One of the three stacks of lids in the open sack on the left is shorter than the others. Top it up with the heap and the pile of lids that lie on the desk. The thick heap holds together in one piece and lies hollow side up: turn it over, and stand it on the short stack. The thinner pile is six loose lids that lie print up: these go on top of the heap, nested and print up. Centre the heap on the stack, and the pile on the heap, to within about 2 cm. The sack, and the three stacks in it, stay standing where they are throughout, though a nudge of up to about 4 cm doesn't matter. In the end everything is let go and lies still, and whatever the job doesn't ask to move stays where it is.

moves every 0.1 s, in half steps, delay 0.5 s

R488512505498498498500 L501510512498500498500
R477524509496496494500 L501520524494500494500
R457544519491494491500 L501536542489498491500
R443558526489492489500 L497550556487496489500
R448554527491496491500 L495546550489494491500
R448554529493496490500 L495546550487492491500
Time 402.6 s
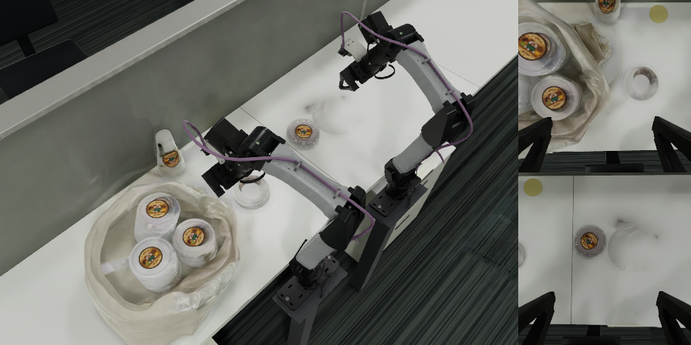C554 R570738515468587536572498569090 L475740428469588535572498569090

R446552529493496490500 L495548550487492491500
R440558532491494489500 L496554560485492489500
R455542525496496492500 L495534542490492493500
R454534527498496494500 L493530545492492495500
R448528527500496494500 L493526549492494495500
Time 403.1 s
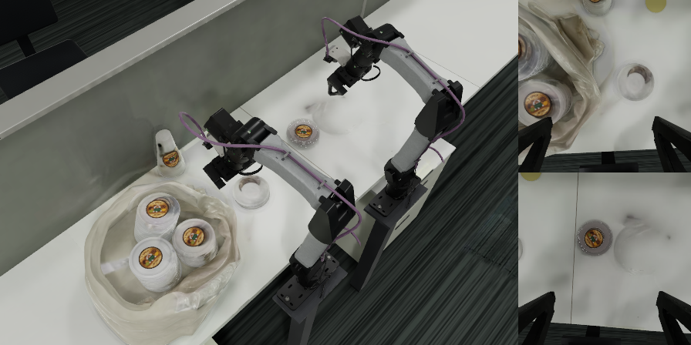C554 R561747518473592527567498574090 L476747438476593529574498567090

R436542532496494492500 L496538562488494493500
R449536525496496494500 L497532546490496495500
R453538523496496492500 L499536542488494493500
R449534523496496492500 L499532544488494493500
R436542528493492490500 L500540558485494491500
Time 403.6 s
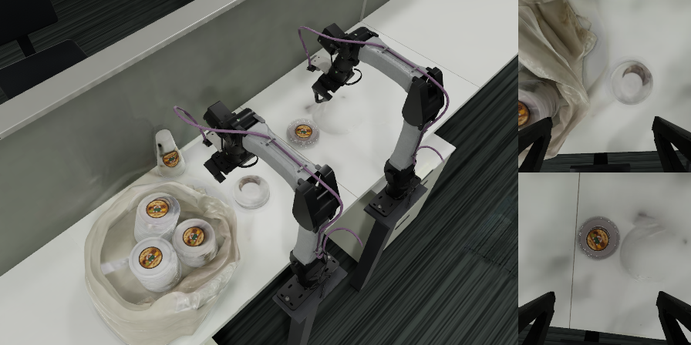C554 R552758521479596520563497577090 L477757448483596521573498569090

R455538519494496492500 L504538540487496491500
R461544514491496491500 L508542530485494489500
R457542515491494489500 L506540530487494491500
R441550522489492489500 L505548546485496491500
R459544513489494489500 L508542532487498491500
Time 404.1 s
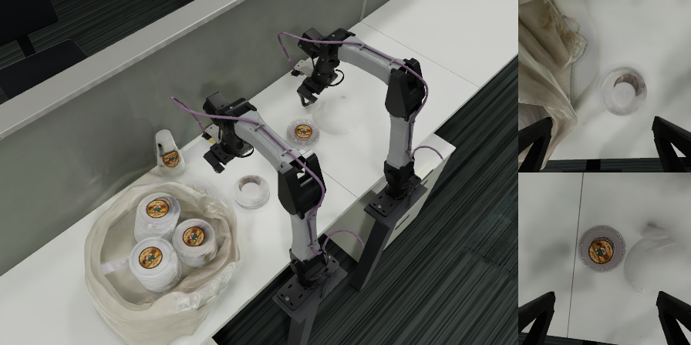C554 R540767527484598514559498581090 L475765460488598515572498569090

R472554504489494489500 L507552522490498495500
R474554504491494491500 L507556514494496496500
R464558508494492492500 L507566518494496498500
R468568508496492496500 L507578514496498498500
R478566503498494500500 L505576510496498500500
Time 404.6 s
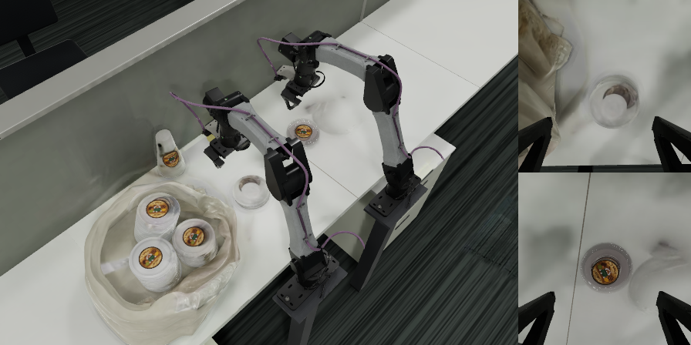C554 R531776531489599509556499583090 L476773469493599509571499570090

R484554503 L502564504500498504500
R486548501502496502500 L500548504
R486540503 L500540504
R490534499 L498520504
R494532496500496502500 L498516502
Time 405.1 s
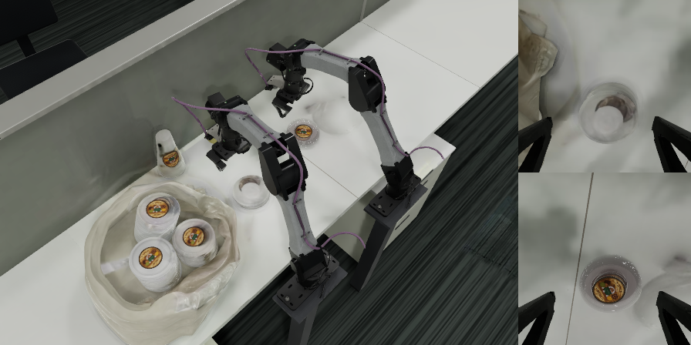C554 R526789533493600505554500584090 L477786472495600506571499570090

R498534494 L502518498498500504500
R500536492 L504524494
R496524496500496502500 L505526492
R494522496 L504520494498498502500
R498522494500496504500 L504520494
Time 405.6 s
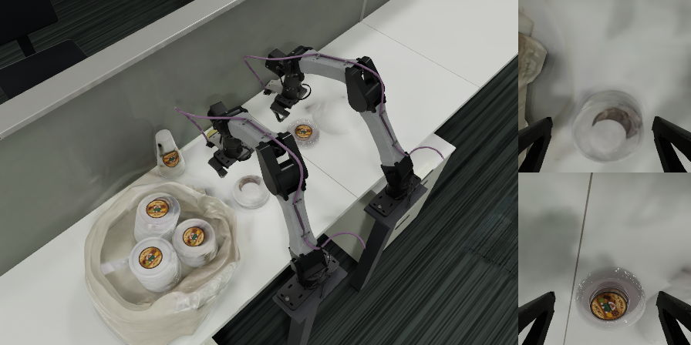C554 R524794535491599507554499584090 L476792473493599509571499571090

R498516494 L506514494
R496508494 L504506496
R494496496 L504504494
R496494496 L505504492
R498494494 L507504492
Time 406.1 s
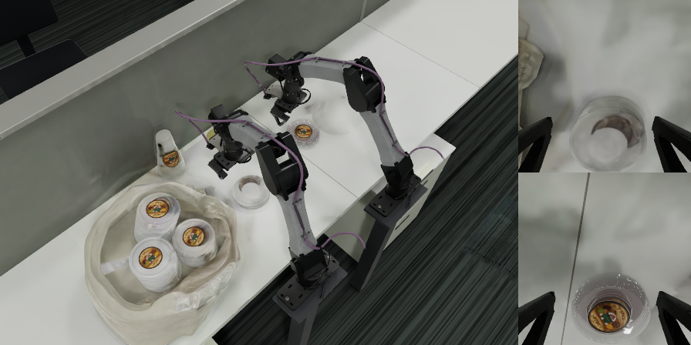C554 R524799534490599507553499585090 L476796473493599509571499571090

R498494494 L507504490
R498494492 L507504490
R498494492 L507504490
R498494492 L507504490
R498494492 L507504490
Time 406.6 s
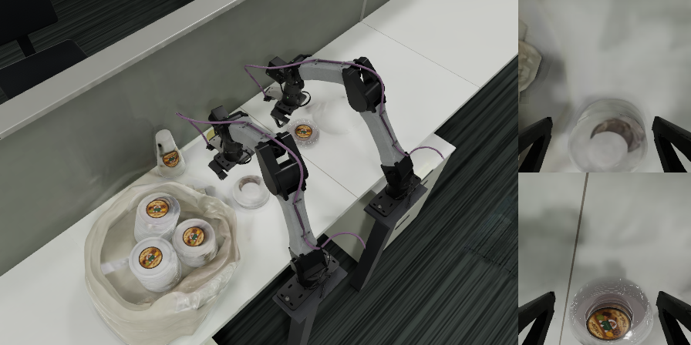C554 R524801534490599508553499585090 L476796474492599510570498571090

R498494492 L507504490
R500496494 L505502492
R500496494 L502500496
R500496494
R500494496
R500494496
R500494496
R500494496
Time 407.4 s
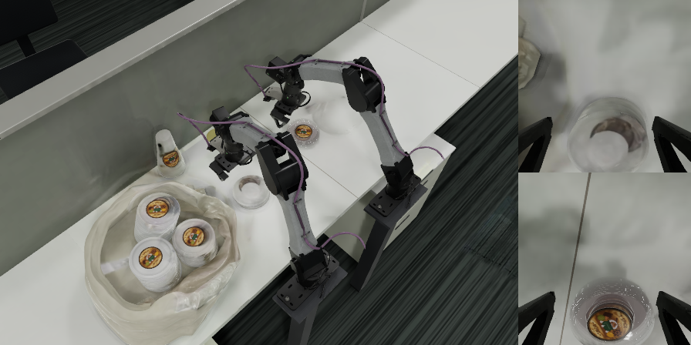C554 R524801534489599507552500585090 L476797473492599509570500571090

R500494496
R500494496
R500494498
R500494498
R500494500
R500492500 L500496502
R500492500 L500496502
R500500498 L498504502
R500508498 L498510504
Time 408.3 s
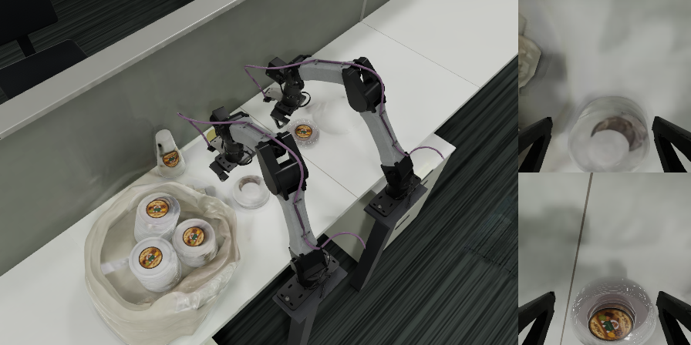C554 R524801534489599506552500585090 L477797472492599508570500571090

R500524498 L498528504
R496534500 L498544504
R496540502 L502558500
R498544504 L504566500
R506540502 L508560498
R514536501 L512552497
R530526500 L524540493
R544514499 L535532486
R562500498 L551520479
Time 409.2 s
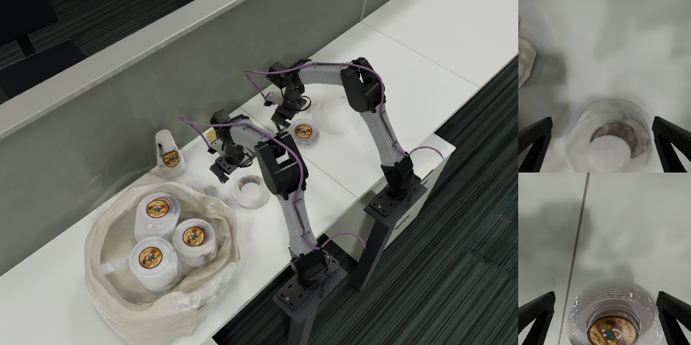C554 R525806533489599506552500586090 L477801472492599508570500571090

R576490501504502504500 L561502476506500504500
R563488506504502504500 L551488483508500505500
R564492504504500504500 L555488481508500503500
R566496500504500504500 L559492476506498504500
R570500496 L560496472504496502500
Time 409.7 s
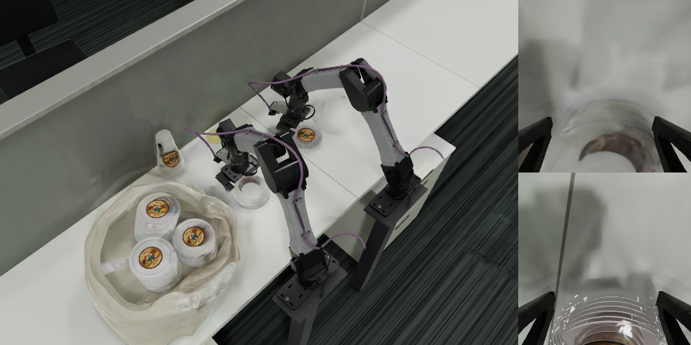C554 R532813529491600504551501586090 L483811469493600505571501571090

R576498495 L568496470
R578498497 L568496470504496502500
R572498496 L562498470504496502500
R576498495 L566498468504496502500
R576498495 L566498468504494502500
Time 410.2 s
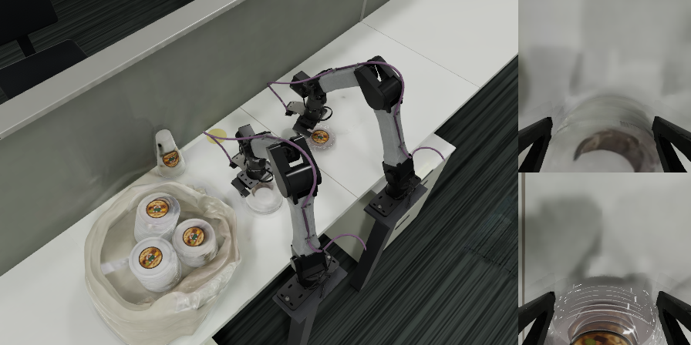C554 R547812526490599505552501585090 L496810463492599506572501569090

R572500494 L562498468504494502500
R578500491 L566498466504494500500
R579500489 L568500464504492500500
R573502489 L562502466502492500500
R577502489 L564502464502492500500
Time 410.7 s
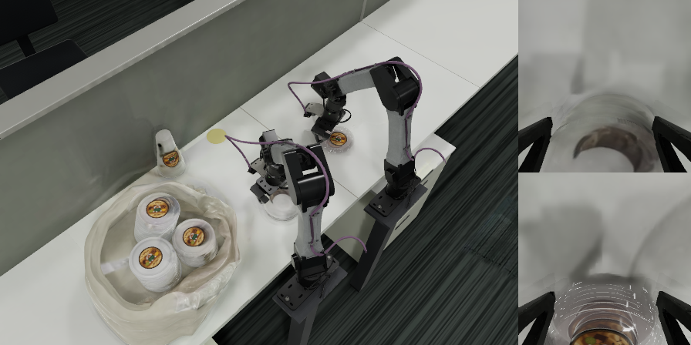C554 R562811524489599506553501585090 L510809457491599507573501569090

R577502487 L562502464502492500500
R575502485 L558502462500492500500
R577502483 L548502467500492500500
R579502483500492500500 L540502469500492500500
R573504481498494500500 L532504468498492502500
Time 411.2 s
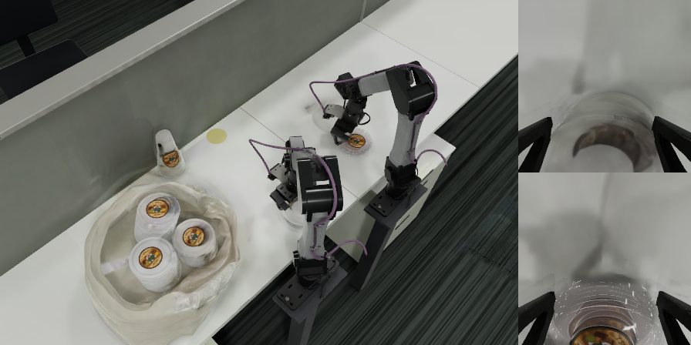C554 R576811522489599506553501585090 L524809452491599508573501568090

R577504479498494500500 L522504473498492502500
R577504477496492500500 L512504475496492502500
R573504475496492500500 L507504480496494502500
R575504475496492500500 L499490484
R576504471496492502500 L495476486
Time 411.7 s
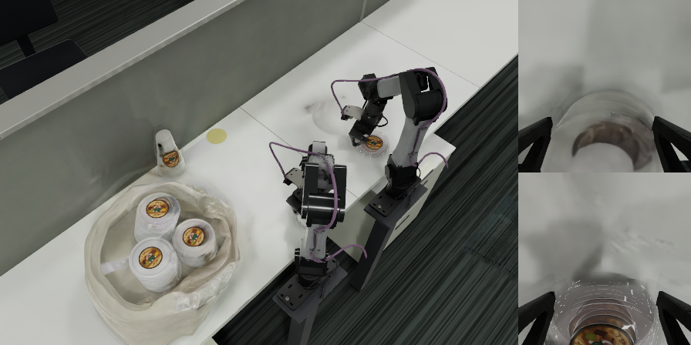C554 R592811519488599508554500584090 L536808447492599510573499569090

R557504474494492502500 L493476490
R545504475494492502500 L494458494500504502500
R533504478494490502500 L494444496500510506500
R527502480494494502500 L501446488501522512500
R521498483494496502500 L507456482499534518500
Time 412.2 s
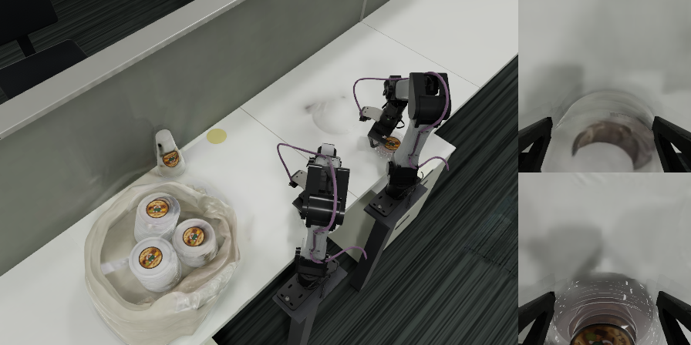C554 R610810517489599510554498584090 L539808445491599509571500570090

R505478486494498502500 L512474469495544522500
R497458490494502504500 L512482467496546526500
R500446494495514508500 L510482469498548528500
R502442496495524510500 L510482471500548528500
R509460483493536516500 L506486470500548528500
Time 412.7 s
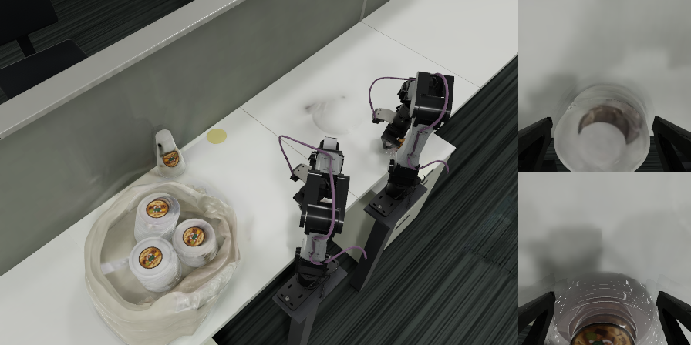C554 R617810516489599510552498585090 L540800445489599512575500567090

R512474473489546523500 L504488468500548530500
R516482473492552525500 L504490466498548530500
R515484477492554527500 L504490468498548532500
R513482479494554526495 L502490470498548532500
R513484479496554526495 L502490470500548532500
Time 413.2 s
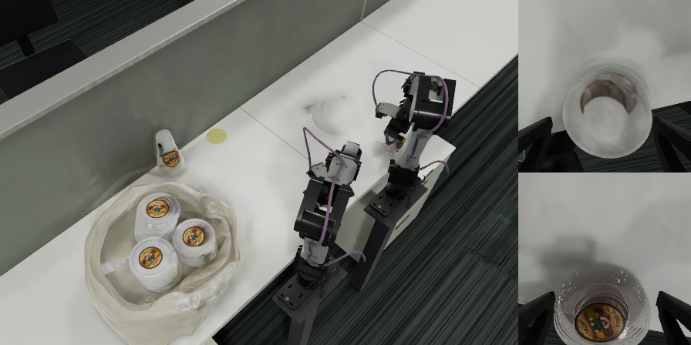C554 R618803516487599511555498583090 L546795441481597517590511541090

R513484481496554526500 L500490470500546532500
R511484479496554526500 L500490472500546534500
R509486477494554528500 L498494474500542538500
R509488477494556528500 L497498476501538544500
R509488477494556530500 L495502476501534548500
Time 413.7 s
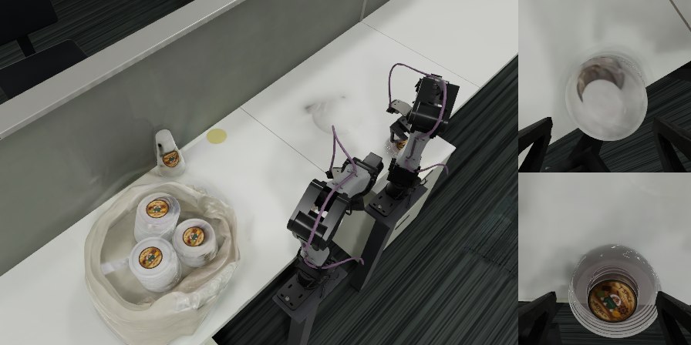C554 R623800511480597514577507563087 L551793435474593525596524511090

R507488478494554530500 L493504478501532552500
R506488476494554530495 L495498482505530550500
R507488478496554530495 L497494486507528548500
R507488478496554532500 L501490488509528548500
R507490478496552534500 L501488488509528548500
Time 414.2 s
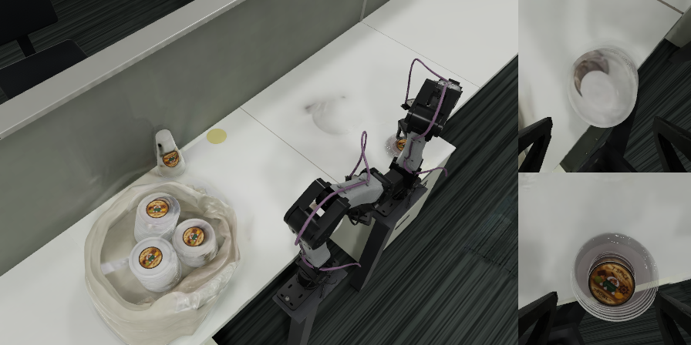C554 R629797508474594523593518531085 L556792429465586536588544481090

R505494478496548540500 L501490488509528548500
R503496478497544544500 L499490488509528548500
R501500478497540550500 L497502490515522547500
R503500480499536554500 L498514492519518547500
R505494484503536554500 L496532494527510546500
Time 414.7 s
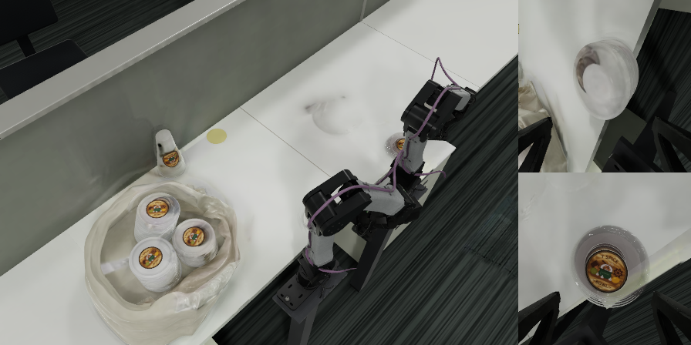C554 R633795504471590532595530500081 L560793425451574547566566464090

R509490487505534552500 L494542496535504542500
R509486487507532550500 L494536500534500534500
R509486487507532550500 L492524502532500524500
R507488488507532550500 L492502504523498515500
R507488486507532552500 L490488505515500511500
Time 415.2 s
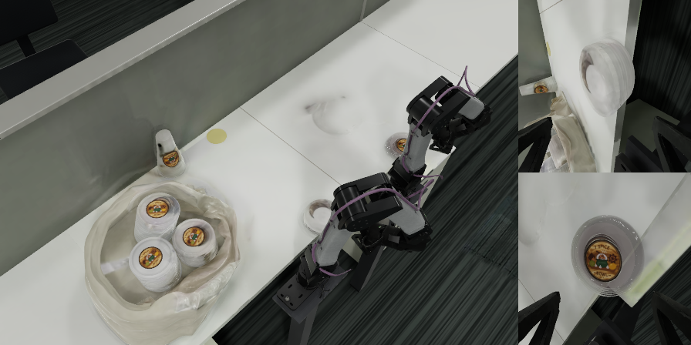C554 R636796498459582540581553475081 L562798421442555559539583460090

R505496488513526551500 L486480503507500512500
R505504490519520551500 L484480503505502514500
R500510494523512545500 L484482501503502514500
R498508498524506537500 L484482501501502516500
R498502500522504529500 L482482501501502516500
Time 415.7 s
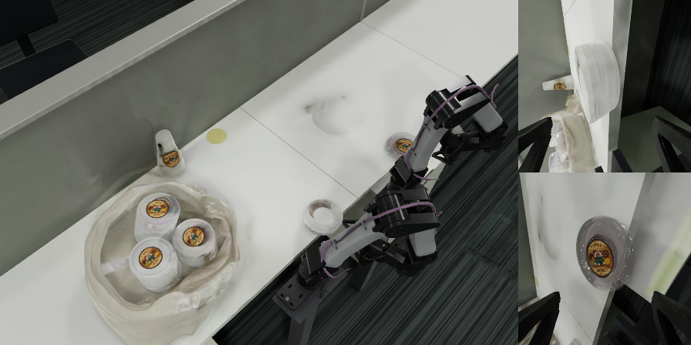C554 R640797495449569552558572461081 L563806421436539566529592474090

R498498500522502525500 L482482501501502516500
R498496500517504523500 L482482501501502516500
R496496500516504525500 L482482501501502516500
R496498498516504525500 L482482501501502516500
R496498498514504525500 L484484501501500514500
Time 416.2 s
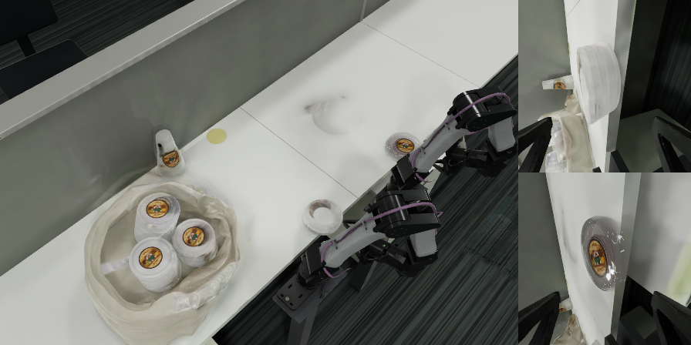C554 R642802492440551562537586465081 L564806421436539567530592475090

R494494498511504521500 L486490501501500512500
R492486499507502520500 L490494501500500508500
R492482500505502518500 L492498500
R494484500503504518500 L494500500
R492484499501504520500 L494500498
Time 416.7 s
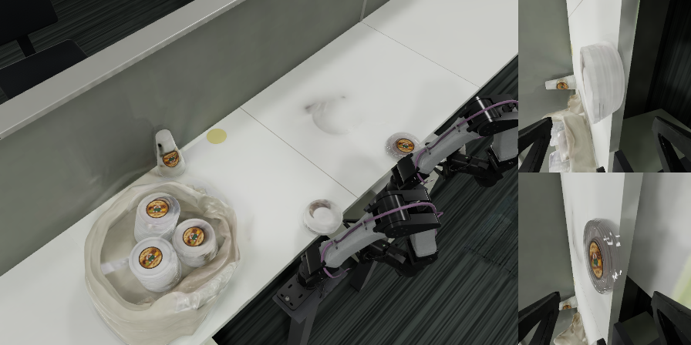C554 R642806492437541566532591473081 L563804421435536567527593476090

R492486499501504520500 L494500498
R492486499501504520500 L494500498
R492486499501504520500 L494500498
R492486499501504520500 L494500500
R492486499499504520500 L494500500
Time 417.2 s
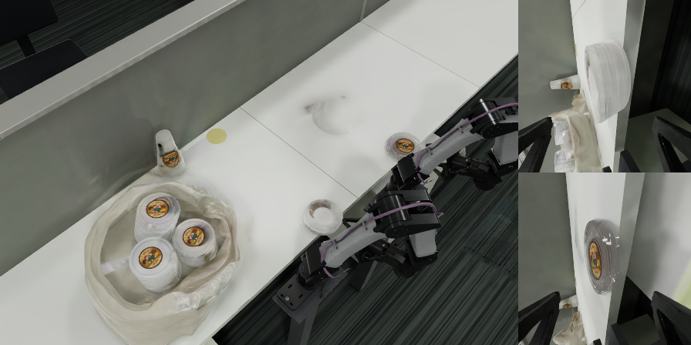C554 R643806492437540567532592476081 L562803421435535568525594476090

R492486499499504518500 L496502500
R492486499499504518500
R492486499499504518500
R492486499499504518500
R492486499499504518500
R492488499499504518500
R494490500501504514500
R496492500501502510500
R498494500
R498496500
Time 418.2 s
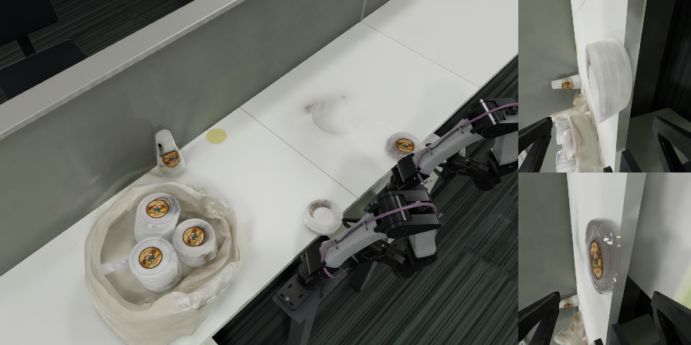C554 R642805492436539567531592476081 L562803421434534568524594476090

hold
hold
hold
hold
hold
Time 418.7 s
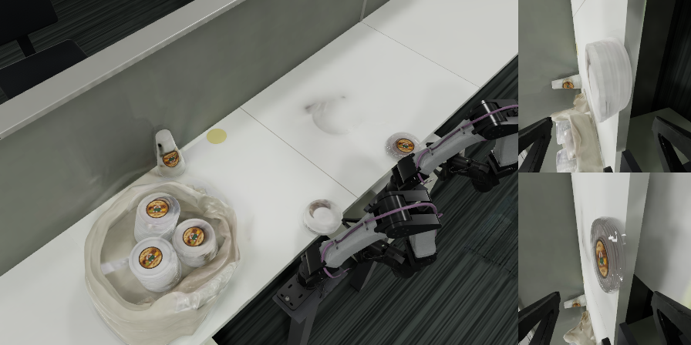C554 R642804492435535568525594476081 L561804421434533568523594476090

hold
hold
R489524511 L491514513
R475548522 L482530527
R466552530500500498495 L476534536500500498495
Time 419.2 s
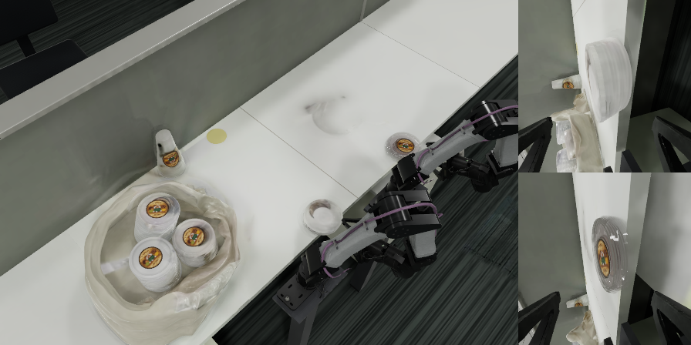C554 R641804492435534568523594476081 L561804421434533568523594476090

R464546534498500496495 L478534539500502496495
R474534536500502492494 L486528537500504492494
R480528535500504492494 L488524537501506492494
R482522533500504492494 L492520535501506492494
R482518533500502492494 L494516534503506490494
R486514529500502492494 L500512532503506490494
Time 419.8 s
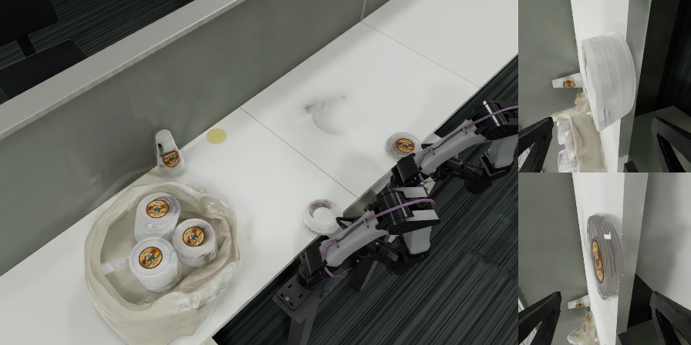C554 R636809495434532568521595476076 L556807425432532566521595476086

R490510527500502492494 L502508530503504488494
R497502520501504490494 L509500523505504488494
R503496516501504490494 L513494517505504488494
R507490512501502490494 L517488513505504488494
R505486510501502492494 L515484511505504490494
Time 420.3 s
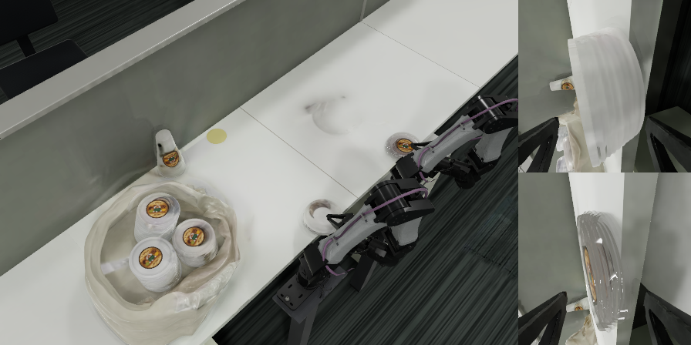C554 R631812500433532567520595475066 L550810430431531565519595474075

R502484508501500492494 L513480511505502490494
R500480508502500494494 L511478511503502492494
R497478508500500496494 L509476509503502492494
R494476506500500498494 L506474508504502494494
R494474506500500498494 L504472508504502496494
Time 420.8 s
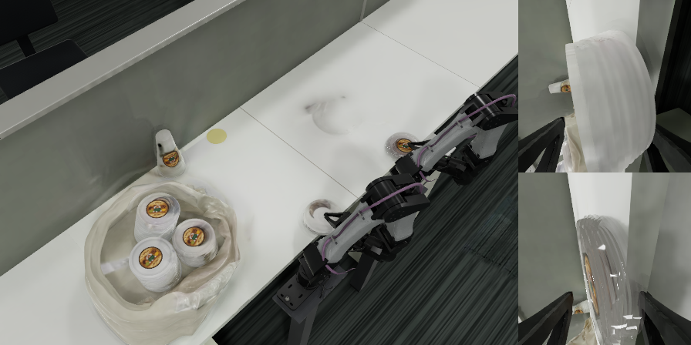C554 R630812502435533568521595475056 L549810432432532566519594474066

R494474506500500498494 L504472508504502498494
R492474506500500498494 L502472508502502498494
R492474504500500500494 L504472508502502498494
R492476504500500500494 L504472508504502496494
R494480504500500500494 L504474508504502496494
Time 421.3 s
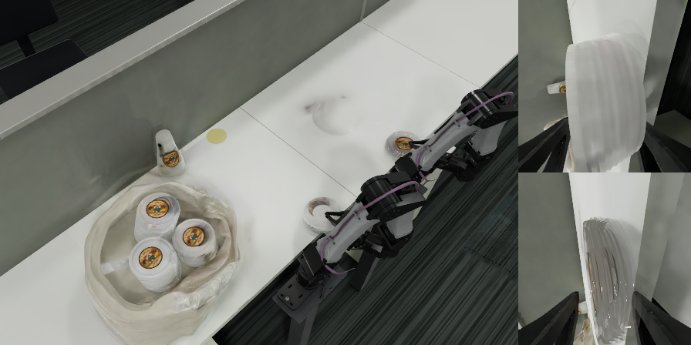C554 R630809503435534569523594475045 L550807433433534566523594474055

R494484504500500498494 L504480508504502496494
R494488504500500498494 L504484506504502498494
R494490504500500498494 L504486506502502498494
R494492504500500498494 L504488506504502498494
R496494504500498496494 L504488506504502498495
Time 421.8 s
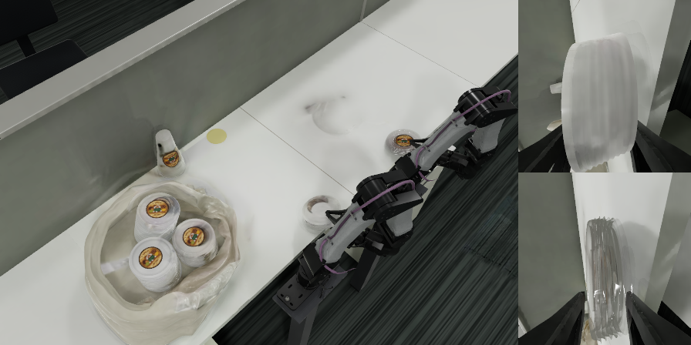C554 R630806503435534569523594475033 L550804433433534566523594474043

R496496502500498496494 L504488506504502496495
R496498502500498494494 L504488506504502496507
R498498502500498494495 L506488506
R498498502500496494507 L506488508504502496500
R494486506500498494500 L503476512504502496500
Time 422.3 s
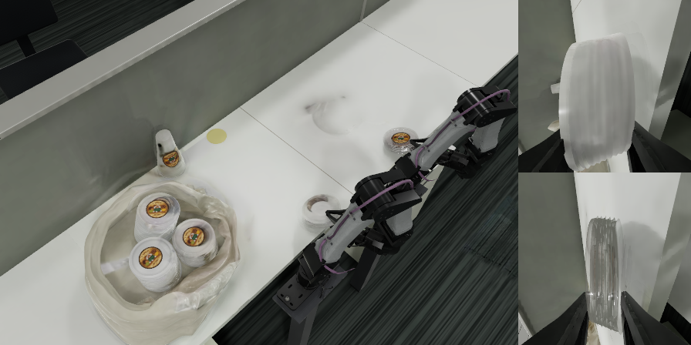C554 R630805504436532569521595475026 L550803433433534566522594474040

R489476511500498494500 L499464516504502496500
R479454521500498494500 L488444527504502496500
R470438532 L480430535504504498500
R476450526 L486442529504506500500
R487468517 L497462520504508502500
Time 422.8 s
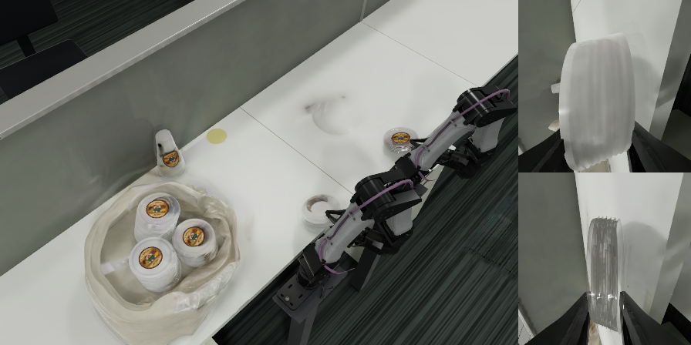C554 R630804504436532569521595475025 L549803433433534566522594474040

R495488508498506506500 L505482512502508504500
R496494504 L506488508502506504500
R496496504 L506488508504506500500
R496496502 L506490508504504500500
R496496504 L506490508506504500500
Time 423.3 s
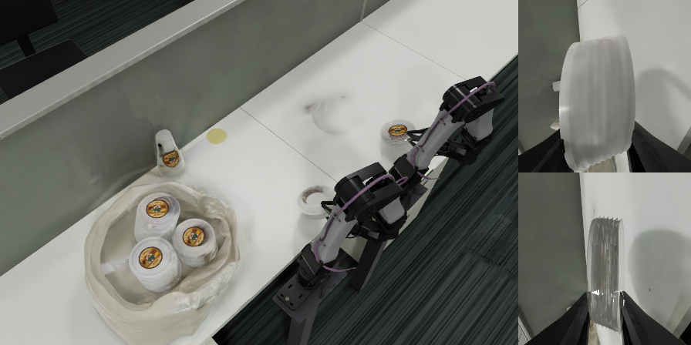C554 R626797507435535567526594476025 L546795437433536565526593475040

R496496502 L506490508506504498500
R496496504 L506490508506504498500
R496496502 L506490508506504498500
R496496504 L506490508506504498500
R496496502 L506490508506504498500
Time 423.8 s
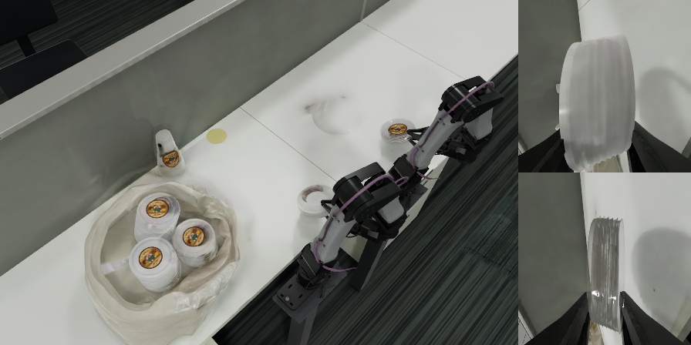C554 R626796508435535568524594475025 L546795437433535565523594473040

R496496502 L506492508506504498500
R496496502 L506492506504502498500
R496496504 L506496504
R496496504 L504496504
R498496504 L504496504
R498496502 L504496502
R500496502 L506498502
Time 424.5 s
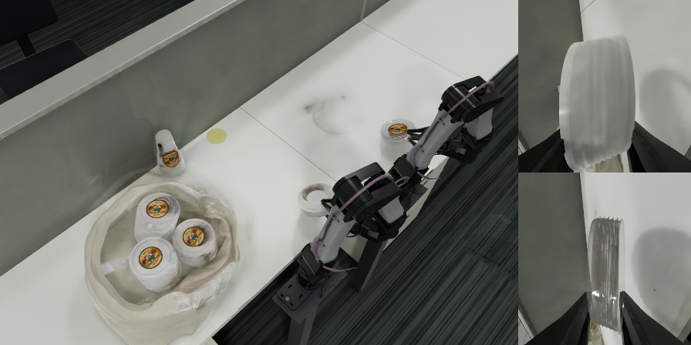C554 R626796508435534568524594475024 L546794438433534566522594474040

L504498502
R502498504 L504498502
R502498504 L504498502
R502498504 L504498502
R502498504 L504498502
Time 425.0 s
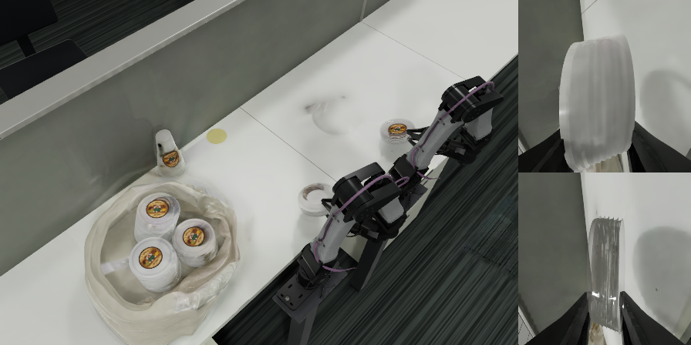C554 R626796507435534568522594474024 L546794438433534567522594474040

R502498504 L504498502
R496494506 L497490508505498492500
R491492511 L491482513509496489500
R481486519502500494500 L477470523515492483500
R478484525504500494500 L464462530519488479500
R474480532504500494500 L454454539522484475500
R474480536504502496500 L455448545526486472500
R482484531504504496500 L468462538521490481500
R478480537504506496500 L470462540521492481500
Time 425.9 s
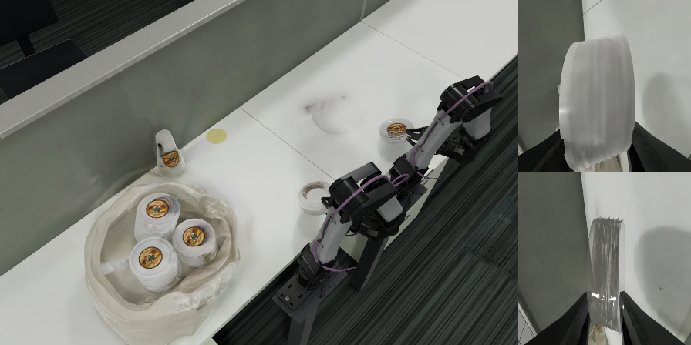C554 R624795508435534568521594474024 L545791439434535566527594478040

R473476544504506496500 L467460544523490479500
R477476542506504496500 L472464540521490481500
R475470550506506498500 L470458538527488478500
R472468558506508500500 L470460538529486476500
R458462563508506498500 L456458531534480472500
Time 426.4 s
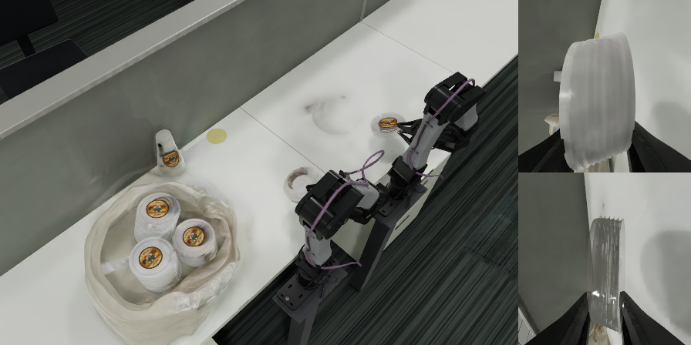C554 R617792512434535566523594474024 L535782444432537563543590494040

R460452571510506497500 L451458523538476468500
R466450572510508497500 L455466517538476468500
R466452572508510496500 L457472515538476468500
R460452565510510495500 L457472513540476467500
R458448559514508493500 L455470513546474467500
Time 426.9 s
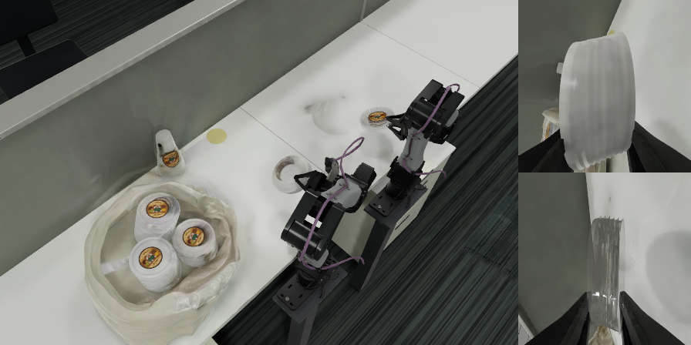C554 R607788517433537564523593472024 L525774449428536560553584512040

R455448551516508495500 L455466513548474467500
R451446547518506495500 L453464515550474467500
R446446537520504497500 L453462517550474465500
R442442532522502497500 L453456521554476465500
R439440526524500499500 L457452523558476466500
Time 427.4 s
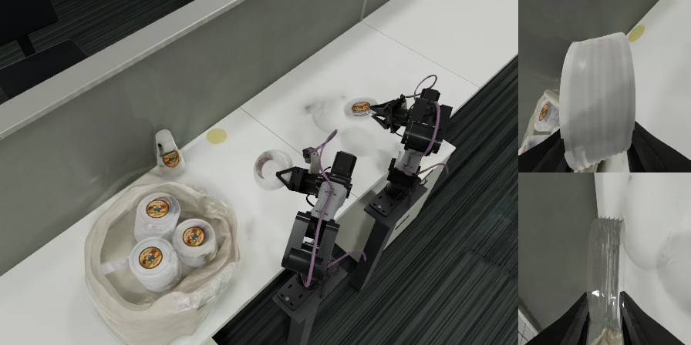C554 R593782524429537560522593470024 L512767448422535551558572539040

R437438524526498500500 L461452522560476470500
R435436524526498502500 L469456518563478474500
R433434524528498502500 L471458514565478476500
R431428524530498504500 L476462505567478478500
R430420528532498506500 L480466499569476482500
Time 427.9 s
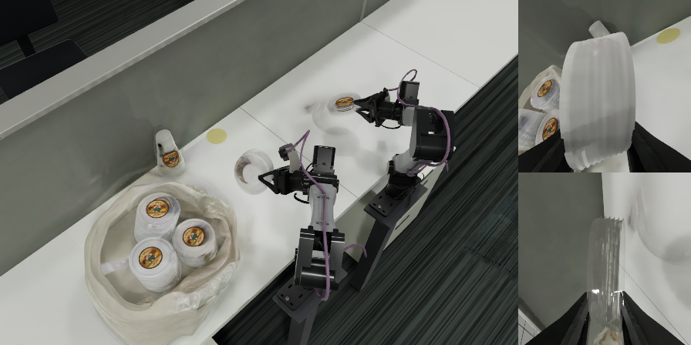C554 R577777525424537554524592470024 L498762444416538538553552567040

R428412533535500508500 L482470495569476484500
R426408535535500510500 L481476491567476486500
R424408531535498512500 L477482483565472488500
R426408527533498514500 L477482481563472488500
R425408519533498516500 L477480481564470490500
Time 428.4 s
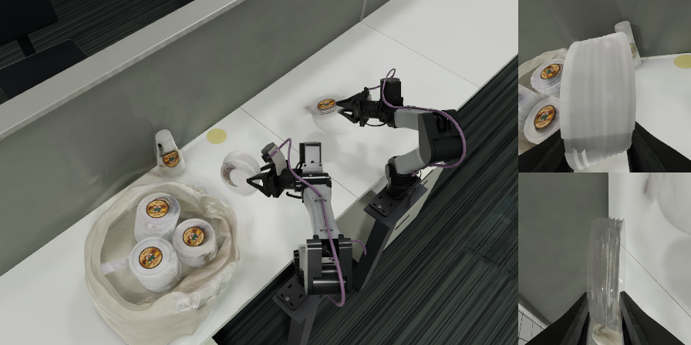C554 R562776521419537545527592472024 L491758440413537532543526587040

R425408511531496518500 L475480480564470490500
R426408503531496520500 L475482478564470490500
R426410499529494520500 L474484476562470490500
R427410490529494522500 L476484475562470492500
R427410487530494524500 L476486475560470492500
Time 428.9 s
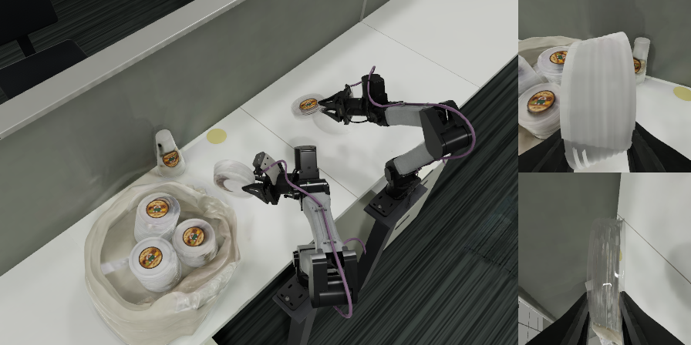C554 R547771518414536537529593477024 L487757434410534527527495596040

R429410480528494526500 L476488475558470490500
R429410478528492526500 L474488474558470490500
R427408479526492528500 L474488476558472492500
R424406477526492530500 L477486479560474492500
R424406475526492530500 L477490485562476494500
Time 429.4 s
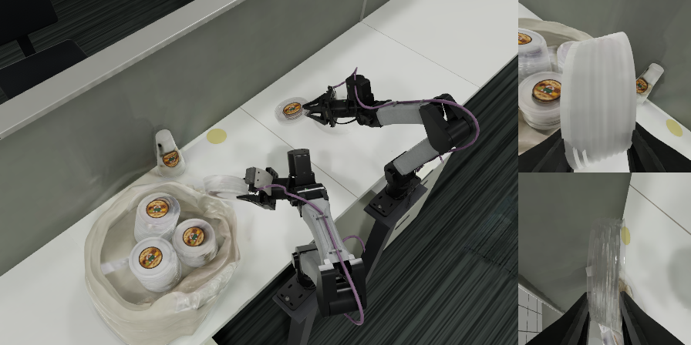C554 R533768510410533527529594482024 L482755426407532519506464593040

R424406473524492533500 L479494491562480494500
R424404475524494533500 L478498497562482498500
R424402475522494535500 L478502503564484500500
R445406491520500533500 L485500515550492503500
R450406495520500533500 L483496517553492507500
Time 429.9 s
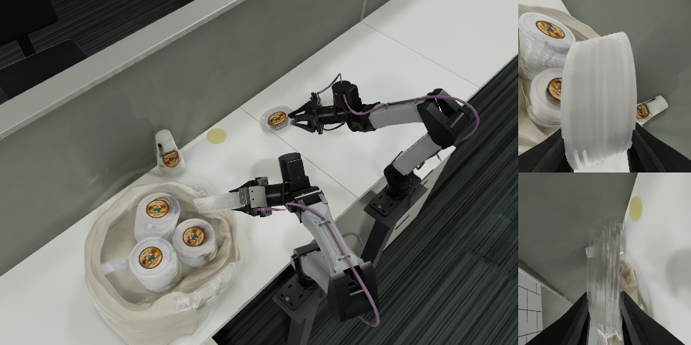C554 R522767500406531516529595486024 L478754418406532507486442580040

R452410495518500533500 L481494519557492508500
R454412497518502531500 L483492517551494509500
R456414497518502531500 L481490517553492509500
R460414500516502533500 L479488517555492511500
R462414504516504533500 L481490517549492511500
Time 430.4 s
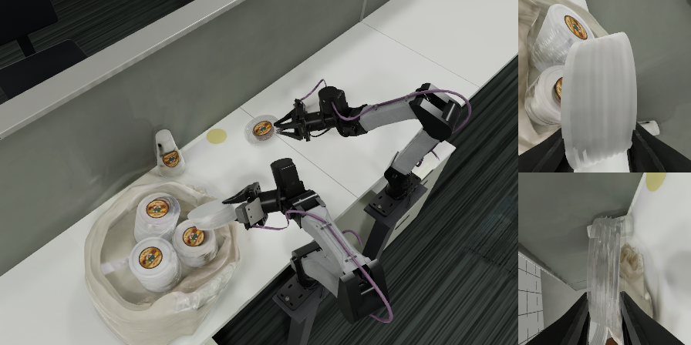C554 R511764490404528505527596491024 L474756412405532501474423558040

R466416504516504531500 L481494517551492511500
R468414506516504531500 L481490519551494511500
R468414508516504531500 L479490515549492511500
R473418512516506531500 L479492515549492511500
R477420513514506531500 L479492517549494511500
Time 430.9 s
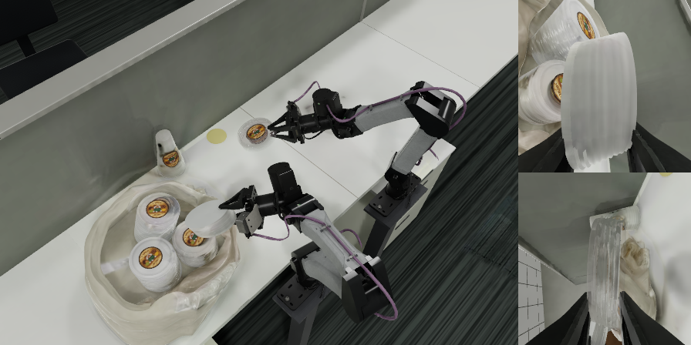C554 R506764485404526500526596493024 L472759410404529497472412538040

R479420515514508531500 L481490517541496509500
R481420515514508529500 L483488519537498510500
R481422515514508529500 L485488521535500510500
R481422515514508529500 L487488521529502508500
R481422515514508529500 L489486521522504507500
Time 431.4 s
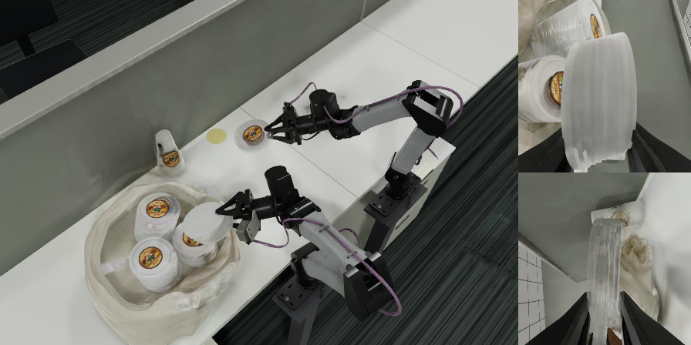C554 R504763484403526499526596494024 L470760409404527494472406519040

R481422515514506529500 L489484521518506507500
R481422515514506529500 L491484523516506507500
R481422515514508529500 L491484523516506507500
R481422517516508529500 L491486523514508505500
R481422515516508529500 L491486521514506505500
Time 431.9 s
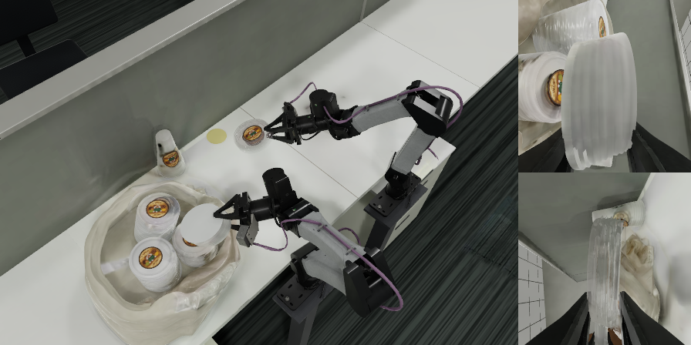C554 R504762484403525499525597494024 L469761408404526492474404505040

R481422515516508529500 L491486523514508505500
R481422515514508529500 L491486523514508505500
R481422515514506529500 L491486523514508505500
R481422515514506529500 L491486523514508505500
R481422515516508529500 L491486521514506505500
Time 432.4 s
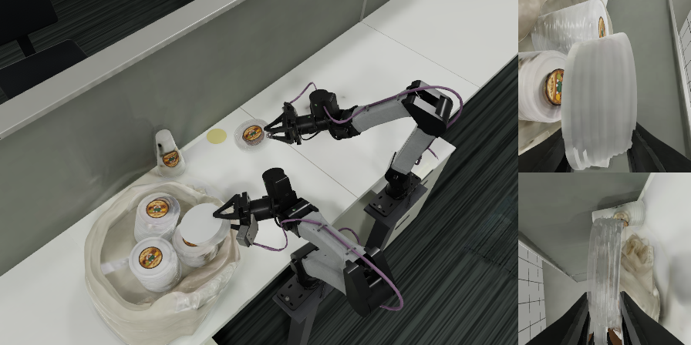C554 R504762483403525499525597494024 L468761408404526493474403504040

R481422517516508529500 L491486521512506505500
R481422517516508529500 L491486521512506505500
R481422515514508529500 L491486521512506505500
R481422515514508529500 L491486521512506505500
R481422515514506529500 L491484521514506505500
R481422515516506529500 L491484521514506505500
R481422515516508529500 L491484521514508505500
R481422517516508529500 L491484521512508505500
R481422517516508529500 L493484520512508505500
R481422515516506529500 L493484522512508505500
R481422517516508529500 L493484522512508505500
R481422517516508529500 L493484520512508505500
R481422517516508529500 L493484520512508505500
R481422515516506529500 L488480529519508511500
R481422515514506529500 L482478537525510514500
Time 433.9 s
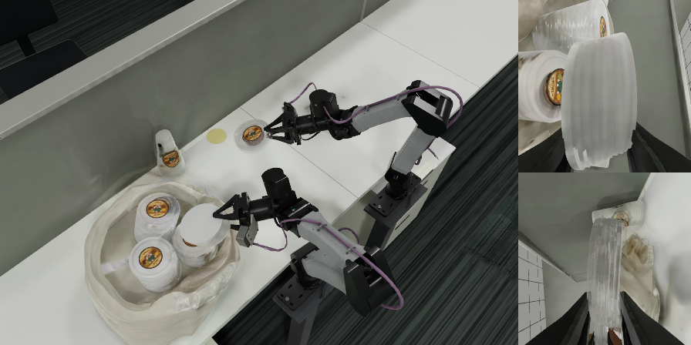C554 R504762483403525499525597494024 L468761408404526492474403503040

R483426515514506527500 L475490542527510516500
R487436513514506525500 L473502542527510516500
R487438511511506523500 L474514534521508513500
R487438511511506523500 L476514530519506511500
R487440511511504523500 L480506525517506511500
R487438511511504523500 L484504525515508509500
R487440511511504523500 L490504525512510507500
R487440511511504523500 L494504524510512503500
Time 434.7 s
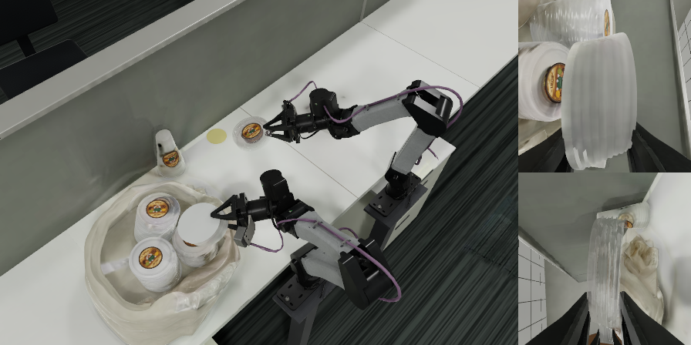C554 R503760484403523500523597495024 L466766410403524493476403499040

R487440511511506523500 L492500525510514497514
R487440511511506523500 L490498525509516491514
R487440511511504523500 L490498525509518489515
R489440511511504523500 L488494531511518489507
R489440511511504523500 L488498535511522487516
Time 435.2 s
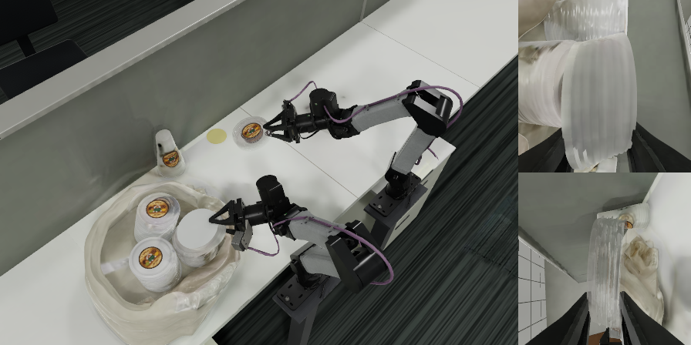C554 R503760484403523500523597495024 L464773411403525492475403500040

R487440511511504523500 L486506537509524483512
R487440511511506523500 L488512533507524482518
R489440513511506523500 L488514533505524482512
R489440511511504523500 L500514528501524482514
R487438511511504523500 L511512523499522484508
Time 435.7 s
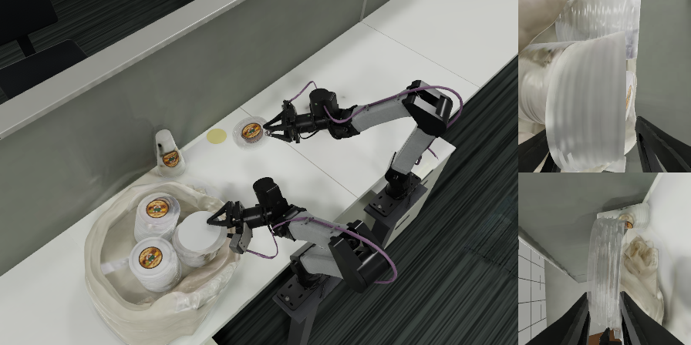C554 R503760484403523500523597495024 L464776410406533495467406502065

R487440511511504523500 L535504522495524488500
R487440511511504523500 L553492521496524492500
R489440511511504523500 L558476526498526496500
R489440511511506523500 L552468523498522496500
R487440511511506523500 L525446520502514500500
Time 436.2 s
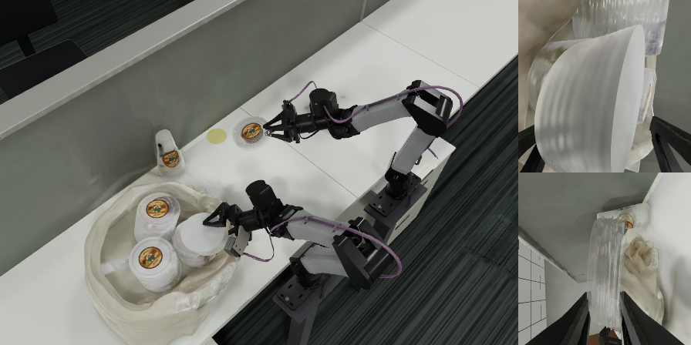C554 R503760484403523500523597495024 L464781410411545500455411506087

R489440511511504523500 L503424524508508503500
R489440511511504523500 L479428521514502507500
R489438511511504523500 L463440518516500507500
R487440511511504523500 L451464513514496505500
R489440511511506523500 L445472517512498505500
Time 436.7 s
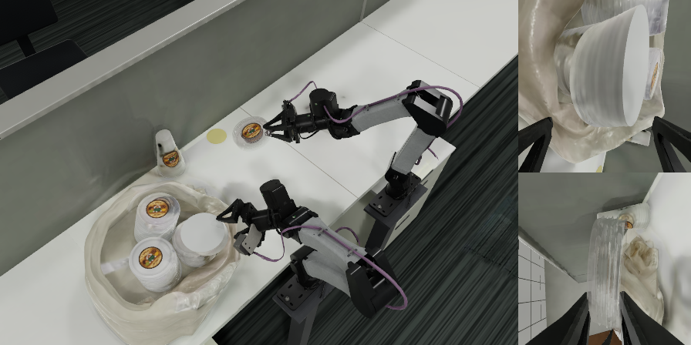C554 R503760484403523500523597495024 L475778412413549511453413517089

R489440513511506523500 L456470529514504507500
R489440511511504523500 L458464533517506511500
R489440511511504523500 L458460533519508511500
R489440511511504523500 L458462531517506511500
R489440511511504523500 L460464531517506511500
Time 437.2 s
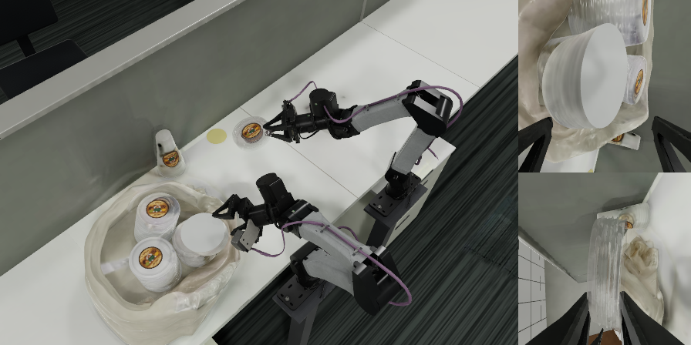C554 R503760484403523500523597495024 L471772410413549505452413513089

R487440511511506523500 L466464534515508511500
R489440513511506523500 L468462532517508511500
R489440511511504523500 L466462530517508513500
R489440511511504523500 L464462530517508513500
R489440511511504523500 L466462530515508513500
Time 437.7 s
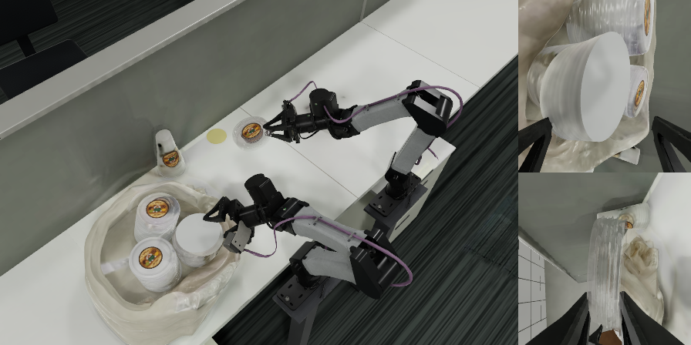C554 R503760484403523500523597495024 L465773409413550501450414510089

R489440511511504523500 L472462532513510511500
R489440513511506523500 L476462532513510511500
R489440513511506523500 L480464531513510511500
R489440513511506523500 L480466531513510511500
R489440511511504523500 L480464531513510511500
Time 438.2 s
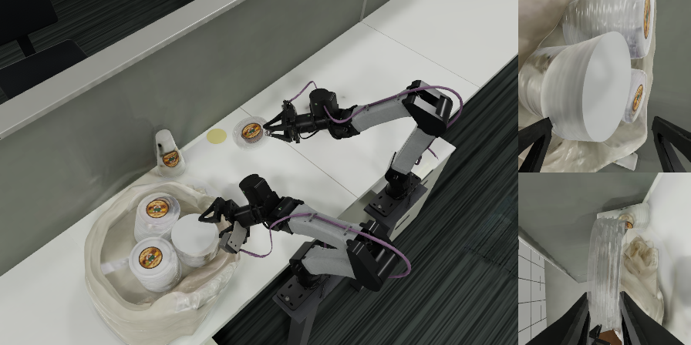C554 R503760484403523500523597495024 L462773408413550500450414508089

R489438511511504523500 L482466529513510511500
R489442509511504523500 L482464529513510511500
R489446509511504521500 L482464529513510511500
R491448509509504521500 L482464529513510511500
R490450507509502519500 L482464529513510513500
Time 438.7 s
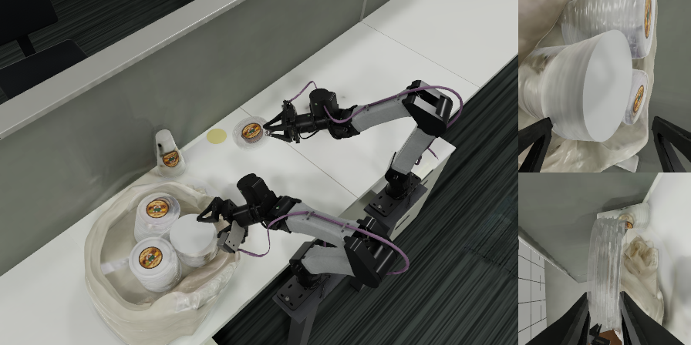C554 R503760484403523500523597495024 L461773409414551500450414508089

R490452507509502519500 L482464529513510513500
R490452507509502517500 L482468527513508511500
R490452507509502517500 L483470523511506509500
R490452507509502517500 L485472521511506509500
R490454507509504517500 L485472521511506509500
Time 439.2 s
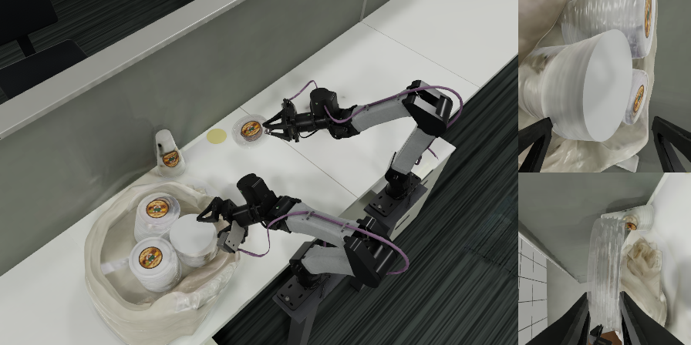C554 R503759485402521501521598496024 L461773409414550501450414508089

R492456506509504517500 L487474519511506509500
R492456506509502517500 L487474519511506509500
R492456506509502517500 L487474519511506509500
R492456506509502517500 L487474519511506509500
R492456506509502517500 L487474519511506509500
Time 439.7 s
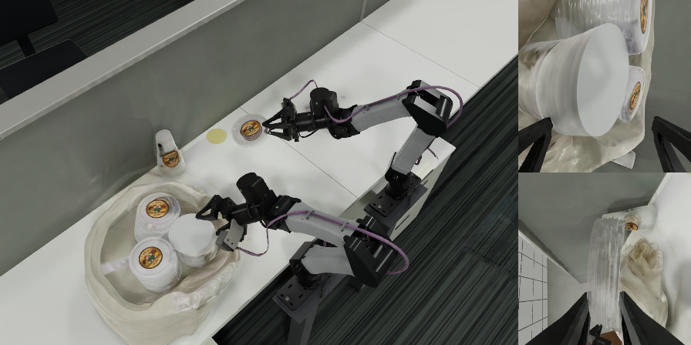C554 R503758485402520501520598496024 L461772410413550503451413508089

R492456506509502517500 L489476517509504509500
R492456506509504517500 L489478515506504508500
R492456506509504517500 L489478515506504508500
R492456506509502517500 L491480515506504508500
R492456506509502517500 L491480515506504508500
R492456506509502517500 L499474514502506506500
R492456506509502517500 L507470514498506504500
R492456506509502517500 L521448513492510500500
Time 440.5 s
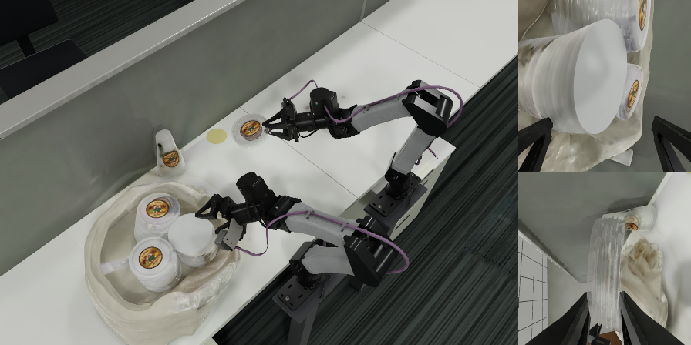C554 R503758485402520501520598496024 L460771411413549504452413507089

R492456506509504517500 L531434512484512497500
R486456499509502517500 L532420502480508493500
R479454487509502517500 L530422492477506489500
R477454483507500518500 L525440484477502487500
R468450472507500520500 L520452465477500485500
R460450464507502520500 L515460447477496485500
R460448464507502520500 L511466447481496487500
R455446461507502522500 L506474437483496487500
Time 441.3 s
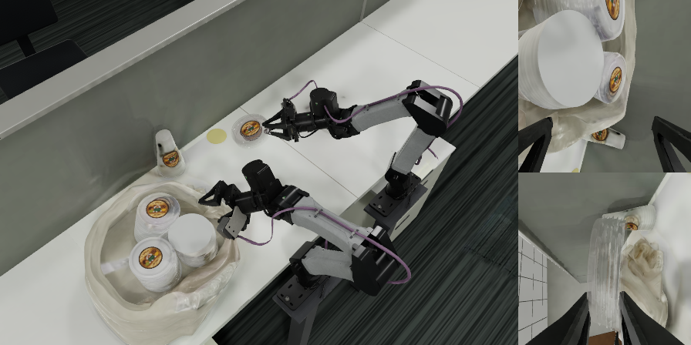C554 R502759483402520501520598497024 L464756414413548508453413513089

R453444459505504522500 L504484434487498487500
R447444449505504522500 L501484424487498487500
R460444464503504522500 L503486452492504493500
R460444468503506522500 L501482458494506492500
R456444467503506522500 L497480454494508492500
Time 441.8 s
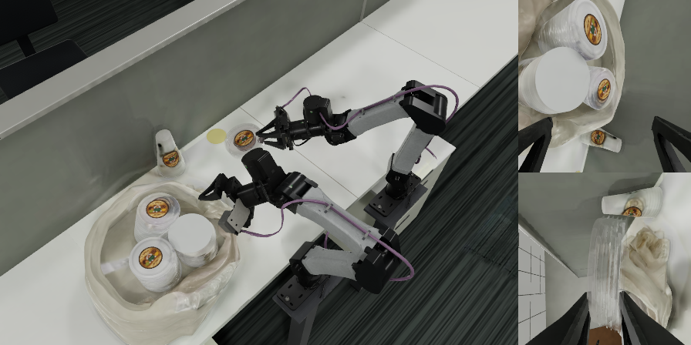C554 R497758475402521497521598498024 L466745406415553500448417519089

R447444453503506522500 L492476436494502492500
R457446459501504522500 L491480458494506496500
R460446462501504522500 L488486465494508494500
R456446463499506522500 L481486459494508494500
R447444449499504522500 L478480435494500494500
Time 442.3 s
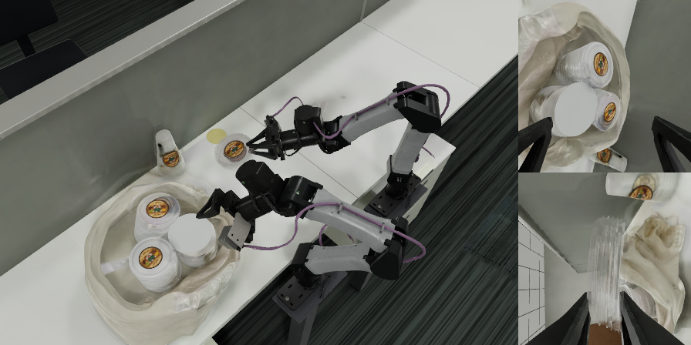C554 R489757463402520495520598500024 L466741388419558488441421519089

R457446457499504522500 L479482457496504498500
R459448458499504522500 L476484461496506498500
R457448461499506522500 L471484456496504498500
R449448447497504522500 L466478434494498498500
R459448456497502520500 L469482450496500500500
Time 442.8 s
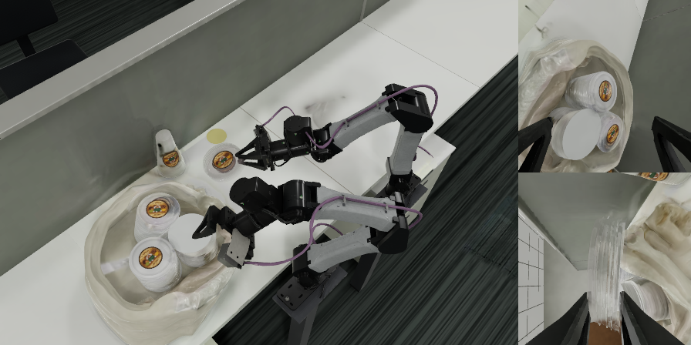C554 R482756452402519492519598502024 L466738374422560480437424517089

R463452460497502520500 L467482452494500502500
R463456460497504518500 L464478444494498504500
R459460446497504518500 L461468426492494506500
R467464454497502516500 L462468440493496508500
R473468456497502514500 L460472440492496506500
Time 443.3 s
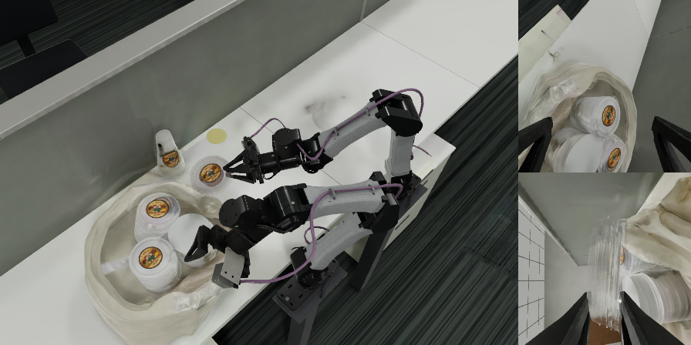C554 R473754439402517489516599503024 L463737359429564472431429513089

R473472456495504514500 L462472436490494507500
R471474448495504514500 L459468422490492507500
R476484433495500512500 L463472428490492507500
R482488437497500512500 L466474444490496507500
R485486449495502512500 L469476458490498507500
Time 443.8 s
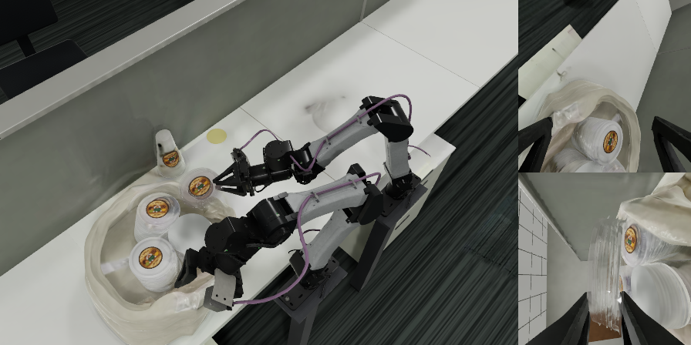C554 R468753428402514487514599504024 L460737347434567466427432509089

R488478471495504514500 L474476472493500508500
R489474479495506514500 L479480481493500508500
R489470481495506516500 L483482487495502508500
R489470477495504516500 L483482491495502508500
R491472477493504516500 L483482491495502508500
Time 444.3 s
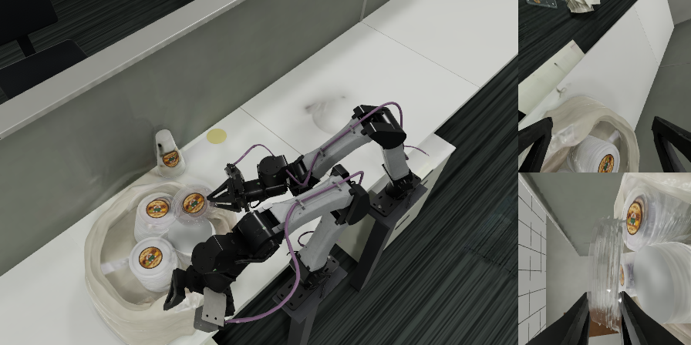C554 R464756415402515483514599505024 L456735335437567460425434506089

R493470480493504516500 L483482491495502508500
R491466485493504516500 L483482491495502508500
R491462487493504516500 L483482491495502508500
R489462485493504518500 L483482491495502508500
R491466485493504516500 L483482491495502508500
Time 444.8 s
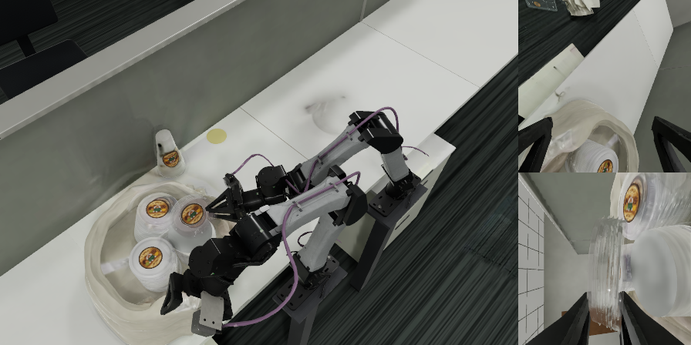C554 R464758410403516483515599506024 L455734334438566459425434506089

R491468491493504516500 L486486493496502506500
R492466495493504516500 L488490495
R492462500493504516500 L492496499
R492460500493504516500 L496498500
R492460500493504516500
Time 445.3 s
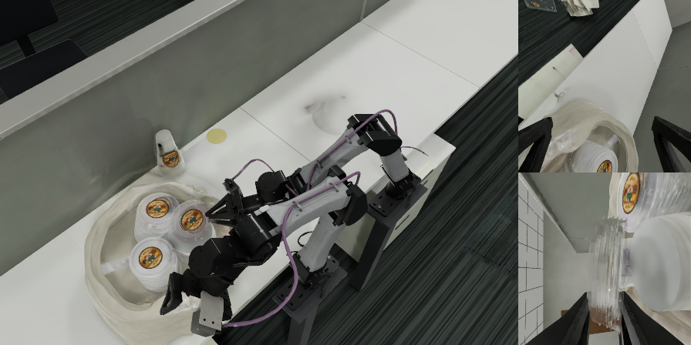C554 R464759407403515483514599506024 L455734333437566459426433506089

R492460500493504516500
R492460500493504516500
R492460500493504516500
R492464500493504516500
R494474500495502512500
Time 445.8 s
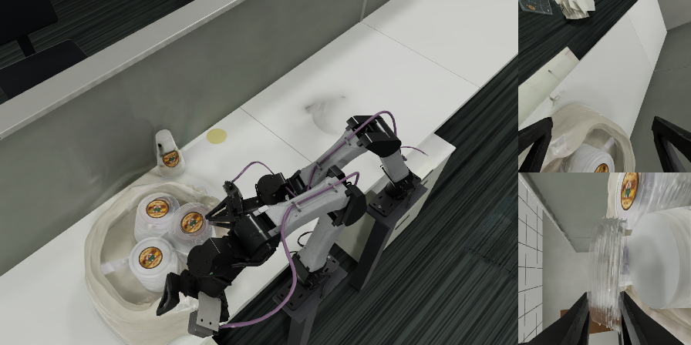C554 R464759406403516482515599506024 L453732332436564458427432507089

R498484498497502508500
R500490498
R500492498
R500494498
R500494500
R500496500
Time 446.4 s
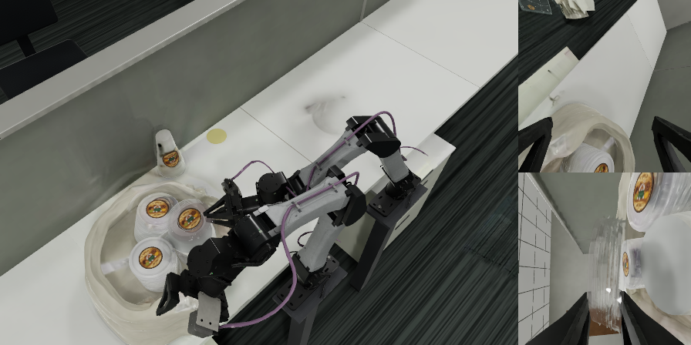C554 R462756406402510484509599504024 L453732332435564458428431508089

hold
hold
hold
hold
hold
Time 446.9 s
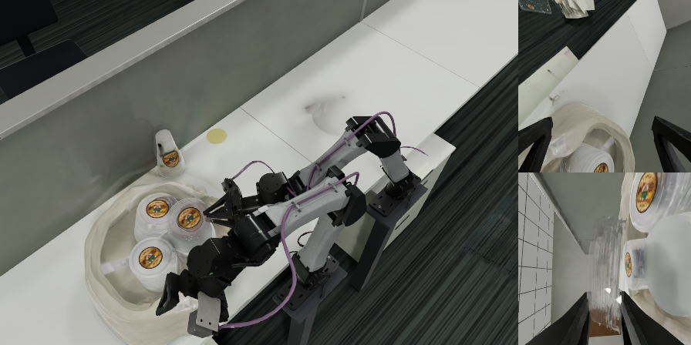C554 R462755406402508484508600503024 L453732332435564458428431508089

hold
R496508498498498500500
R492514499
R486530497
R482540497500500502500
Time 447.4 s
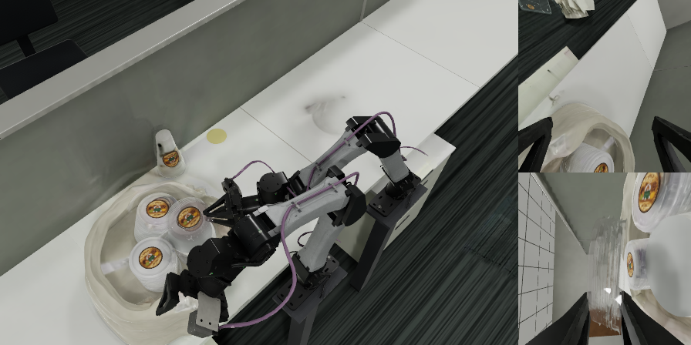C554 R462754406402507484507600503024 L453732332435564458428431508089

R482540499
R484532501
R488516503
R490504505498498504500
R492506504
R494514504502500498500
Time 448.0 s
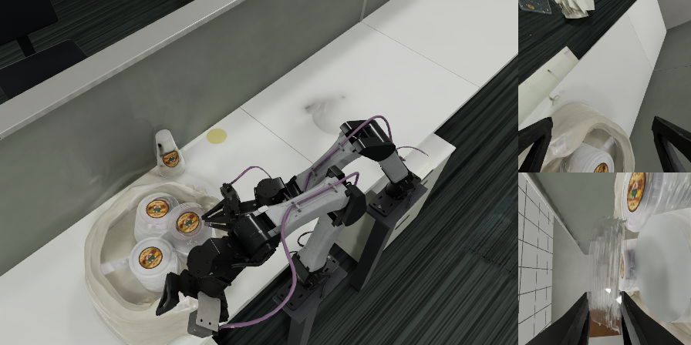C554 R460763405402509484509600503024 L453732332435564458428431508089

R496516502503500490514
R496518504505500482500
R498518506506500472500
R500516508508498463495
R505508510509498457504
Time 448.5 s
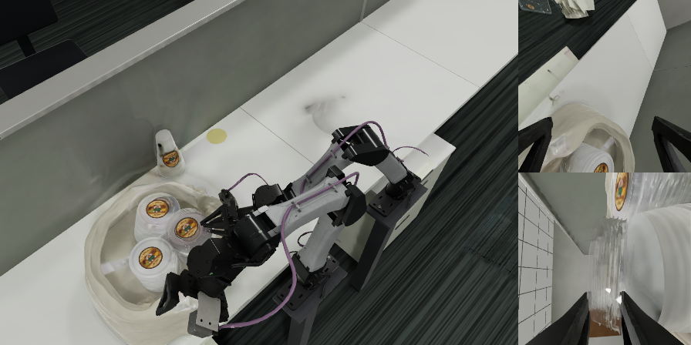C554 R459766405401507484507600502024 L453732332435564458428431508089

R509498509509500455505
R511494509509498455513
R513496509507498455508
R511492511505498460511
R509490513506500464507
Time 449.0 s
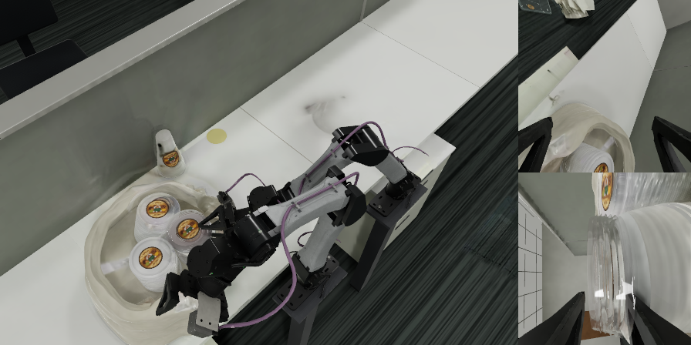C554 R458769404403520485519598505036 L453732332435564458428431508089

R507486514504500474506
R503490516503500480500
R511504515503500486500
R515508517501500490500
R527510518501502492500
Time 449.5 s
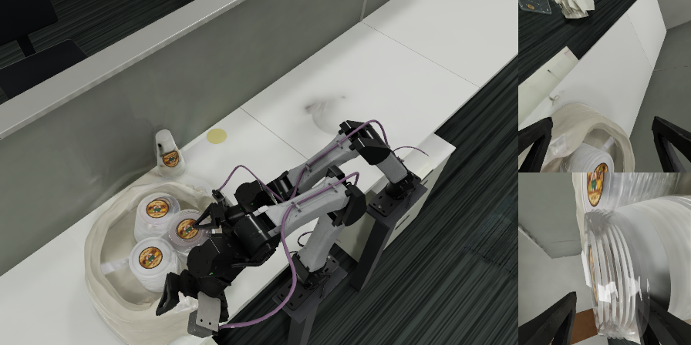C554 R457766403409539485538592508055 L453732332435564458428431508089

R537510522501502492500
R550504523502502494500
R552480523
R560474524500502498500
R564470524
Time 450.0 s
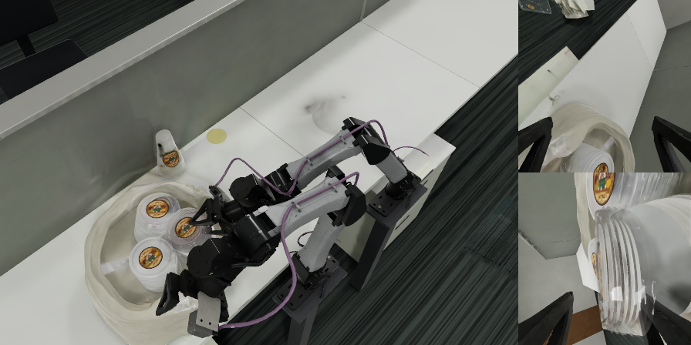C554 R457764403411543485542590509056 L453732332435564458428431508089

R572450524502500494500
R578432523501500492500
R566408532505498482500
R557402541506496470500
R543422541508494463500
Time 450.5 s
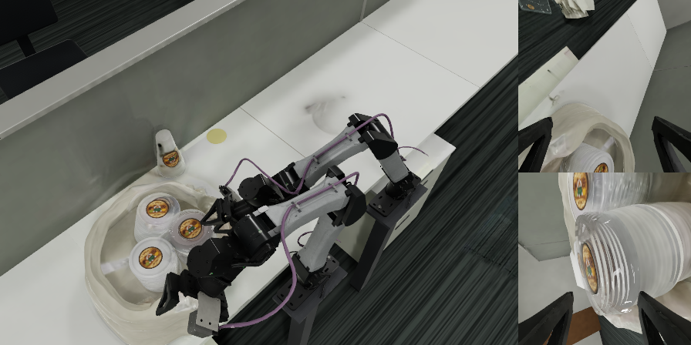C554 R465767406413547486547588509056 L453732332435564458428431508089

R541444542508494461500
R543496539510496463500
R542532527510496467500
R535550516510496471500
R527540512509496479500
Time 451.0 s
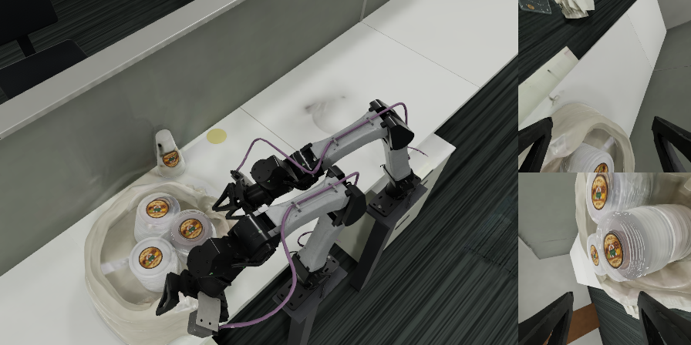C554 R472750408415550484549587510056 L453732332435564458428431508089

R521530513507498484500
R517524511505498488500
R515522511505498488500
R513520511505498490500
R513518511505498490500
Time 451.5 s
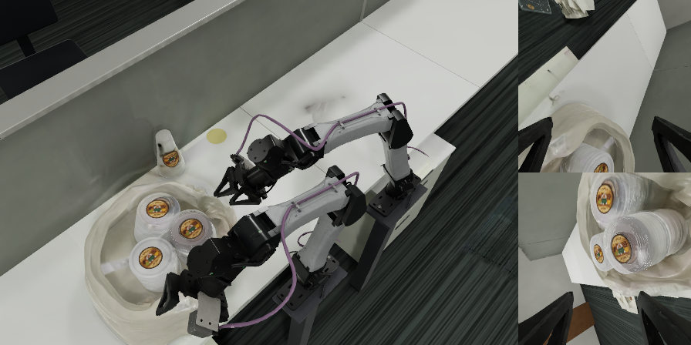C554 R475743412421559484558581511056 L453732332435564458428431508089

R513518511505498490500
R513518511505498490500
R513518509505498490500
R511516509505498492500
R511516509505498492500
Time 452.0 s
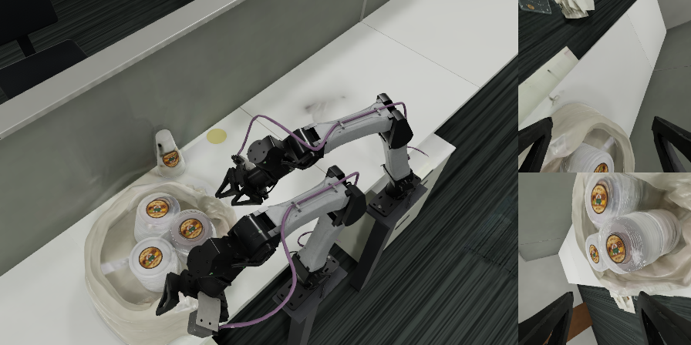C554 R476744412422560484559580512056 L453732332435564458428431508089

R511516511505498492500
R511516511505498492500
R511516511505498492500
R511516509505498492500
R511516509505498492500
R511514509503498492500
R509512509503498492500
R509512509504498494500
R507512510504500494500
R507510510504500494500
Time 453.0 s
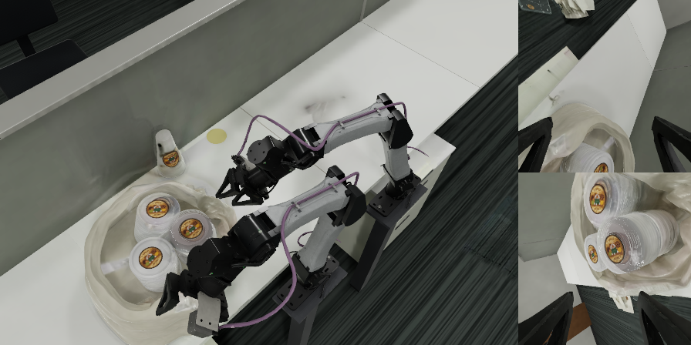C554 R476744412422561484559579513056 L453732332435564458428431508089

R507510510502500494500
R507510510502500494500
R507510510502500494500
R507510510502500494500
R507510510504500494500
R507508510
R504506506
R502502504
R502502504
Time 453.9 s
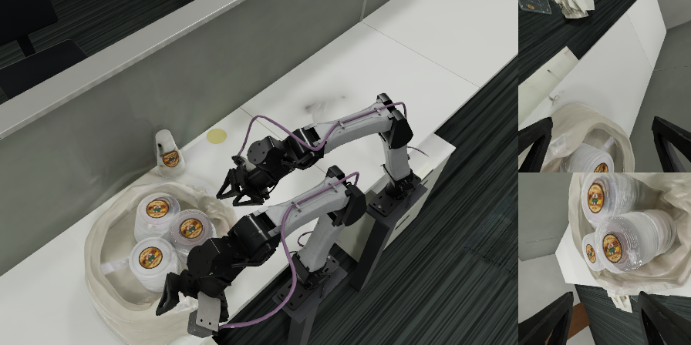C554 R477745412423562484560579513056 L453732332435564458428431508089

hold
hold
hold
hold
hold
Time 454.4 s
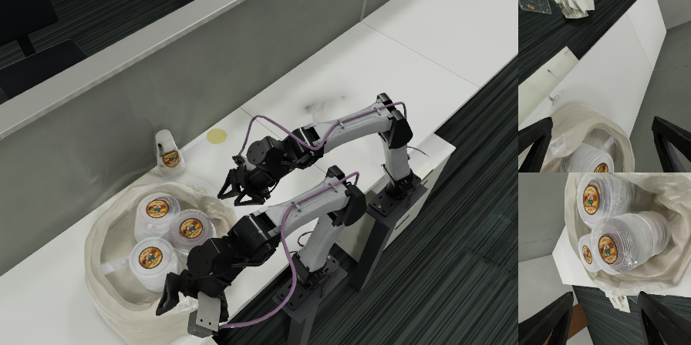C554 R477746413424563485562577514056 L453732332435564458428431508089

done
